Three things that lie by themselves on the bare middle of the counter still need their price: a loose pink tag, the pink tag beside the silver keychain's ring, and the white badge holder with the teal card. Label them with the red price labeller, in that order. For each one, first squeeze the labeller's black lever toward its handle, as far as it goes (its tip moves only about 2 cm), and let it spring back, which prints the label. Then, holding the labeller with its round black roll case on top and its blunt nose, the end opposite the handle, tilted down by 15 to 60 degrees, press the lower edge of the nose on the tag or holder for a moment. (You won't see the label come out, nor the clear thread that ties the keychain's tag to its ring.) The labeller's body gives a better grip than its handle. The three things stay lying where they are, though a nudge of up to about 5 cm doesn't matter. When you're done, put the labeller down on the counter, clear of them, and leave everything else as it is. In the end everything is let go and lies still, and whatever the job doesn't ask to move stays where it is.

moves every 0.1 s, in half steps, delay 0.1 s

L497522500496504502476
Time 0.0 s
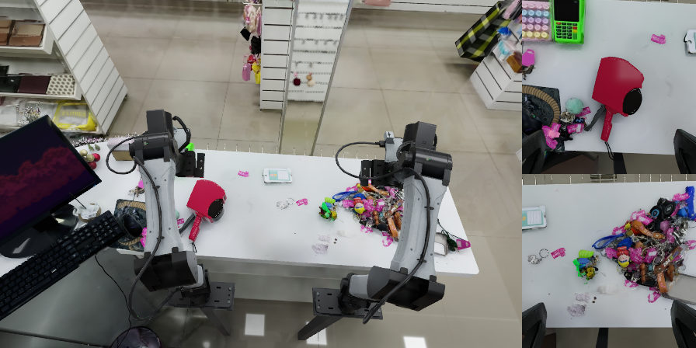C555 R585667364500588547600502495098 L448671371500590543600500500098

L493544499492508503476
L487588493482514505487
L483616489478520509500
L479632481475526509500
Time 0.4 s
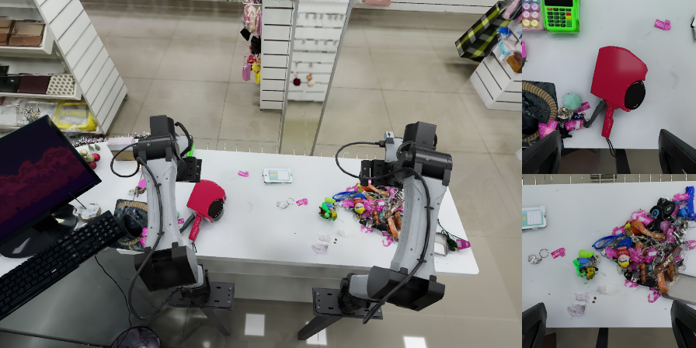C555 R585667364500588547600502495098 L447681370501594535600500496075

L481632477479528511500
L482626472483530509500
L485626467485530508500
L487610467489526506500
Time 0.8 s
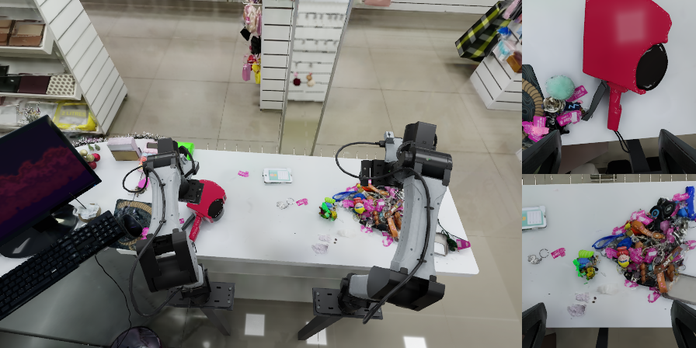C555 R585667364500588547600502495098 L445705364503598517599500484075

L490598469493524505500
L492568485499518504500
L494546495503512503500
L493520505506508503500
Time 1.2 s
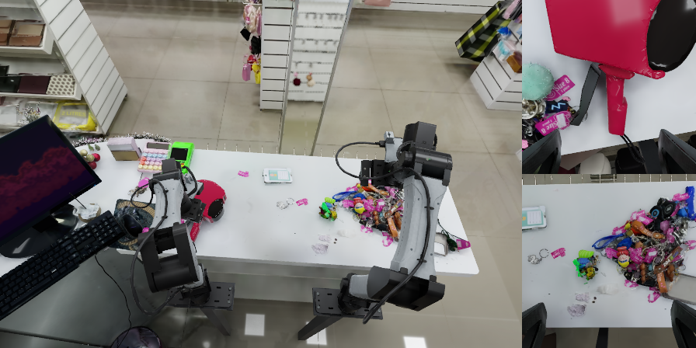C555 R585667364500588547600502495098 L444721358503600509597499475075

L494508503504504501500
hold
L500502494
L501502493
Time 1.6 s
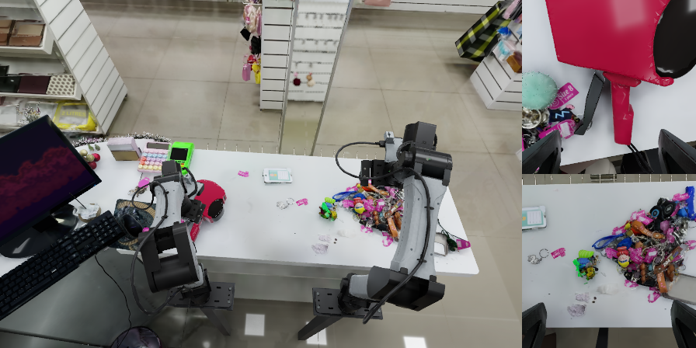C555 R585667364500588547600502495098 L444723359502599512596501472075

L502502491
L501500493
L501500493
L501500493
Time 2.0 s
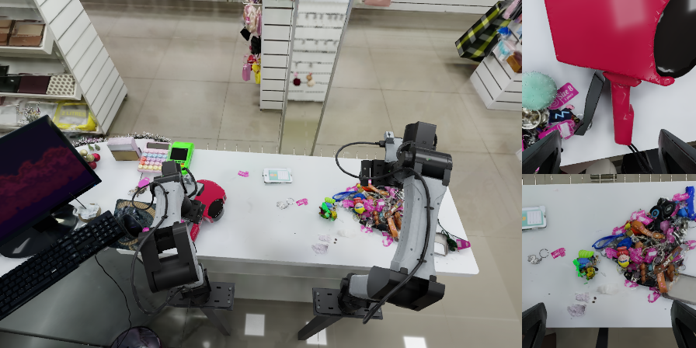C555 R585667364500588547600502495098 L443723359502599512596501472075

L503500494
hold
hold
hold
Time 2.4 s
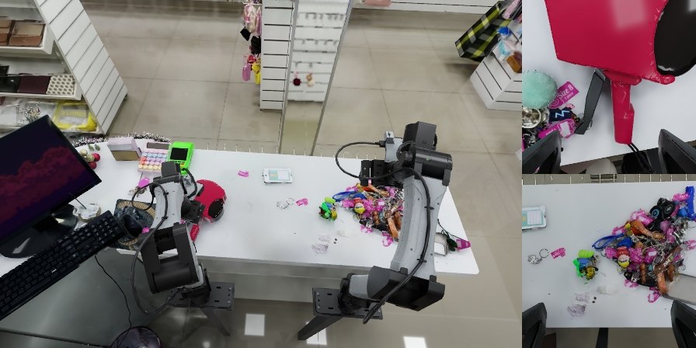C555 R585667364500588547600502495098 L443723359502599512596501472075

hold
L501516501499500501490
L502534504499500501490
L503558508497500503495
L501572517499500507500
L499572521500500506500
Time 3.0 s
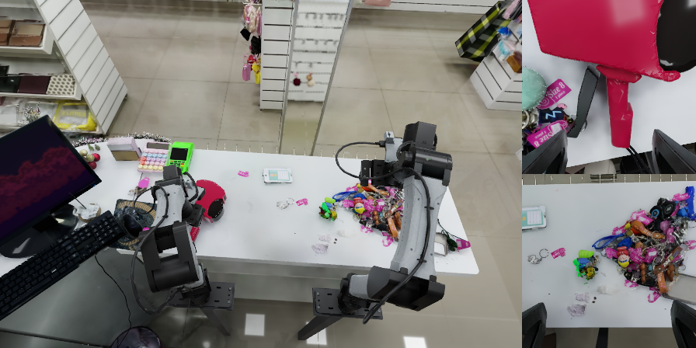C555 R585667364500588547600502495098 L444727357503599510596500472065

L495566526503498506500
L493546529506496505500
L493534526507496504500
L495528523506498503500
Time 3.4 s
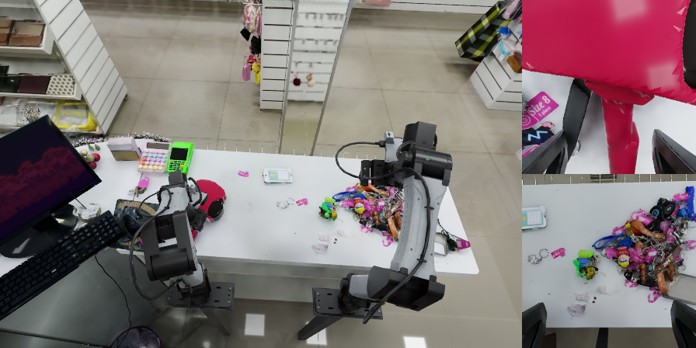C555 R585667364500588547600502495098 L444737358501600508596501471065

L498528517
L501528514
L499528513
L500528511
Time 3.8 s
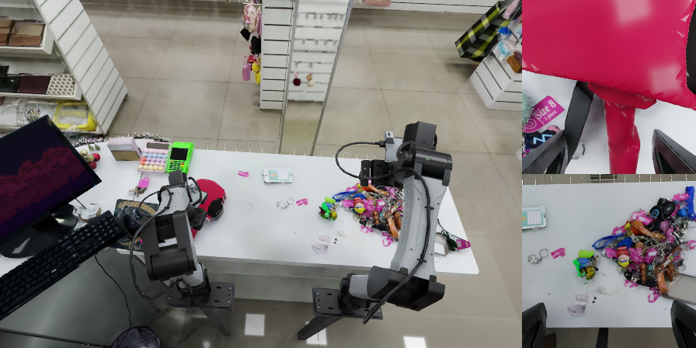C555 R585667364500588547600502495098 L444737359500600510596503471065

L500528511
L500528511
L500528511
L500526511
L500528511
L502528510
L502528510
L502528510
L500508506
L500490500
L496490507499500499515
L495490517499500499515
L495496520500500500508
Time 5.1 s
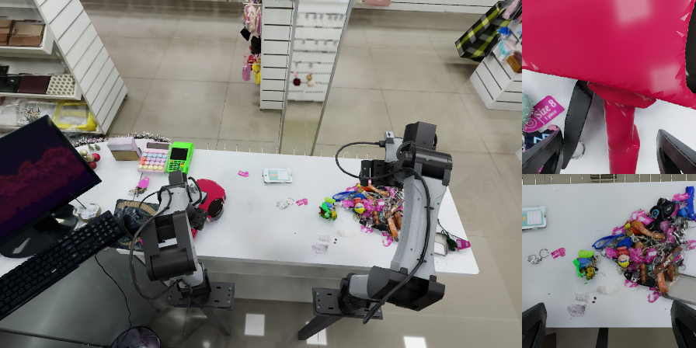C555 R585667364500588547600502495098 L444736359500600510596503471075

L497504521
L498516517
L498520517
L499522516
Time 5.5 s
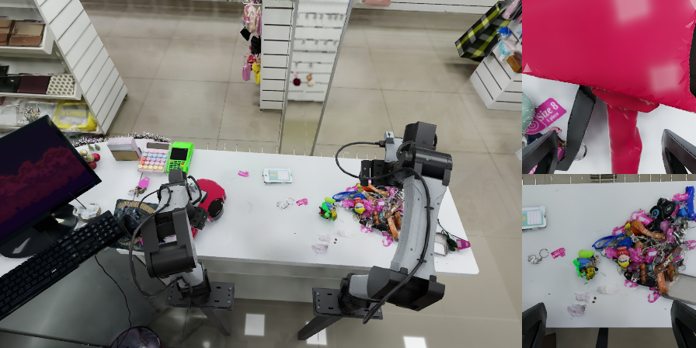C555 R585667364500588547600502495098 L444737359500600509596502471079

L499522513
L500520508
L502518507
L502514507
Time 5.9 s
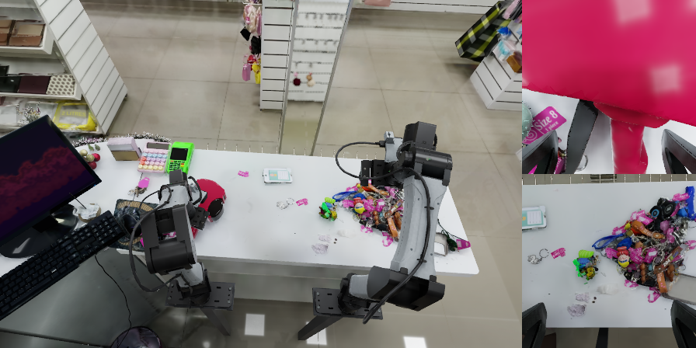C555 R585667364500588547600502495098 L443739360500600509596502471079

L500512506
L500510506
L502510504
L502510504
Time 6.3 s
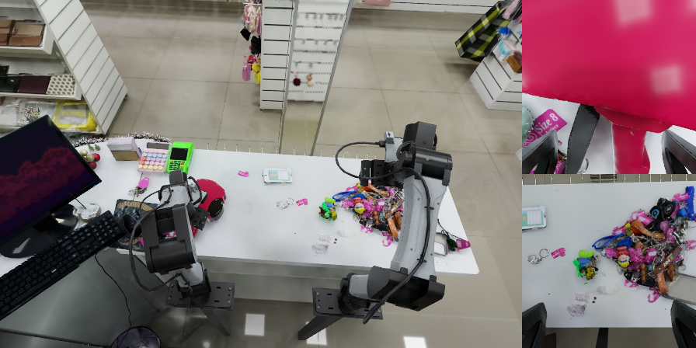C555 R585667364500588547600502495098 L443739361500600510596503471079

L502510504
L500506503
hold
hold
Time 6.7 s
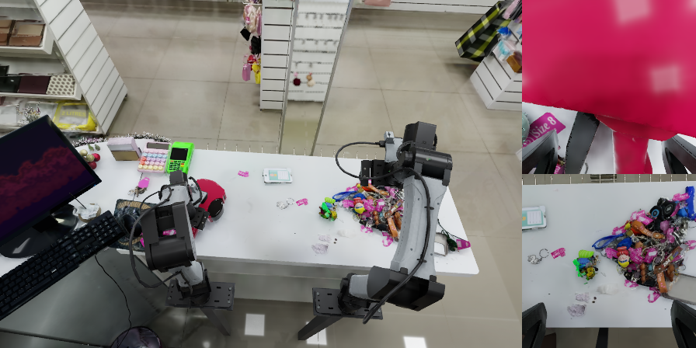C555 R585667364500588547600502495098 L443740361500600509596502471079

hold
hold
L503500500500500500485
L503500500499500499485
L503500500500500500460
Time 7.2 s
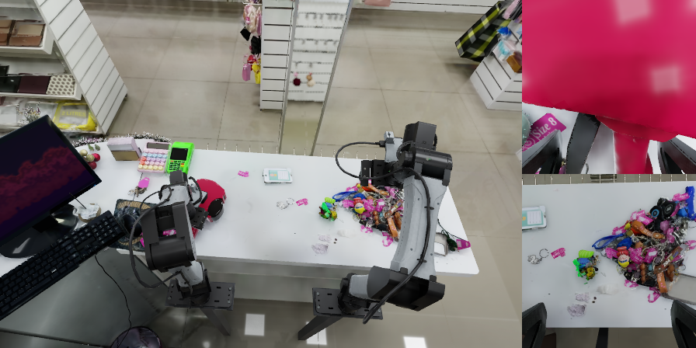C555 R585667364500588547600502495098 L443740361500600509596502471073

L503500500499500499460
L501500499499500499460
L501500499499500499460
L501500499499500499460
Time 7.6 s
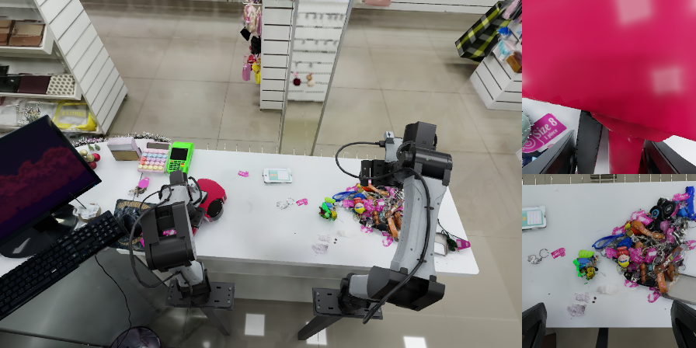C555 R585667364500588547600502495098 L443740361500600509596502471051

L503500500500500500460
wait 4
L504488498497500494490
L507478498493500490490
L513452501486498476490
L520430499482494464490
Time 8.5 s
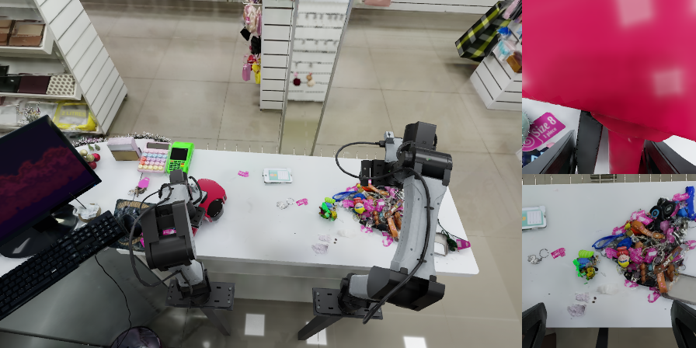C555 R585667364500588547600502495098 L443740361502600506596500472051

L533416503483492454490
L544412505488488448490
L564422502489488444490
L579432494488486440490
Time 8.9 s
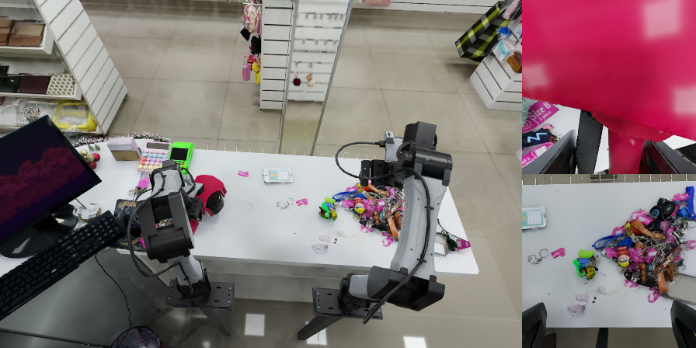C555 R585667364500588547600502495098 L446731361519598496596481478051

L592442492488482440490
L598446498491476440490
L601448503495472438490
L604450509498472438490
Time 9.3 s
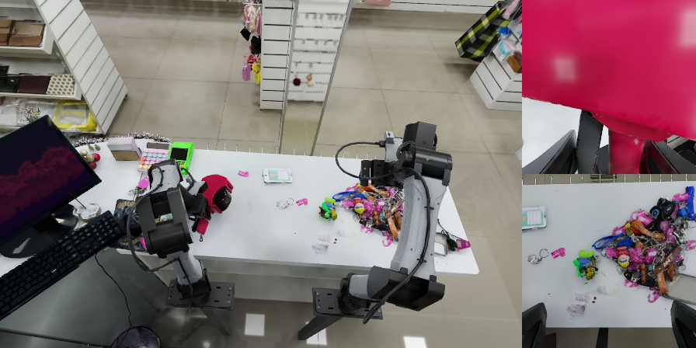C555 R585667364500588547600502495098 L456726359541591490590458489051

L609454508499472434490
L611458504499472434490
L609458508503470432490
L607456517509468435490
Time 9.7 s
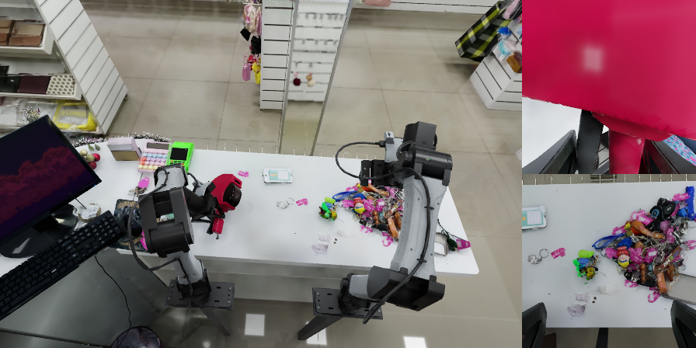C555 R585667364500588547600502495098 L470724357563577491578437503051

L602450526516468436490
L598444533523468437490
L584442539525470441490
L574442541526474445490
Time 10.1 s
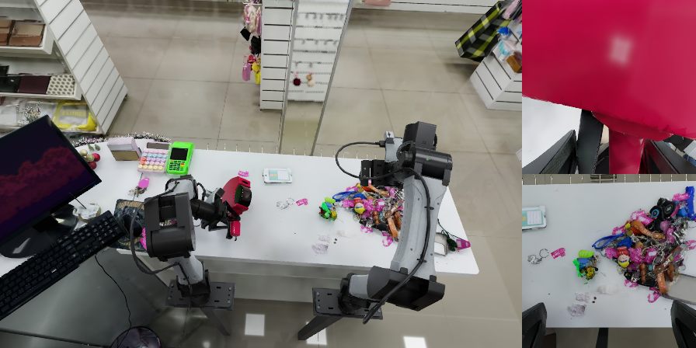C555 R585667364500588547600502495098 L484725355579562498561422517051

L561442543528478449490
L554442542529482454490
L545442539529486456490
L540442542531490461490
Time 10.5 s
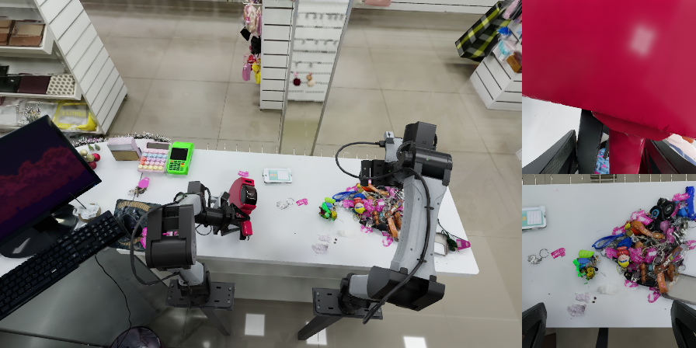C555 R585667364500588547600502495098 L491726355586551507548416524051

L536442541533492465490
L534444537533494468490
L532446530533496470490
L531446528531498472490
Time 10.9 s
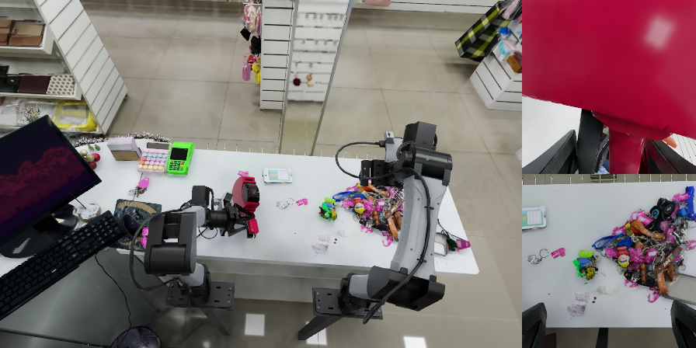C555 R585667364500588547600502495098 L496726357589542516538411526051

L529448527532500475490
L528452526530502476490
L526456524532502478490
L525460523532502478490
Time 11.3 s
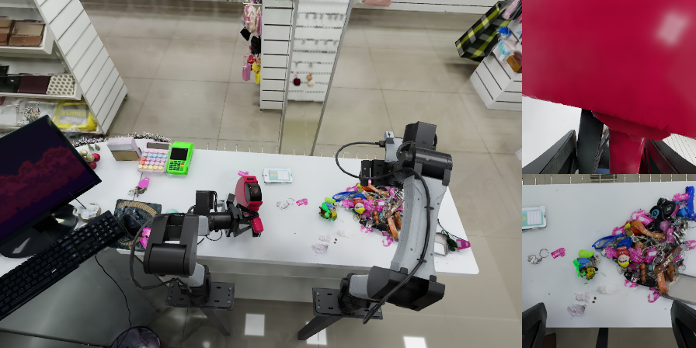C555 R585667364500588547600502495098 L500726358591535521529408525051

L526466519529502480490
L526470519528502482490
L525476517526504486490
L520482516524502489490
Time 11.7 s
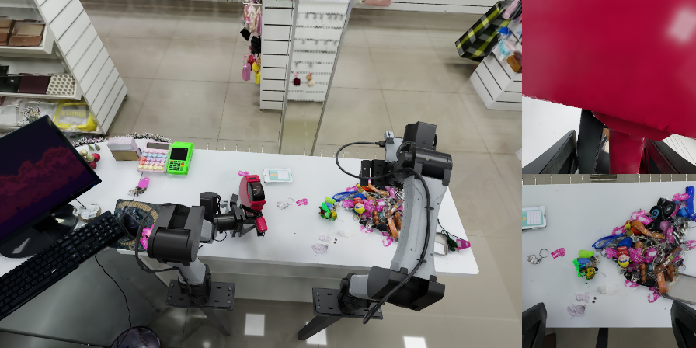C555 R585667364500588547600502495098 L504727359593528523523405522051

L515482514522502491490
L510482512520500494490
L506480511518500495490
L503480511517500496490
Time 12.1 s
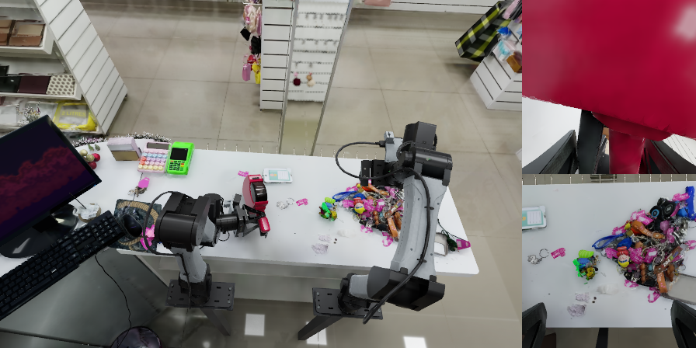C555 R585667364500588547600502495098 L506728360594525523521404519051

L502480510515500498490
L500480508515500498490
L500480508515500498490
L500480508515500498490
L500480508515500498490
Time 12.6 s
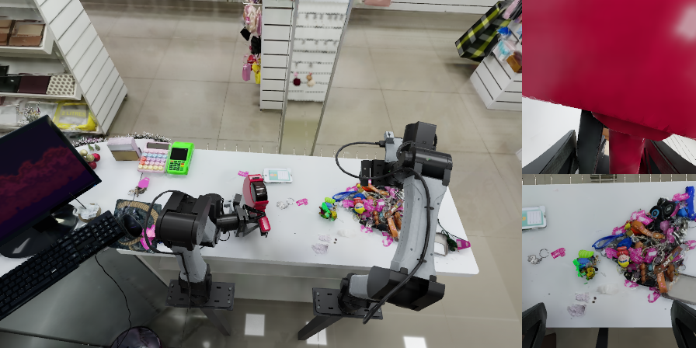C555 R585667364500588547600502495098 L506728360594524523520404519051

L500480508515500498490
L500482508515500498490
L500482508515500498490
L500482508515502498490
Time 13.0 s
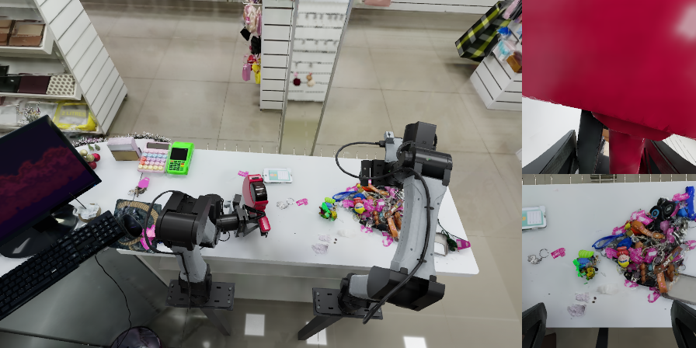C555 R585667364500588547600502495098 L506728360594524524520404519051

L502484507513502498490
L502488504510502498490
L502490504508502500490
L500494503
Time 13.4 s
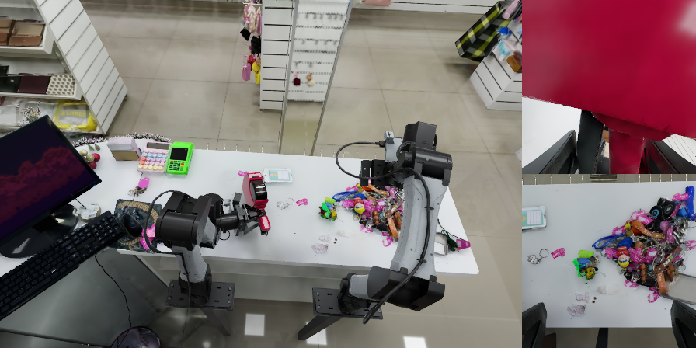C555 R585667364500588547600502495098 L506726361594523525519403515051

L501496501
hold
hold
hold
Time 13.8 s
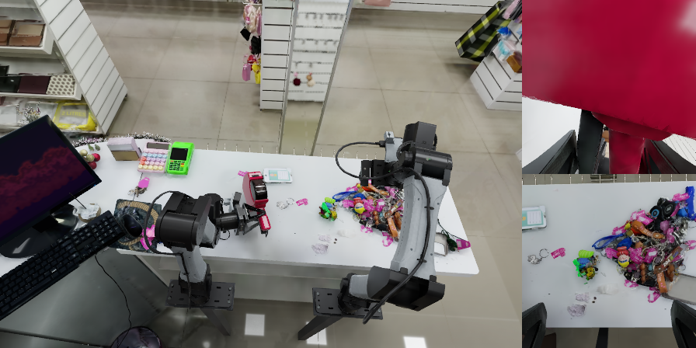C555 R585667364501588547600502495098 L506726361594522525519403513051

hold
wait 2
L500508500499502499490
L500516500
L500522500
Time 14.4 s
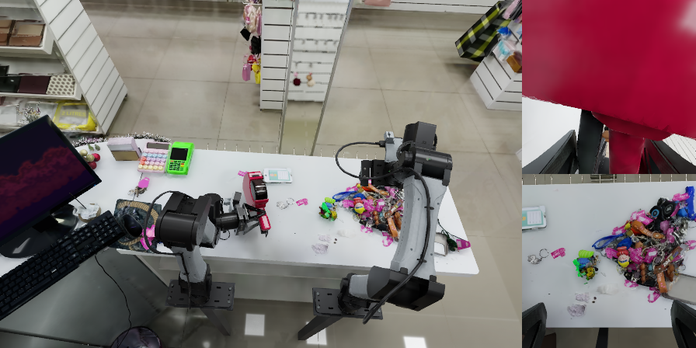C555 R585667364501588547600502495098 L506726361594522525519403512051

L501528499
L501524499
L501522499
L501520499
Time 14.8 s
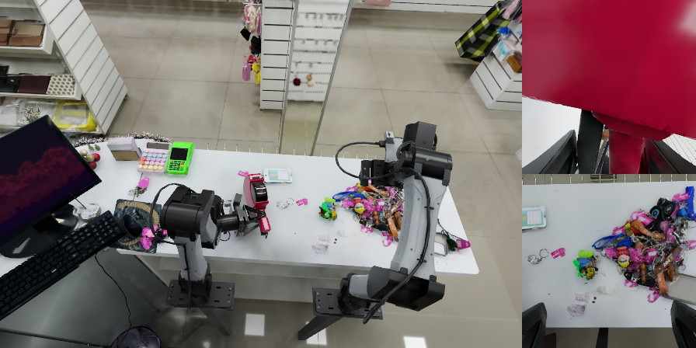C555 R585667364501588547600502495098 L506729361594522525519403513051

L501518499
L500514497
L500512497
L498510496
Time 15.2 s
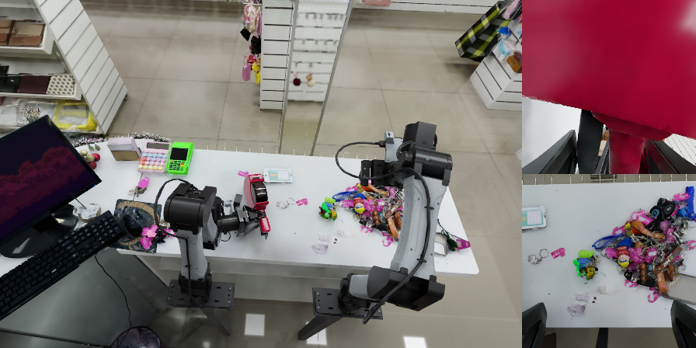C555 R585667364501588547600502495098 L507731362594521525519402511051

L500510494493500499490
L500510494493500499490
L500510494493500499490
L500510494493500499490
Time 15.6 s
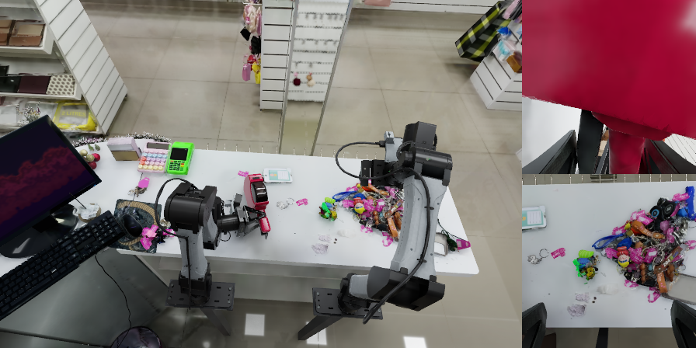C555 R585667364501588547600502495098 L507731362595521525519402510051

L500508494493500499490
L500508494493500499490
L500506494492500500490
L500506494492500500490
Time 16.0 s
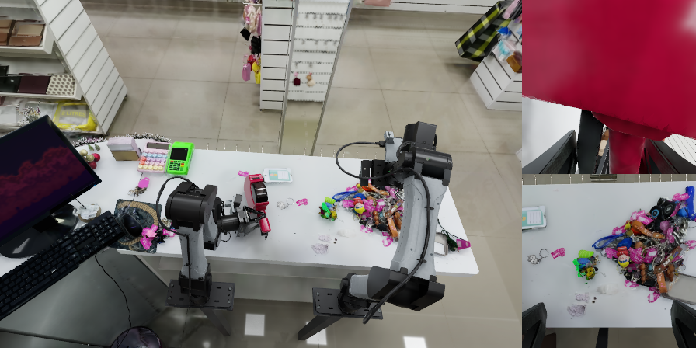C555 R585667364501588547600502495098 L507731362595520525519402510051

L500506494492500500490
L498506496492500500490
L498506496492500500490
L500506494492500500490
L500506494492500500490
L500506494493500502490
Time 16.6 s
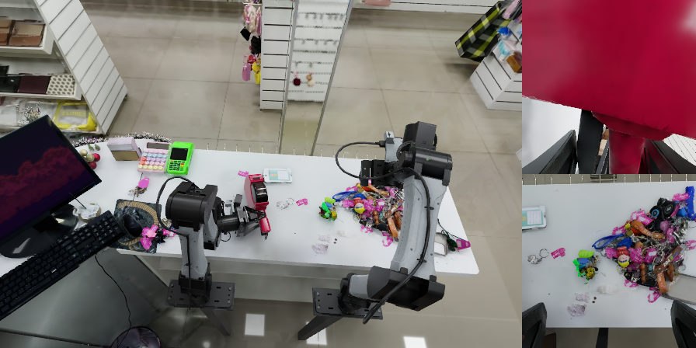C555 R585667364501588547600502495098 L507731362595520524518402510051

L498508496496500502514
L498508496497500503509
L500510497500500506517
L500506500505500507507
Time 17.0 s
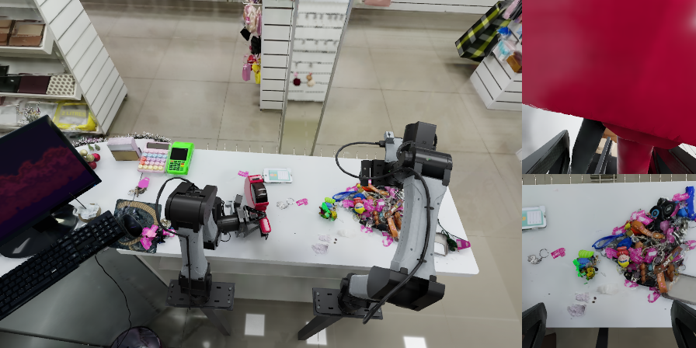C555 R585667364501588547600502495098 L507732361595521523519403512063

L499504504509500508514
L495500509512498508510
L493502510510498507511
L493502510509498505507
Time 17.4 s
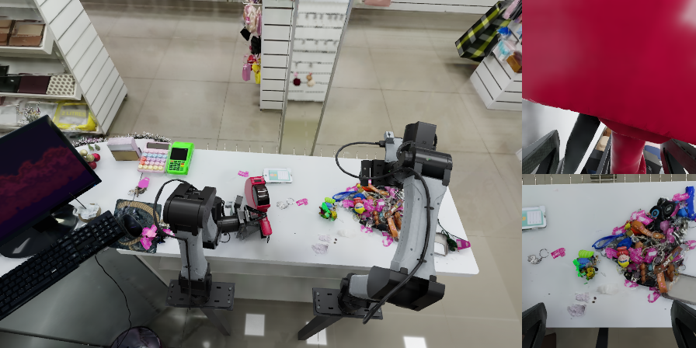C555 R585667364501588547600502495098 L507732360595523522521403511078

L488504510509498505500
L481502512507496504500
L469500513507494504500
L462500511507494504500
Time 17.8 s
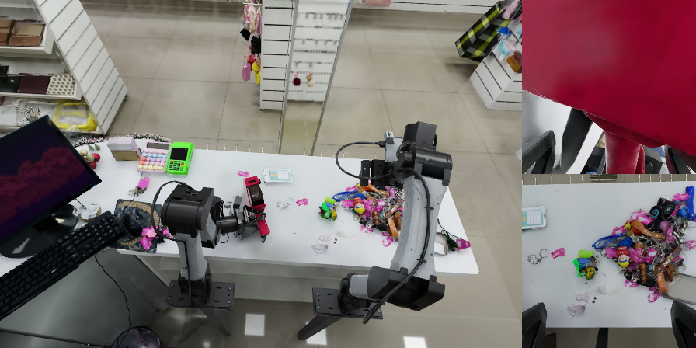C555 R585667364501588547600502495098 L505732360595523521521403510083

L455494507507496504500
L451492503506498505500
L466496499
L483506492
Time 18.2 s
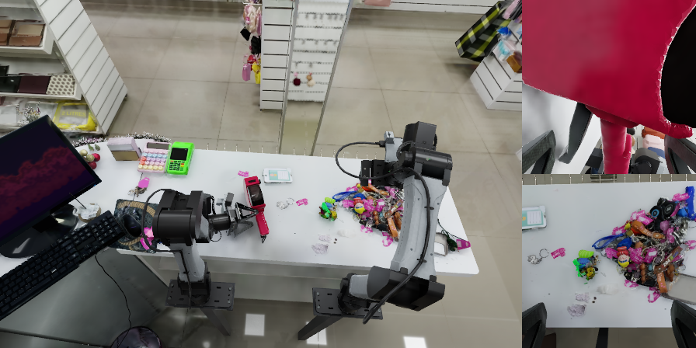C555 R585667364501588547600502495098 L498729362594522525521403507083

L498516485494504503500
L500514492
L500510497
L499508501
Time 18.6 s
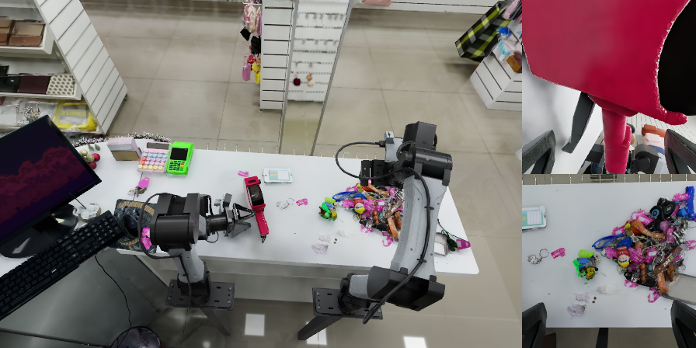C555 R585667364501588547600502495098 L497729360594523523522403508083

L497506503
L499506504
L499506504
L499506501
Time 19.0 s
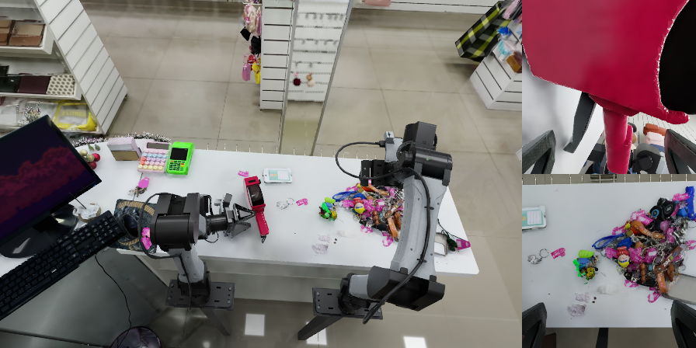C555 R585667364501588547600502495098 L497730360594523523522403507083

L497502503
hold
hold
hold
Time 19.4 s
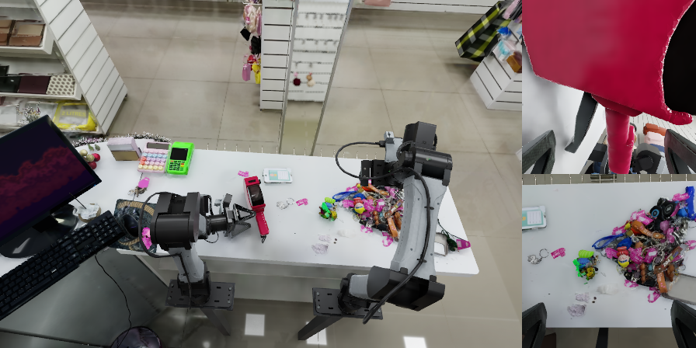C555 R585667364501588547600502495098 L497730360594524523522403507083

hold
L499496501502498504500
L496490502502496507500
L493474502503494514500
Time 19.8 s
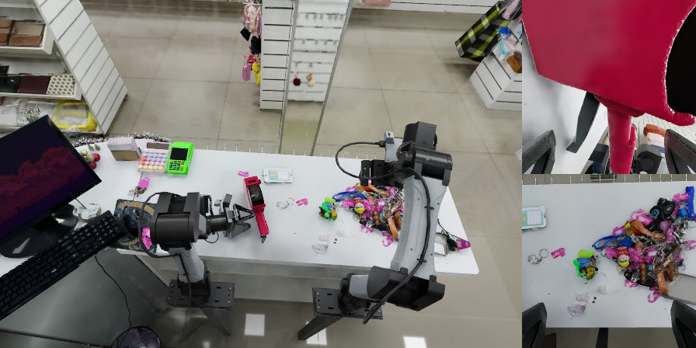C555 R585667364501588547600502495098 L497730360594525523523403508083

L492462500505494521500
L489456498504490531500
L488460492500488538500
L491464486496482548514
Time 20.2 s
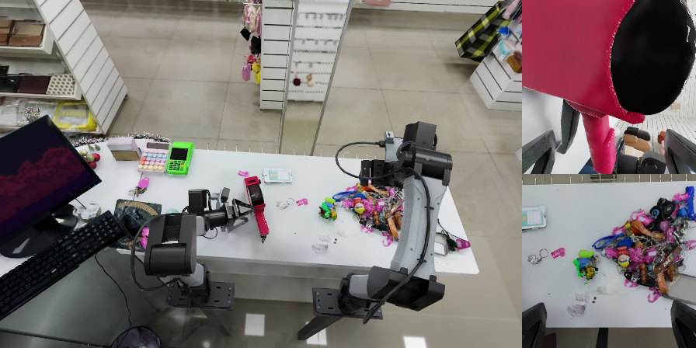C555 R585667364501588547600502495098 L495722362590532530533406501083

L492466485494480557514
L492472488494476563508
L487480493493472564500
L486494495491468565500
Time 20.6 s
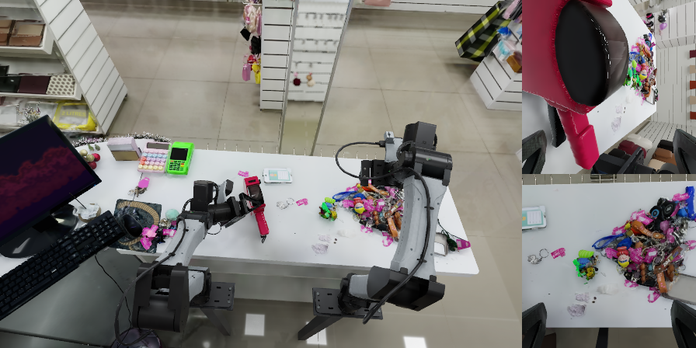C555 R585667364501588547600502495098 L497712361579549537553415497097

L482498499493464564500
L480498506498464564500
L478492512504462564500
L478492518507460563500
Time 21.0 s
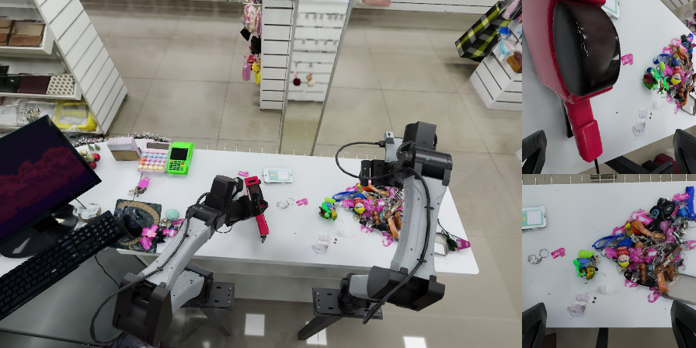C555 R585667364501588547600502495098 L500708359555572543579438502097

L481494521510460563500
L481500523513458569500
L481500526516458572500
L481500526518458569500
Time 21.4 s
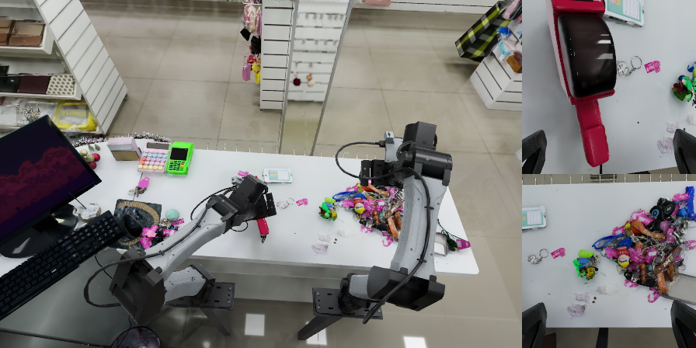C555 R585667364501588547600502495098 L503708360526583549594466507097

L477500528521460566500
L471496522520466552500
L470494518519472539500
L469488513517478523500
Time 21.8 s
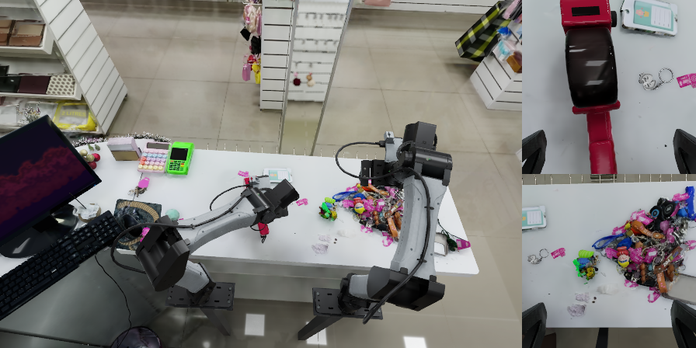C555 R585667364501588547600502495098 L505710363495584554598495517097

L475486509512484514500
L480488506510488509500
L486490506509490505500
L489492506507492504500
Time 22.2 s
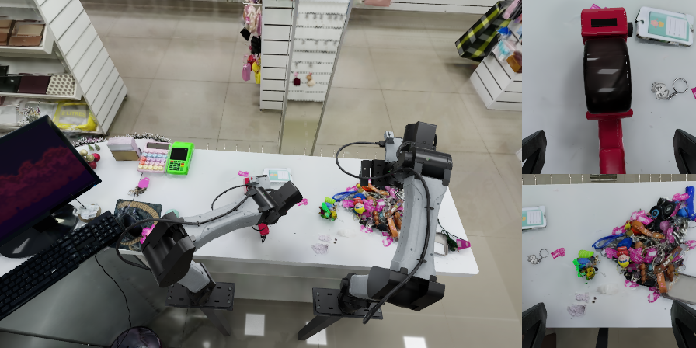C555 R585667364501588547600502495098 L503709363487582557598500522097

L490492505507494504500
L493494505504496504500
L494496503
L497498503
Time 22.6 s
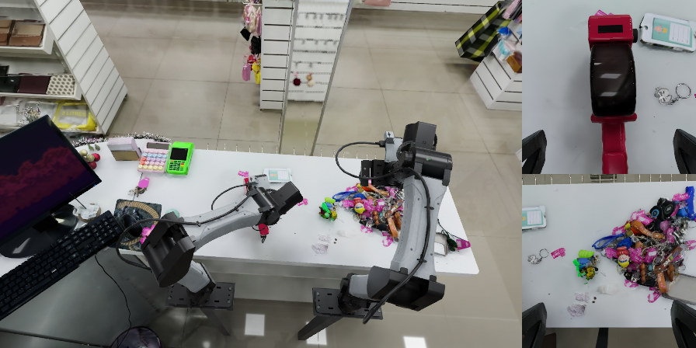C555 R585667364501588547600502495098 L502709364485580558597501524097

hold
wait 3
L499520513
L500538527500498500500
L500564541
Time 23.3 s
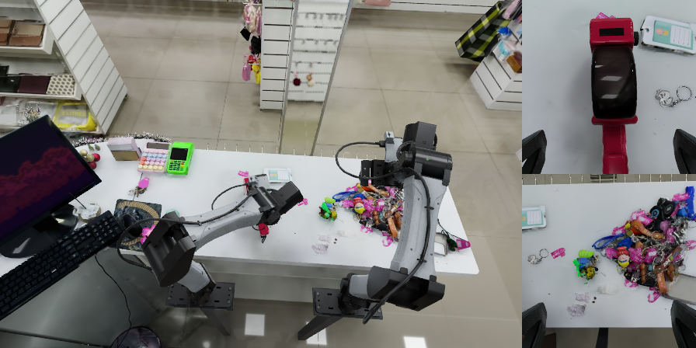C555 R585667364501588547600502495098 L502709365484579559597501525097

L496586551
L495588553
L499580554
L506558544501506493478
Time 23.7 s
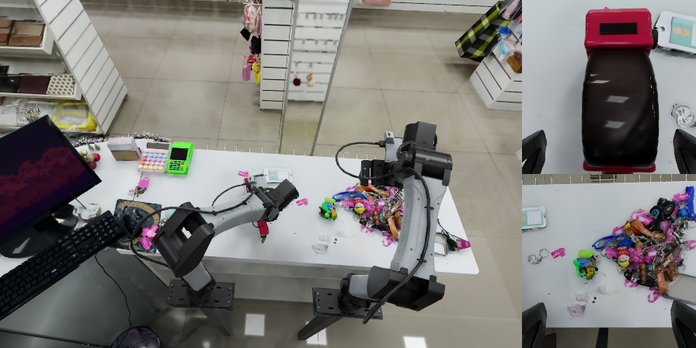C555 R585667364501588547600502495098 L499720372479579557596504528097

L510542534501506493478
L513526518501506493488
L510518507500506494500
L504516498498506496500
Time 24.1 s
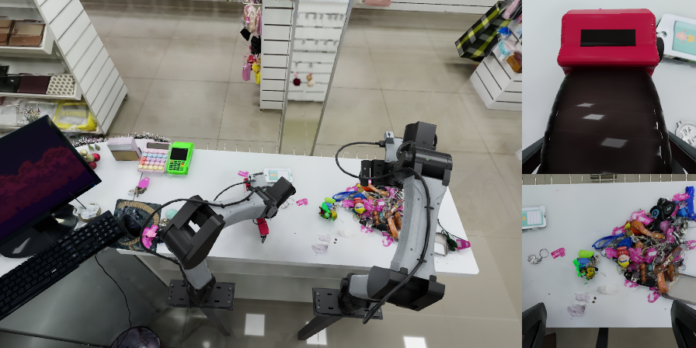C555 R585667364501588547600502495098 L500725378481578559596502528076

L501516496496506496500
L498516493494504497500
L498514493494504497500
L500512494
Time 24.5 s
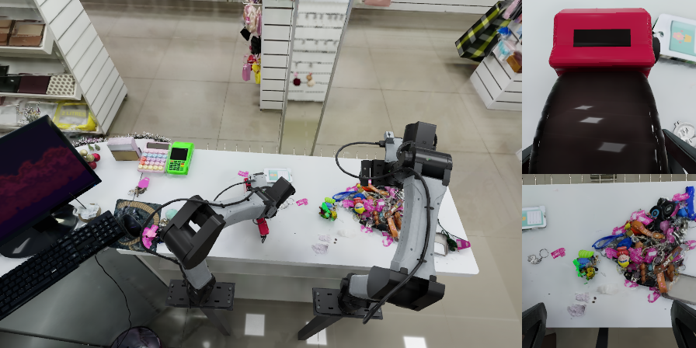C555 R585667364501588547600502495098 L500726378482579559596501527076

L501508496
hold
hold
hold
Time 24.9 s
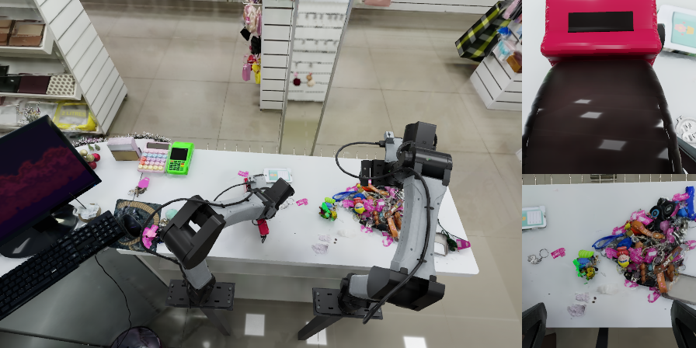C555 R585667364501588547600502495098 L500727377484580558597501526076

hold
hold
L499498499501500501460
L499498499501500501460
L500498500501500501460
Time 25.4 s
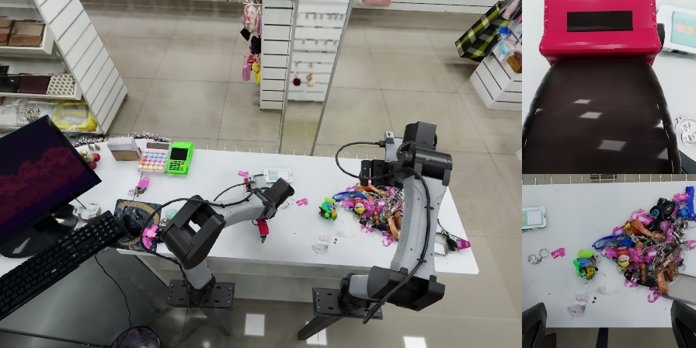C555 R585667364501588547600502495098 L500728377484580558597501526057

L500498500500500500460
L500498500500500500460
L500498500500500500460
hold
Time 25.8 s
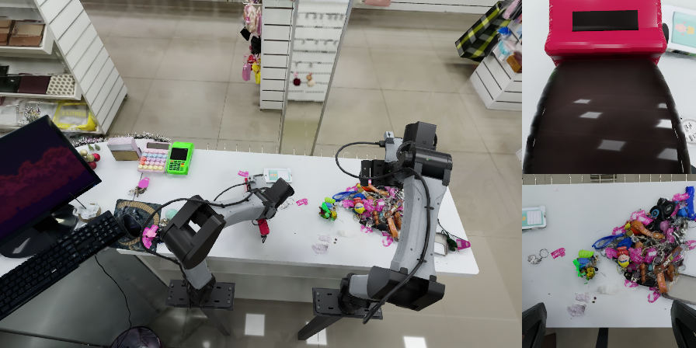C555 R585667364501588547600502495098 L500728377483580558597501526049

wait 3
R491508519506490497500 L499476501
R483514539508482494500 L497456500500502500490
R461532575519462488500 L480422522491516498490
R442540607529448483500 L467392548481530494490
R421548623537438480500 L454390585476544491490
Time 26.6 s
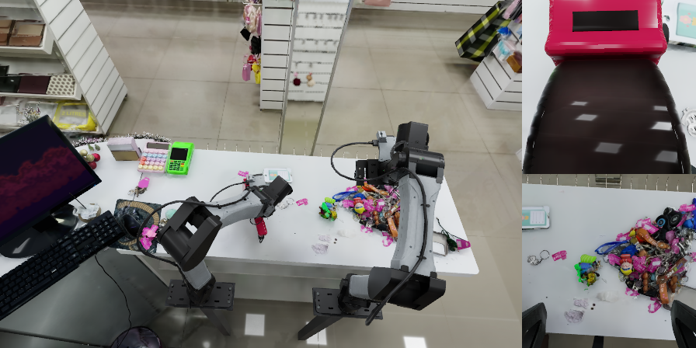C555 R582671370498587550600499506098 L497725376484584552597504523049

R412538628544434478500 L456400601471556490490
R400534623550432478500 L466432602464568494490
R391532615554432479500 L476460597457574499490
R379532598556432481500 L488486581459572500490
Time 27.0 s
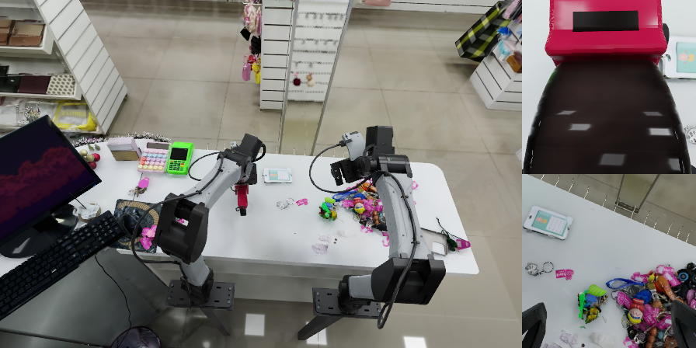C555 R568682385488580559592487537098 L486711393496592540600502505049

R373528587559432481500 L494490565465564500490
R364522571560432482500 L503494535474548498490
R361520557562434483500 L509496519486534498490
R357516534565436486500 L512496505494522495490
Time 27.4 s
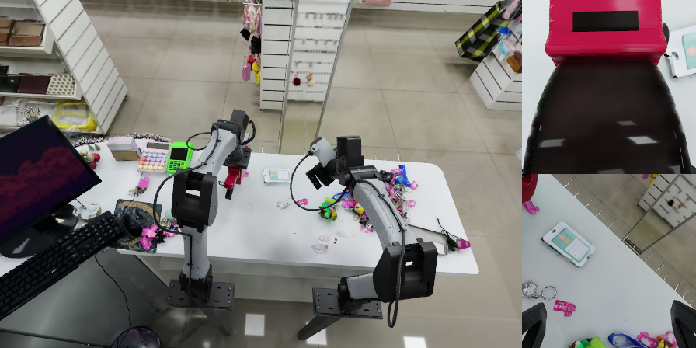C555 R548692394472568568572468562098 L482712405501598522598503479049

R355514519566436487500 L510490504500514494490
R357510499567438489500 L510484512504508493490
R358504486569438490500 L511484518505504494490
R361500464571440494500 L509484519507502493490
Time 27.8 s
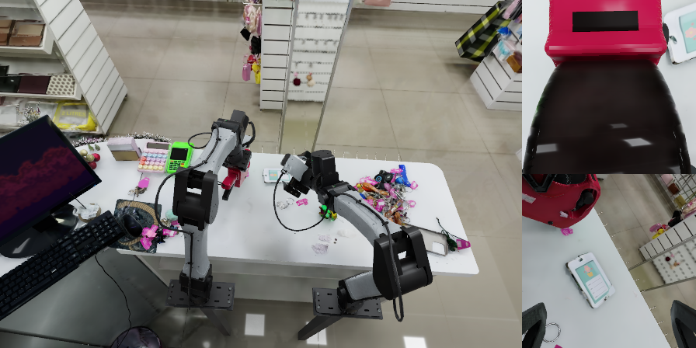C555 R526701393454554570546447571098 L482713403502599517596503472049

R364494450573440497500 L509484519507500493490
R369488433574442500500 L509484519507500493490
R374484422577444503500 L506488517507500495490
R387476428570452507500 L505494510
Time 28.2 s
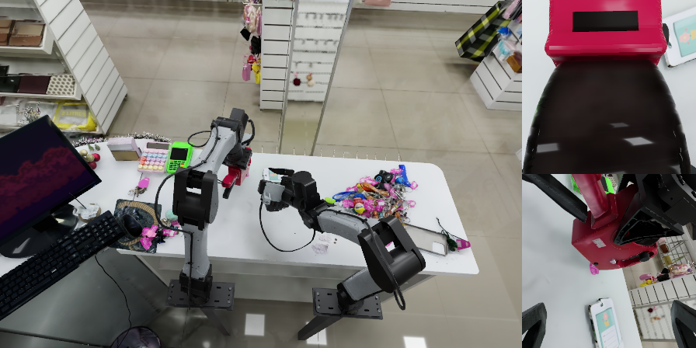C555 R505707382434539565520427565098 L483711404504598519596501472049

R401472439563460509500 L503500506
R428466472547476511500 L502502504
R449466491536486511500
R473470502523494510500
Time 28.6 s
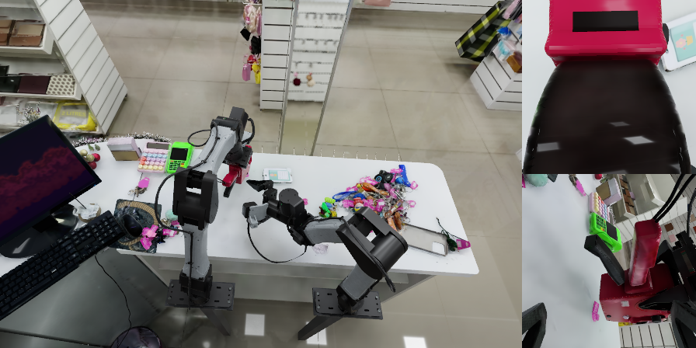C555 R491709373421524557509413549098 L483711405505598520596500472049

R485474505517498508500
R489474503512498508500
R490478502509498505500
R492484500506498505500 L500502497
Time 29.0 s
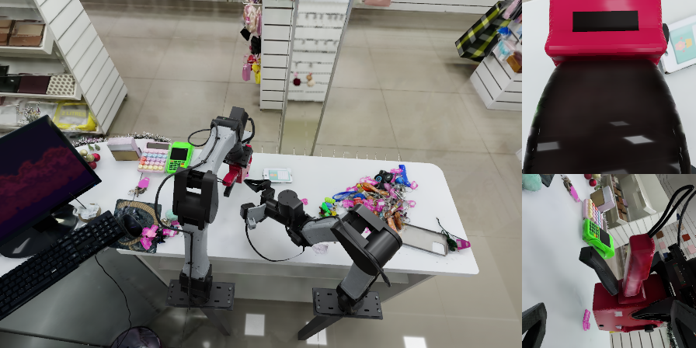C555 R489707373420520557509411544098 L483711405506598521596500472049

R492484500506498505500 L500502497
R492486500504498504500 L500502497
R494490500 L500502497
R496494502 L500502497
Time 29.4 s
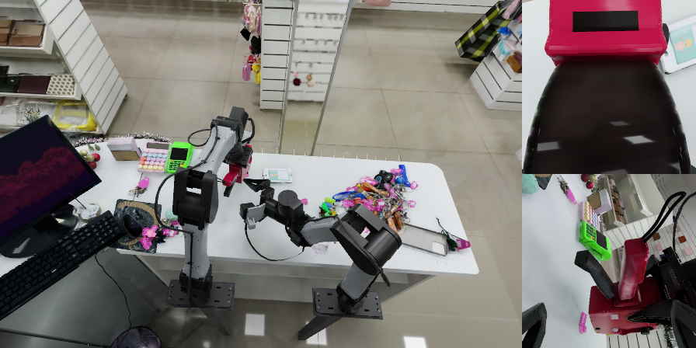C555 R488706373419517557511410542098 L483711406506598521596500472049

L500502497
L500502497
L500502497
L500502497
R486502509 L500502497
R472504518 L500502497
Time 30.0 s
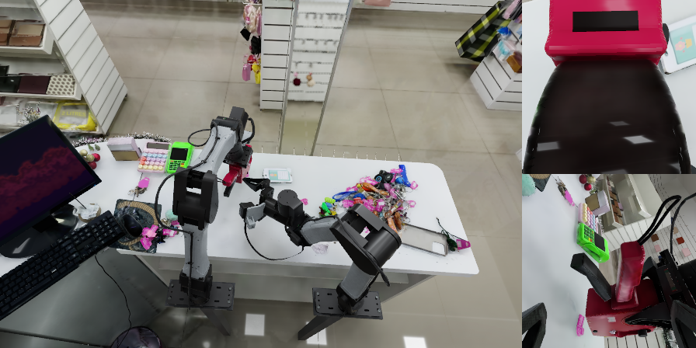C555 R488705374419516557511410542098 L483711406506598521596500472049

R452508532
R441512538 L498502496
R444514540 L497502497
R451516539497506497500
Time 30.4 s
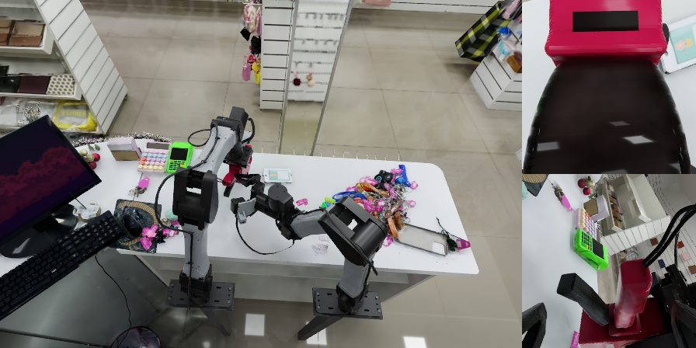C555 R479705378418515555511409541098 L483711405506598520596500472049

R469518531496506496500
R481520523494506495500
R496522513493506496500
R502520507493506496500
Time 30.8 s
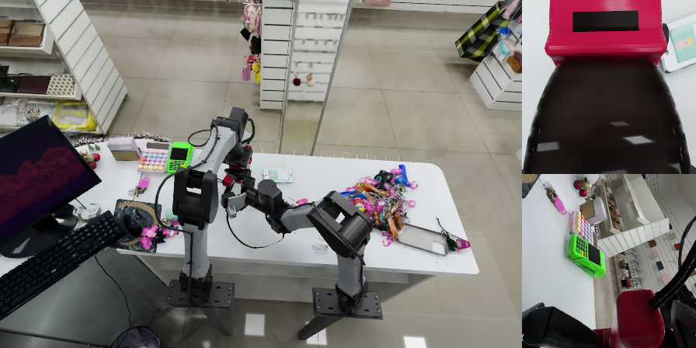C555 R472705383417513555512409540098 L483711405505598520596500472049

R504520504493506496500
R504518504493506496500
R506516505494506497500
R506516505494506497500
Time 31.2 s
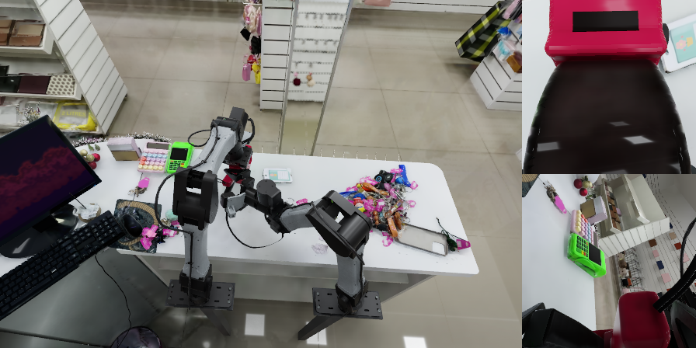C555 R472706383418514555511409540098 L483711405505598520596500472049

R504516504494504497500
R504512501496502496500
R503508500
hold
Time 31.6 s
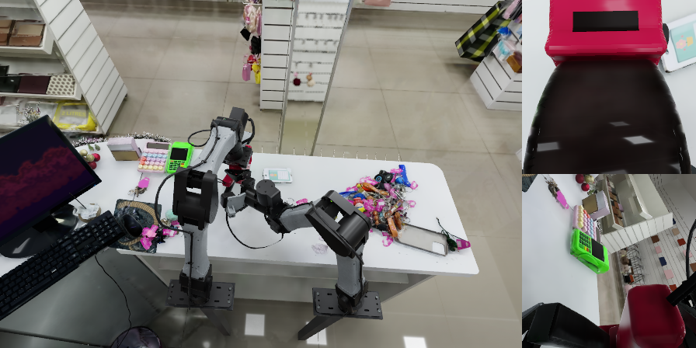C555 R473708384419516556511410542098 L483711405505598520596500472049

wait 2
R500496500
R500496500
R500496500
R500496500
R500496500
hold
R500496500
R501494501501500501478
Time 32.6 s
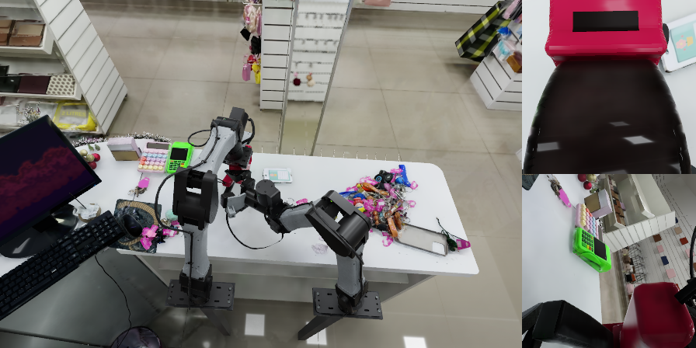C555 R473708383419517556510410542098 L483711405505598520596500472049

R501492501500500503478
R503492503501500501460
R500490503501500501460
R501498499499500499469
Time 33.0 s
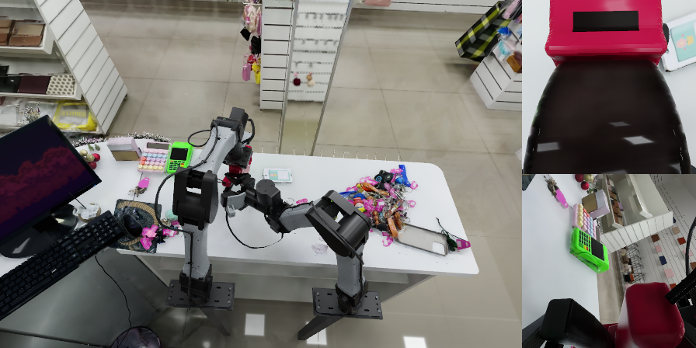C555 R473707384419515557512410541061 L483711405505598520596500472049

R501508496497500497480 L503498503
R501508496497500497480 L503498503
R503508497497500497480 L503498503
R503508497 L501498501
R501508496 L500498503
R503512494497500497525
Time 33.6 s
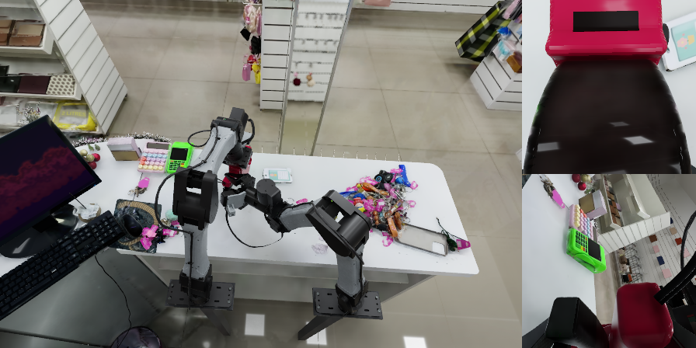C555 R473706384419515557512410541056 L483711405505598520596501472049

R501516493497500497525
R498530493499500499538 L500514503
R496528496504500504519 L499532504
R494538497504498504511 L497542503
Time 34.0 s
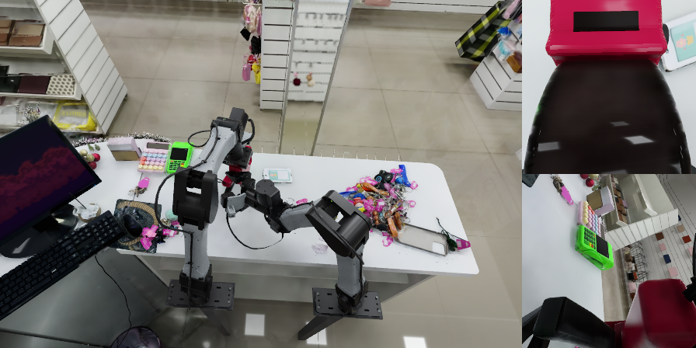C555 R473709384420519557509410543092 L483712405506598520596500472049

R499546499 L497542500
R499534499506500505500 L497534503
R500520500507500507500 L499532504
R499504501509500508500 L497530500
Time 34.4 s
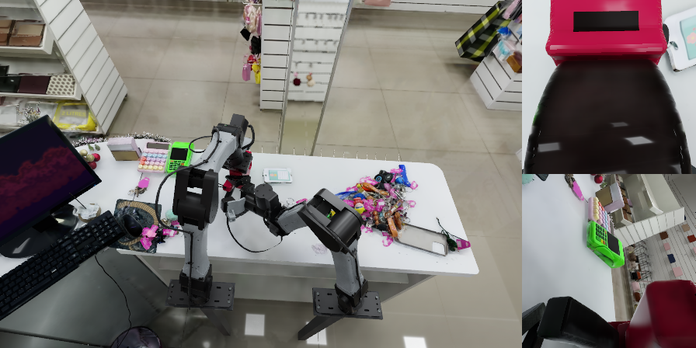C555 R473717383420521556508411545097 L483718404505598519596500472049

R499498501507500507500 L497528497499500501490
R500496500507500507500 L496528499
R500498500506500505500 L497526500
R500500500506500505500 L497526500
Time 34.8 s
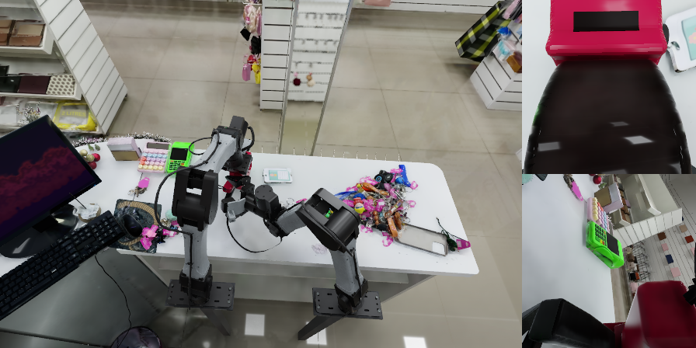C555 R473717383420520556509411544097 L483719404506598520596500472049

R500502500506500505500 L497526500
R500502500504500504500 L499526499
L497526500
R500494500 L499526499
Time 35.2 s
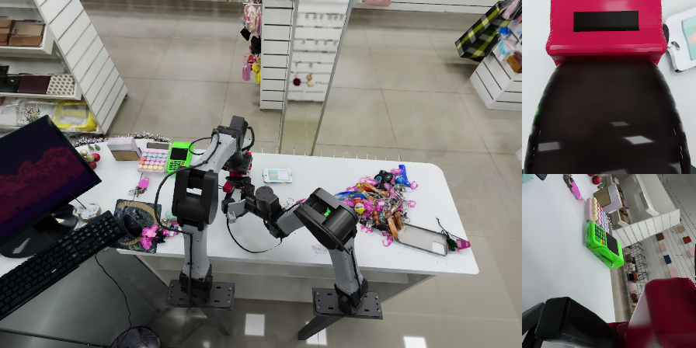C555 R473718383419518556510410543097 L483719404506598520596500472049

R499492501 L499526499
L499524499
L499524499
L499524499
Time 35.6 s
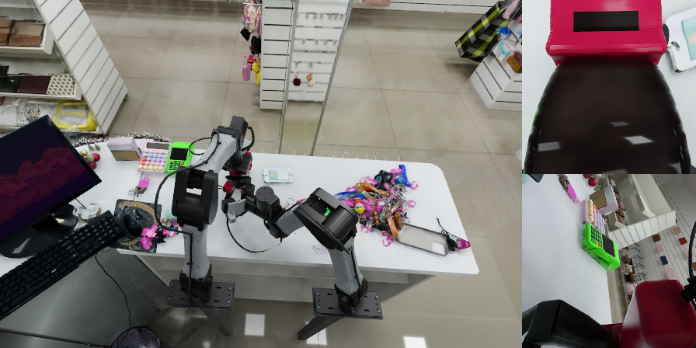C555 R473717383419516557511410542097 L483719404506598520596500472049

L499526499
L497526500
R500496500 L500506503500500500490
R500488500 L500488508
R503452497500502500500 L504444504500502500490
R507416495500504500500 L509400502500504500490
R530402482501518501500 L544394478501518499490
R552406467503532503500 L576408453501532499490
R575454457499544499500 L603450421496544502490
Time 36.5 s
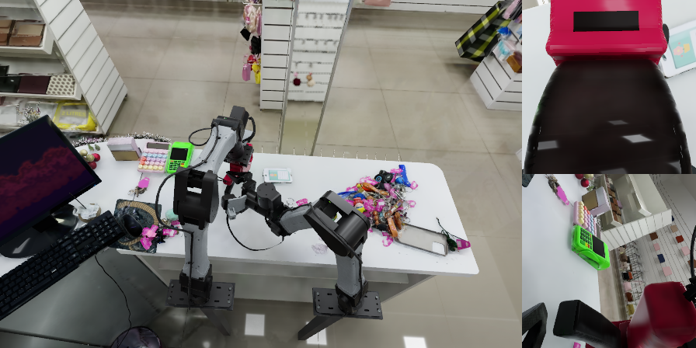C555 R475707382421515560513409540098 L485710406506597523595501470049

R589492462494552497500 L621462405494552500490
R602502475494558497500 L620460412499552499490
R608492480497562500500 L613460416503550497490
R613480484502562504500 L609464421503548497490
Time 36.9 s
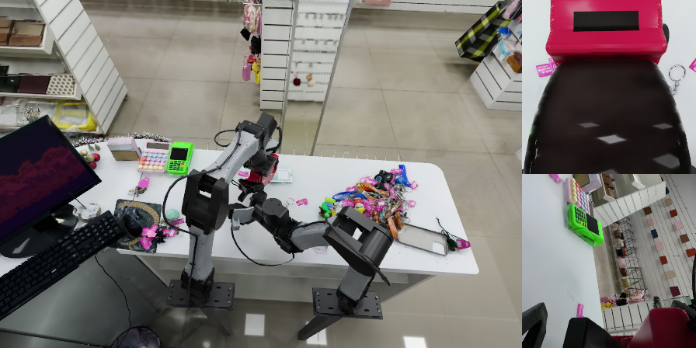C555 R486706373435518574518409538098 L506709395510598517584501445049

R614478486502564504500 L609464423501548496490
R620490488502564504500 L610472428501548496490
R621498490502562504500 L613478433501548496490
R597512495502548504500 L585502456501536496490
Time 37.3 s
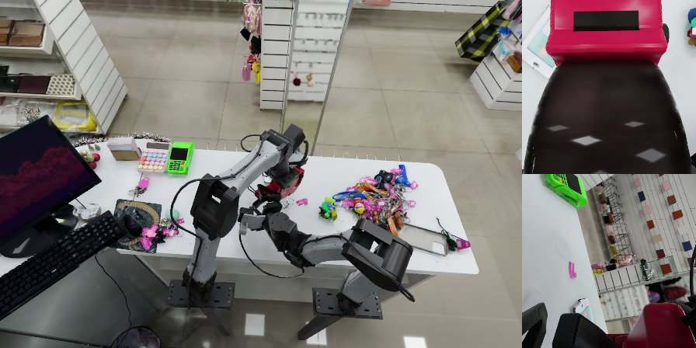C555 R501705369457517589527409530098 L524707384514598515567501425049

R569518499500536506500 L553530472499524499490
R538514503502522507500 L519530488496510499490
R519510504502514507500 L500526500
R510500504503508508500 L500512503
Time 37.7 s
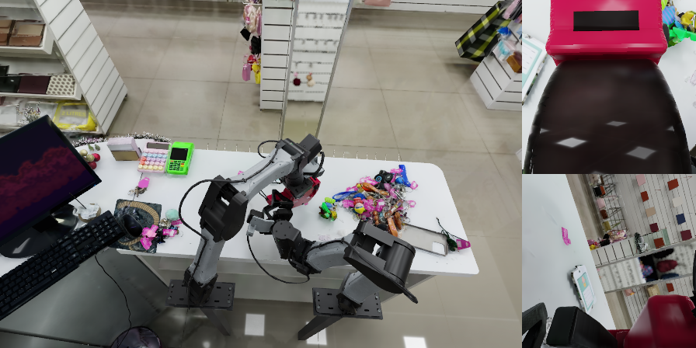C555 R510709368472518594530408526098 L534711378517598512556501417049

R507490501503506508500
R506486500503504508500 L501496501
R506488500503504508500 L500496500
R506488500502504507500 L497496497
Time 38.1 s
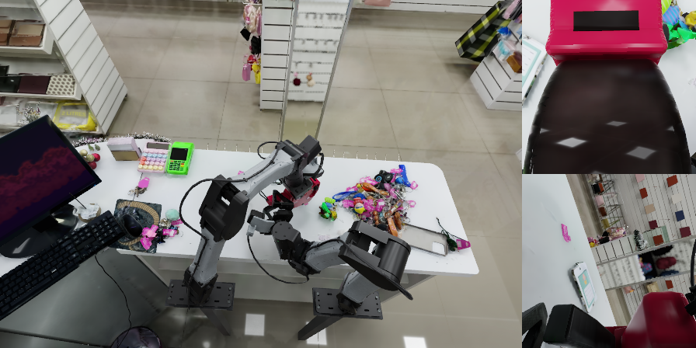C555 R511710368473517595531408525098 L534713379517598513556501417049

R506490500502504507500 L497496497
R503490500502504504500 L497496497
R503490500 L498496496
R501492501 L498496496
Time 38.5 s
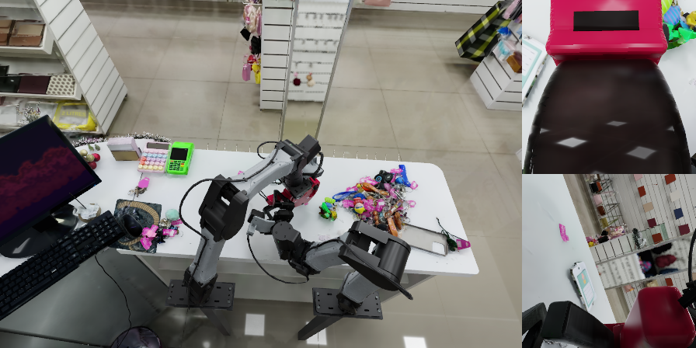C555 R511710368474517595532409525098 L534713379517598513556501417049

R501492501 L500496497
R500492500 L500496497
R500494500 L501496499
L501496501
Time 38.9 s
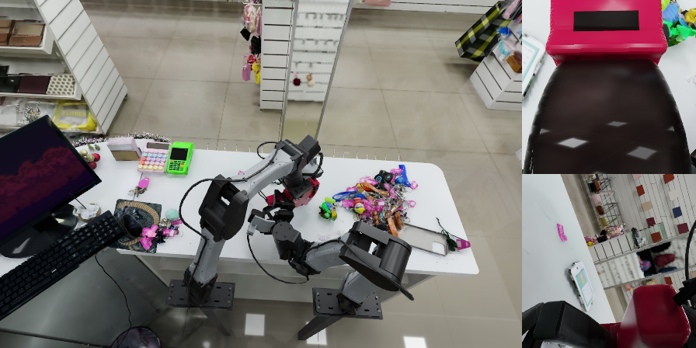C555 R512709368475516596533409524098 L534713378517598511556500417049

L501496501
L501496501
R500496500499498501479 L501496501
R501490501499498504479 L501496501
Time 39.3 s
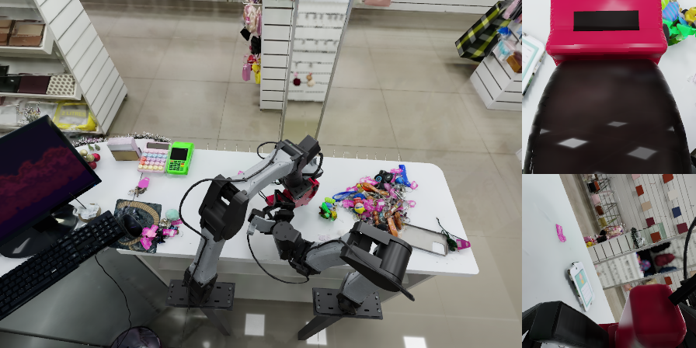C555 R512709368475516596534409524094 L534713378517598511556500417049

R501492501497498503460 L501496501
R501492501499500504460
R499494501500500503469 L499498504
R500506503499500499480 L499498507
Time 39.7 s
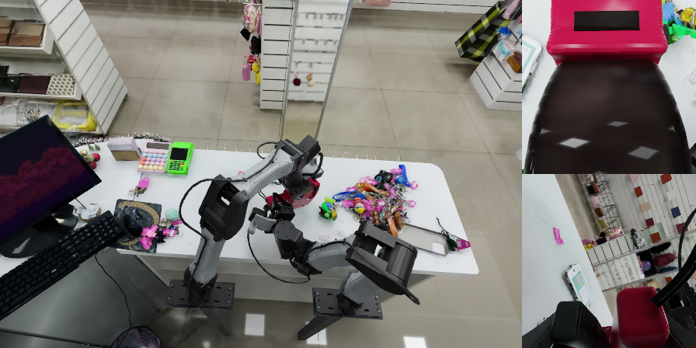C555 R512707368474515595536410524057 L534712378518598510556498417049

R500506503499500499480 L500498506
R500506503497500497480 L500498506
R499506501 L500498506
R499506501 L502498504
R496510499499500499525 L502498504
R496514499499500499525 L502498504
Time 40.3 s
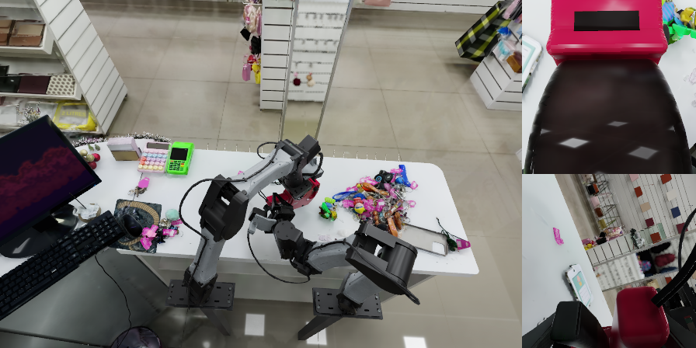C555 R512707368474515595536410524058 L534712378518598510556498417049

R494526500500500497538 L502510504504500498490
R496526502503500500519 L504522504504502496490
R497528500504500501511 L501534499
R501528499 L497538492
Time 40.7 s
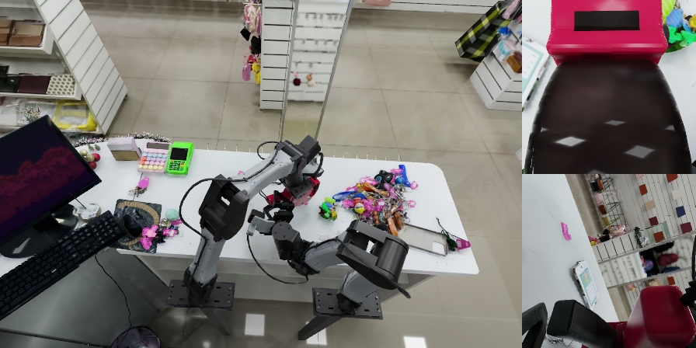C555 R511712368475518595533409526097 L534714380518597514556501417049

R503522497 L495532490
R503516497506500503500 L497530492
R501506499506500503500 L497528492
L494524489496500499490
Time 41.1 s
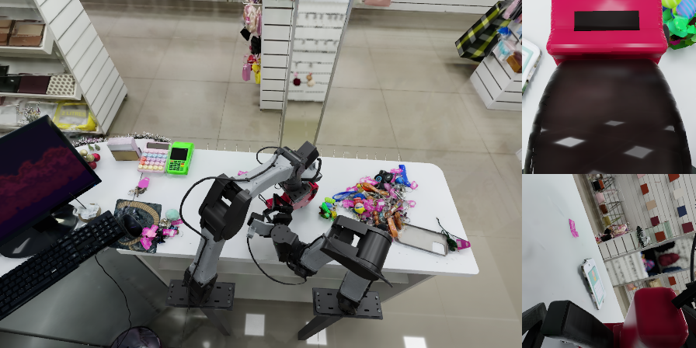C555 R511717368475518595533409526097 L534720380518597514555502417049

R503496497 L494522489
R504498496 L494522489
R504502496 L492520488493498502490
R504504496 L491520486493498502490
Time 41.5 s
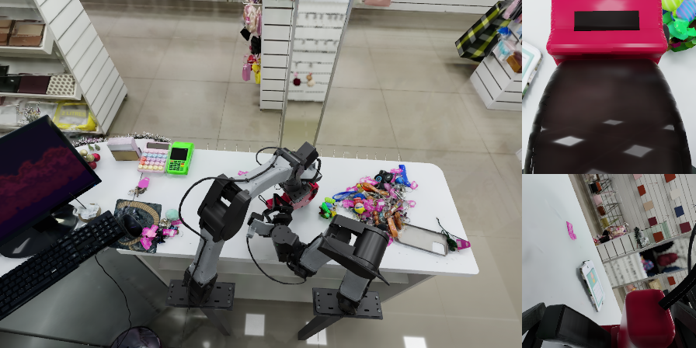C555 R511716368474516595535409524097 L534720380519597515555502416049

R503502497 L491522486493498502490
L491520486493498502490
L491520486492498503490
L491518486492498503490
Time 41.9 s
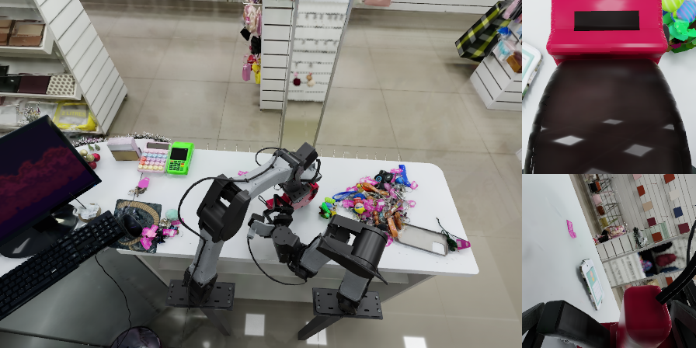C555 R512716368475516595533409524097 L534720380520597516555502416049

L491518486493500505490
L491516486493500505490
L494516486492500506490
L492516488492500506490
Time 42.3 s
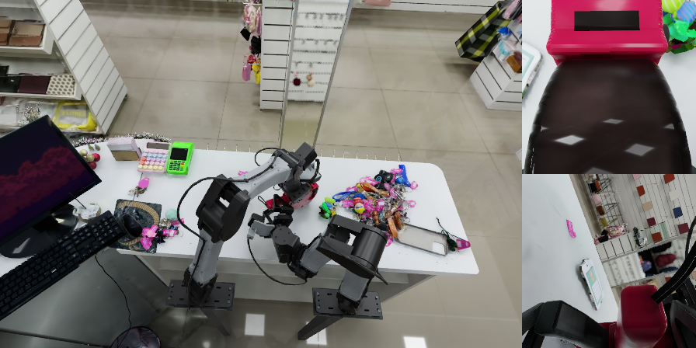C555 R512716368475516596533409524097 L534721380521597516555501417049

L492516488492500506490
L492516488492500506490
L494514489495500506490
L495514490495500506490
L494514492495500506490
L493514493495500506490
L493512493496500504490
L493512493496500504490
L493512493496500504490
L493512493496500504490
L493512493496500504490
L493512493496500504490
L493512493496500504490
L493512493496500504490
L493512493496500504490
L493512493496500504490
L493512493496500504490
L493512493496500504490
L493512493496500504490
L493512493496500504490
L495500493
L498488496497500503490
R500478500 L497458497
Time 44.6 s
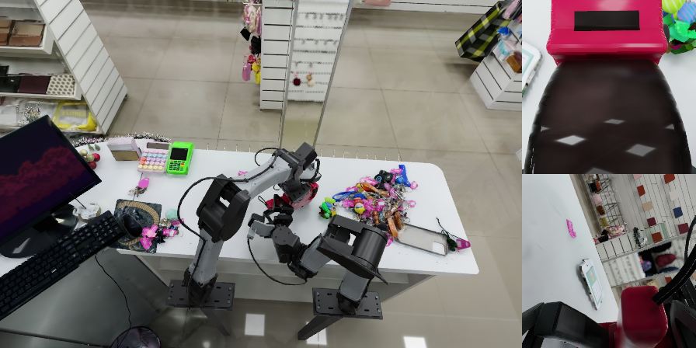C555 R512716368475516595533409524097 L534720380521597515556501417049

R499456501 L494430497
R489430515500492503500 L481402512500494500490
R477420528500486500500 L473378532504488496490
R461438557500478500500 L459388571511476491490
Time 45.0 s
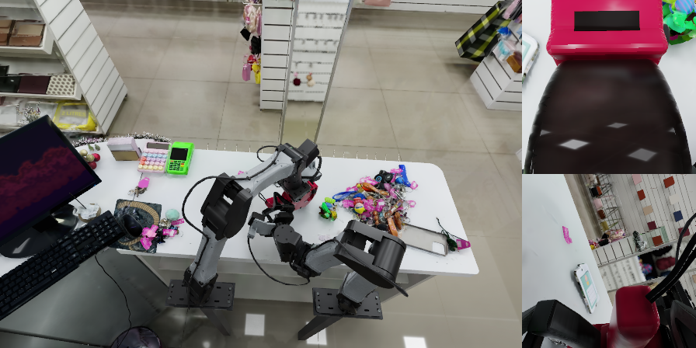C555 R511710367471516594533409525098 L533717379515599509557499418049

R451462577500470497500 L443408603515466489490
R441488587501460496500 L430434617515458489490
R434498589501454496500 L426450622514456491490
R439504575503456497500 L442464607517464491490
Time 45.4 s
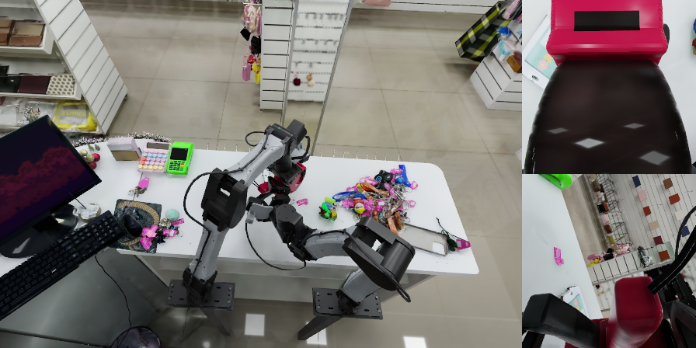C555 R506705379460517590530410531098 L522712392512599509570498429049

R440502556506460500500 L463466596522472491490
R453504530506470503500 L491462568528484488490
R470502518509480505500 L512456555529492486490
R481494512509488505500 L519454547529496486490
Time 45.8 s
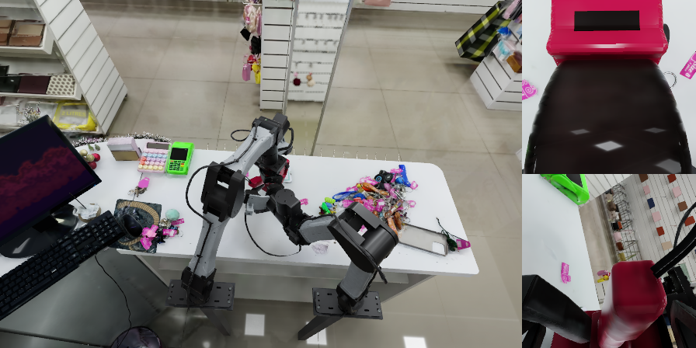C555 R500709386447521582523410538098 L513716400508600505580497440049

R486490512509492505500 L519454547531498487490
R489488512509494502500 L520454546531498487490
R492490512507496501500 L520454546531498487490
R492494512506498500500 L519454547531498487490
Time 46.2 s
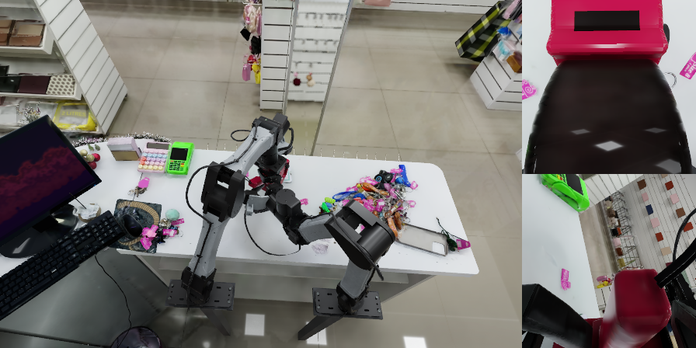C555 R499709386444519581524410537098 L513716400508600505580497440049

R493496513 L517454546531498487490
R495494512 L517454546529498486490
R498492509 L519454547529498486490
R499490507 L519456545528500488490
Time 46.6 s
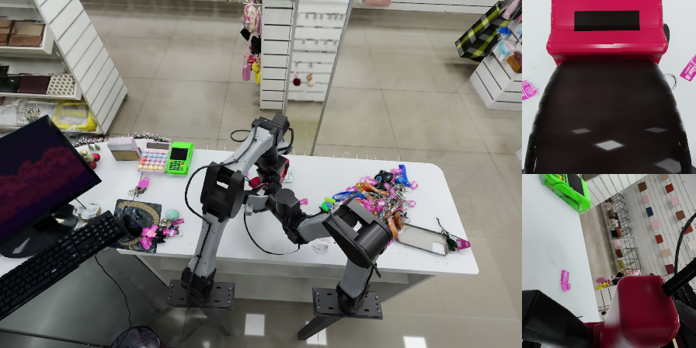C555 R498709387444518581523410536098 L513716401509599507581497441049

R497494503 L518458533524500489490
R496492499 L515464522517500491490
R497498497 L507472507508500494490
R498504496 L501484499
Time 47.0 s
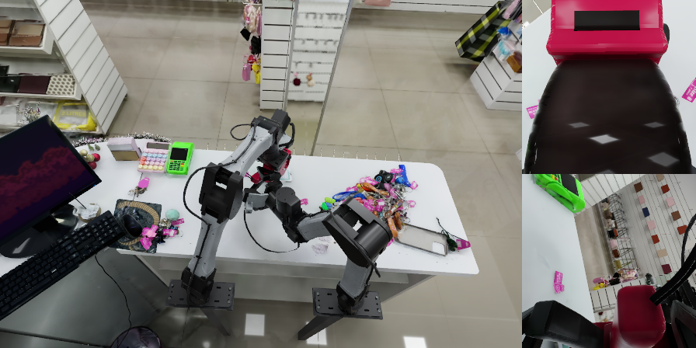C555 R498708388444516581524409534098 L515712406512597519581501441049

R500504497 L500494494
R501506499 L500498494
R501506499 L501498493
R501504499 L500498494
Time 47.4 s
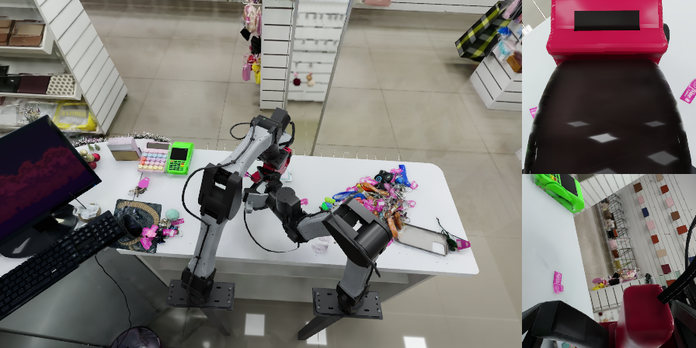C555 R498707388444516581524409534098 L515711406513597520581502441049

R501504499 L501498496
R501504499
R501504499 L503496500
R501506499 L501496501
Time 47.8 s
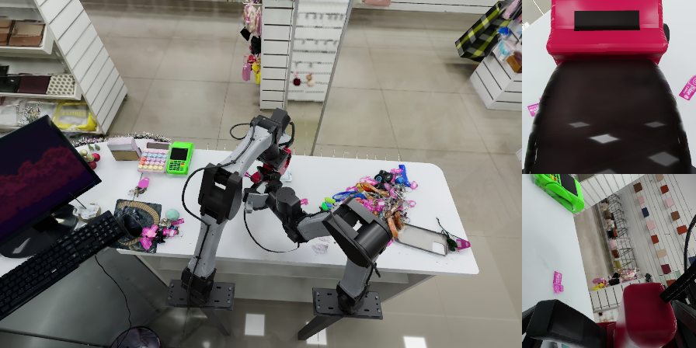C555 R498707388444516581524409534098 L515711406512597519581501441049

R501504499
R501504499
R501506499
R503500500500500500479
R504496501500500500479
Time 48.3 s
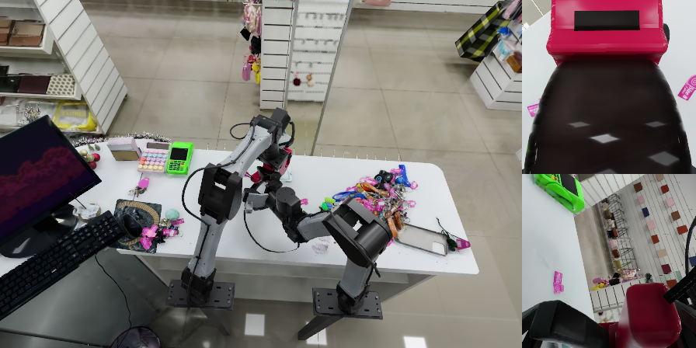C555 R498707388444516581524409534098 L515711406513597519581501441049

R504496501500500500460
R501490501501500501460
R501498499500498500469
R501510499497498497480
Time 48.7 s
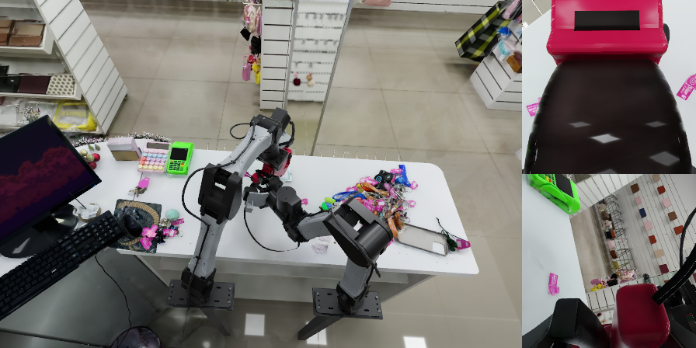C555 R498706389444514582525409533057 L515711405513597518581500442049

R500508497497498497480
R498510496497498497480
R498510496
R498508496
R498512496497498497525
R498516493497498497525
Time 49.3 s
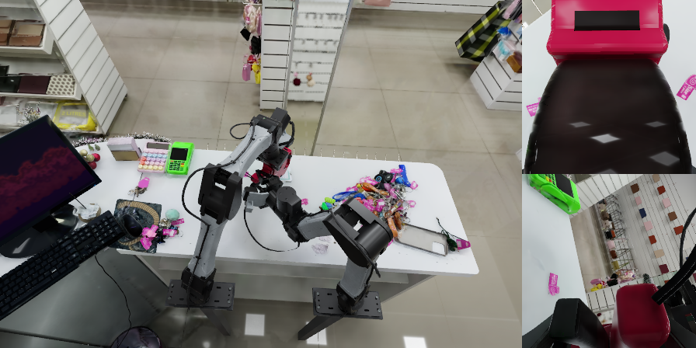C555 R498706389444514581525409533058 L515711405513597518581500442049

R500526494497500497538 L500514503
R499518499503500503519 L500526503499502501490
R500528500503502503510 L499538499
R499526501504502504500 L497544494
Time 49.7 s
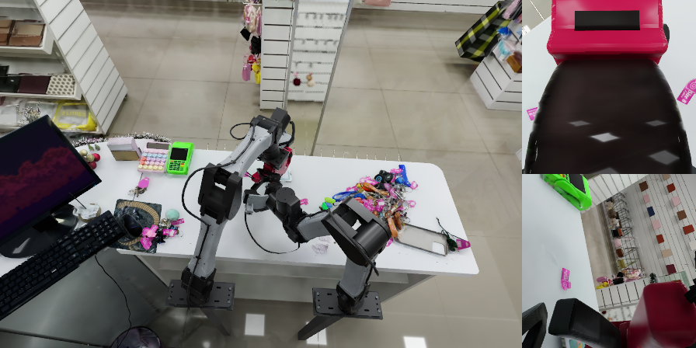C555 R498711388444519580522410537097 L516712407514597520581500442049

R500518503506502505500 L495548493
R500514503507502507500 L497546494
R501502501507502507500 L498542496
R500490503509502508500 L498538496
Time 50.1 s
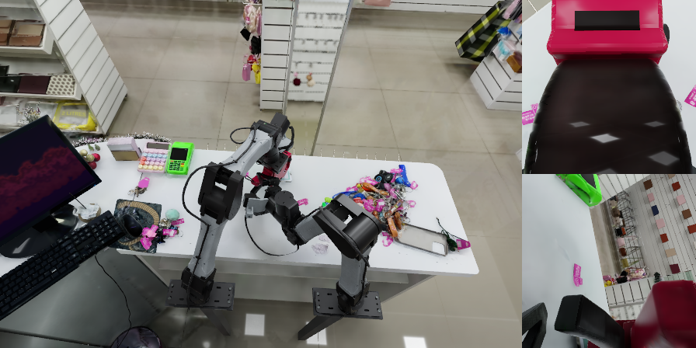C555 R498717388444521580520410539098 L515717406513597519581500441049

R500482503509502508500 L497530497
R500482503509502508500 L497528497
R500484503507502507500 L497528497
R500486503507502507500 L498528496
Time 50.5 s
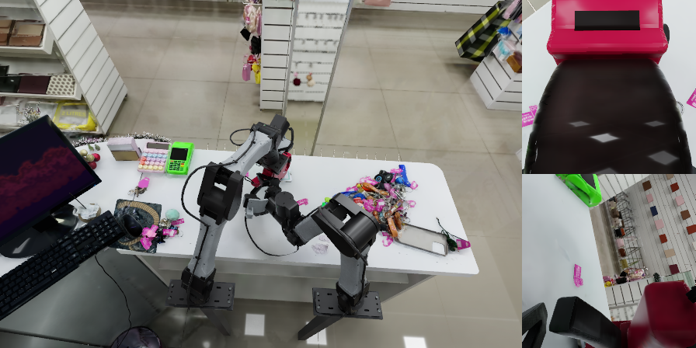C555 R498717388443520580521410538098 L516718406514597520581500441049

R500488503506502505500 L497528492494500503490
R501492501504502504500 L495526490494500503490
R501494501 L494526489493500505490
R501496501 L494524492493500505490
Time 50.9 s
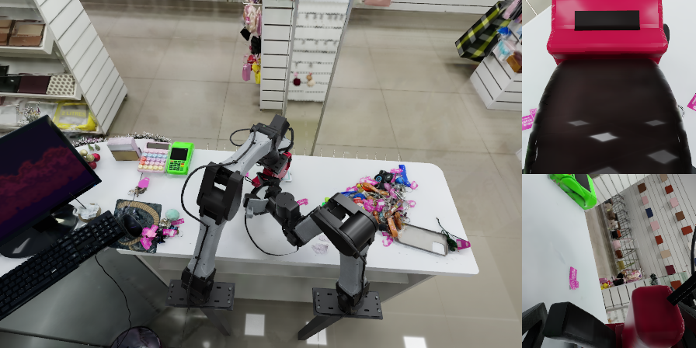C555 R498716388443517580523409536098 L516718407515597521581501441049

L494524492493500505490
L494524492493500505490
L495524490493500505490
L495522490492500503490
L495522490492500503490
L495522490492500503490
L497522492493500505490
L497522492493500505490
L495520493493500505490
L494520492494500503490
L495520493494500503490
L497520492494500503490
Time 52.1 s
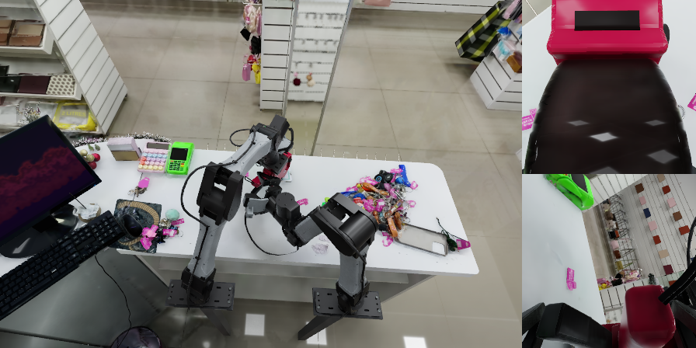C555 R498715388443516581524409535098 L516718407515597521581501441049

L497520492494500503490
L495520493494500503490
L495520493494500503490
L495520493493500505490
L497520492493500505490
L495520493494500503490
L495520493494500503490
L495520493493500502490
R503482494 L497490492493500505490
R507462490 L497462492493500505490
R519434471 L498438493494500503490
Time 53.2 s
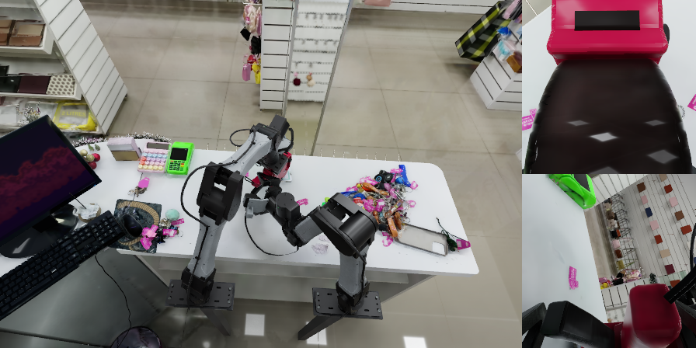C555 R498716388443518580523410536098 L516718407514597521581501441049

R531404455 L495416493
R548406430 L495408490
R562422415 L495400493
R587438450496514504500 L478416485517502491490
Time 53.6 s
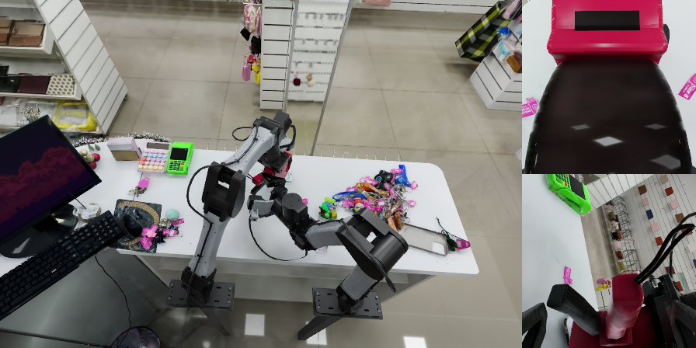C555 R503705379442517580523410536098 L516715404511599513581498441049

R601458485486524503500 L458432472524500486490
R602492545475534501500 L427438443535500480490
R604516585467542500500 L410422433546498471490
R582520594469536501500 L404422436552498467490
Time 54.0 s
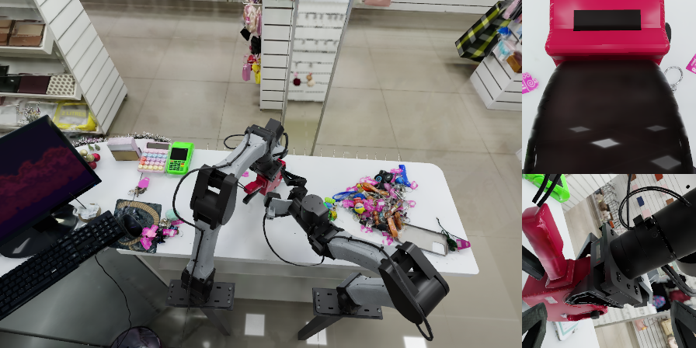C555 R516695376449516585530411535098 L509717397511599512580498441049

R563504588478528507500 L417416454564500461490
R541496559485518508500 L432420470569504458490
R527492541490512507500 L437428471571506459490
R508486521496504507500 L450442484568508462490
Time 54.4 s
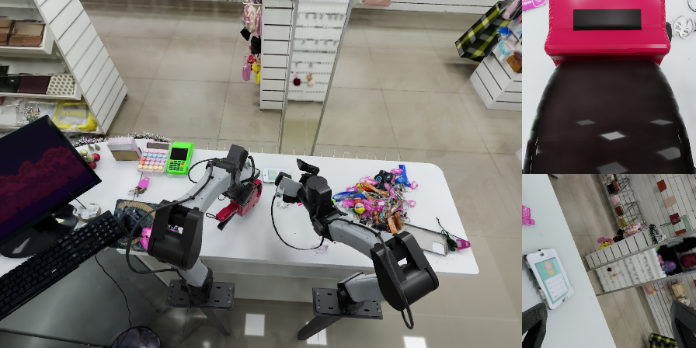C555 R530700391468530590537417541098 L485720374519596522583497445049

R499482513 L460454493564510466490
R498480509 L489456520556512472490
R498476509504498504500 L510456539549514480490
R496474510504498504500 L520462546540512486490
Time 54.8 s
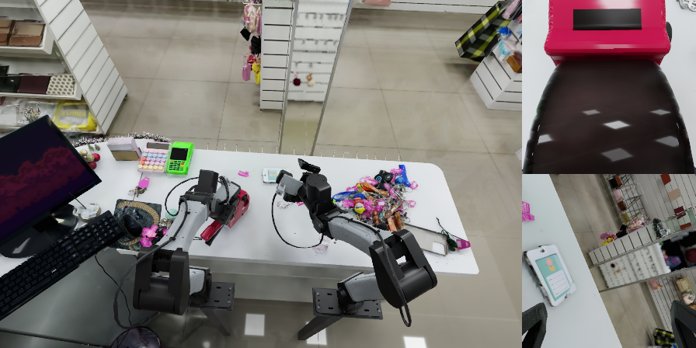C555 R531701392469532589539418543098 L475724365529589536584495445049

R496476510504498504500 L522470544533510487490
R496478507504498504500 L517476538529506489490
R497486503 L514480532524504489490
R499494501 L512486528521502492490
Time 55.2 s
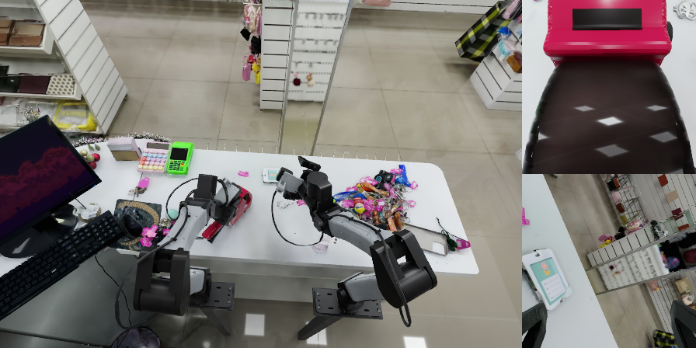C555 R530699393468531590540418542098 L477727368533585542581498442049

R500494500 L509490522515502492490
R500494500 L508494518513502495490
R500494500 L506498514510500495490
R500494500 L505496510507500495490
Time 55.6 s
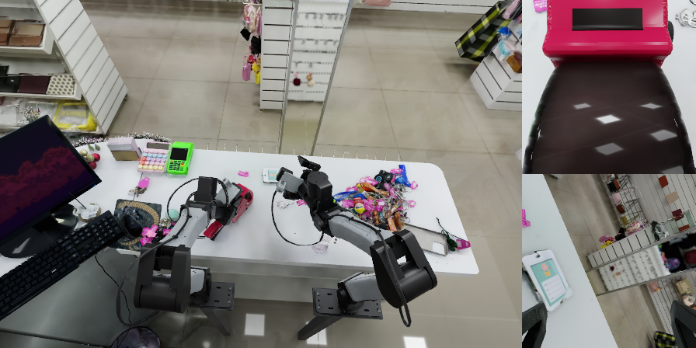C555 R530699393468531590540418542098 L478728370534582546581499441049

R500496500 L503494506506500497490
L503494503
L503494503
L503494503
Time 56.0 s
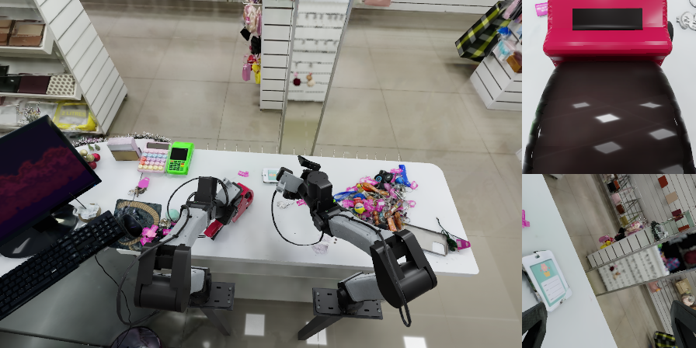C555 R530698393468530590540418542098 L478728371535581547581500441049

L503494503
L503494503
L503494503
L503494503
L503494503
L503494503
L503494503
L503494503
L503494503504500496522
L503494503504500496522
L503494503503500497520
L505472515511500497500
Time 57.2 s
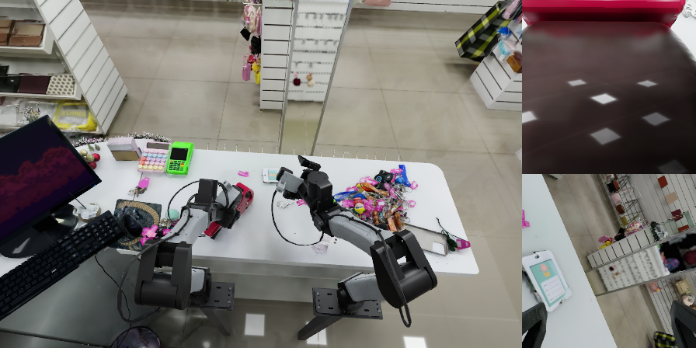C555 R530698393468530590540418542098 L478731369534583544581498441069

L505464521514500497500
L505466521513500495500
L498454509511500497528
L490446496508500497528
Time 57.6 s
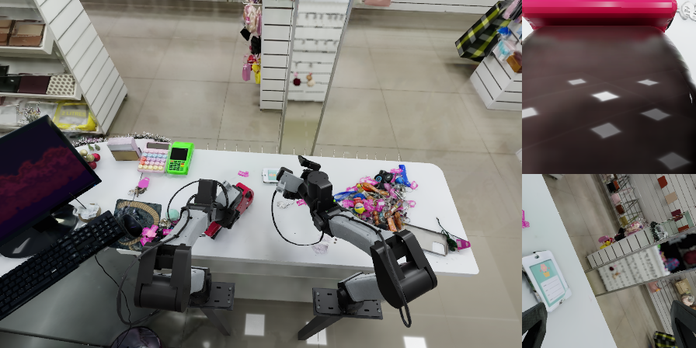C555 R530698393468530590540418542098 L478730369535582546581499441076

L472422469504500498515
L461410442
L456406424494504500500
L460412411489508500500
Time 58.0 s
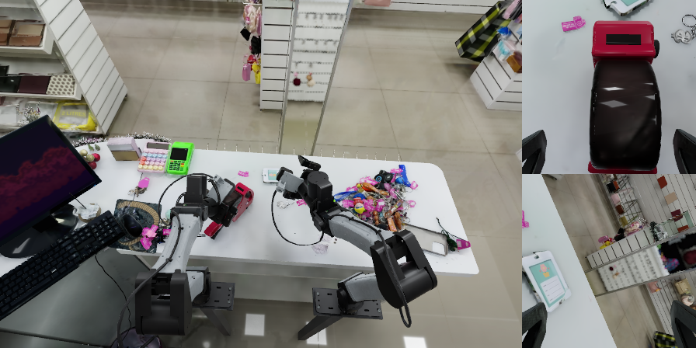C555 R530698393468530590540418542098 L472715368534577555583503444097

L475446417482510499500
L490472428480512498500
L505498447480512498500
L507508463486510498500
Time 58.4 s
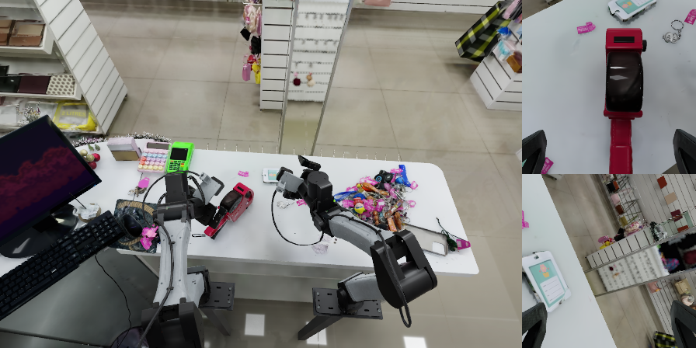C555 R530698393468530590540418542098 L466703360533577554583503444097

L509506478491508498500
L507502487494504497500
L505500491
L504500493
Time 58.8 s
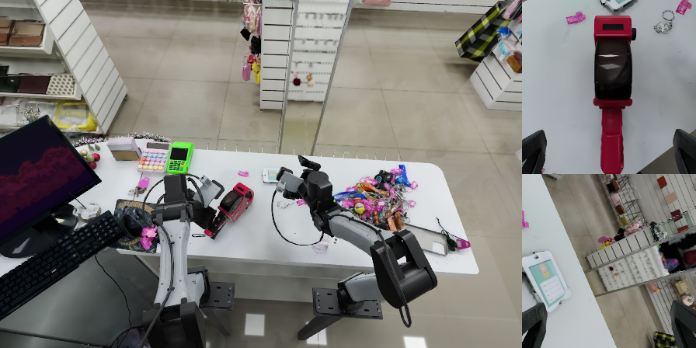C555 R530698393468530590540418542098 L466703357535579550581501442097

L503498494
L503498497
hold
hold
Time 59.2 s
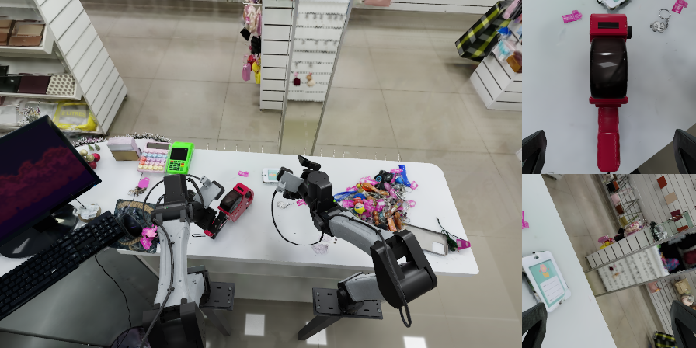C555 R530698393468530590540418542098 L467703356536580548581499441097

hold
hold
hold
hold
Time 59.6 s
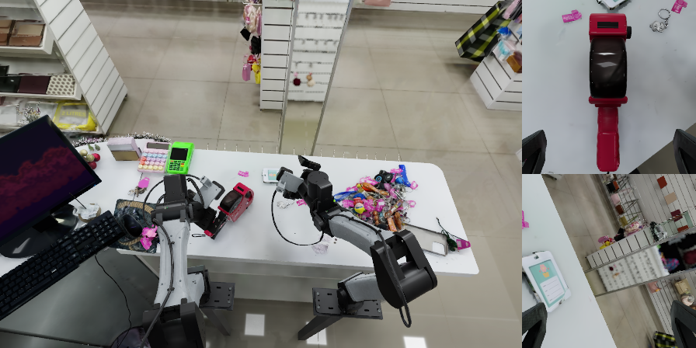C555 R530698393468530590540418542098 L467703356536580548581499441097

hold
hold
hold
hold
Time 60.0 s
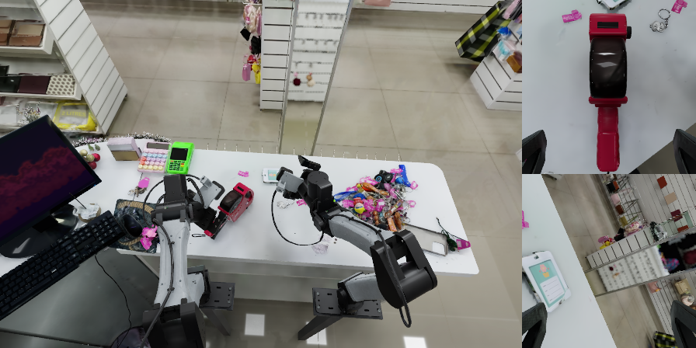C555 R530698393468530590540418542098 L467703356536580548581499441097

hold
hold
hold
hold
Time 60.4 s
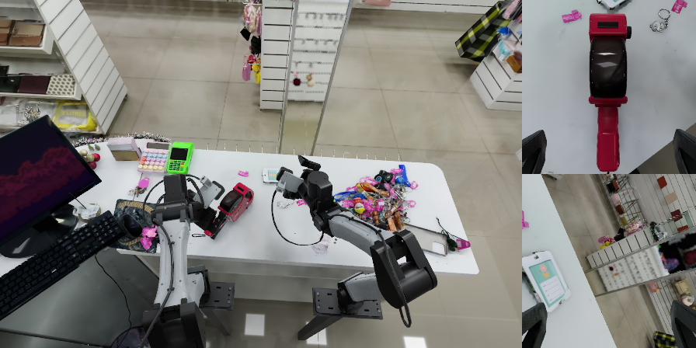C555 R530698393468530590540418542098 L467703356536580548581499441097

done
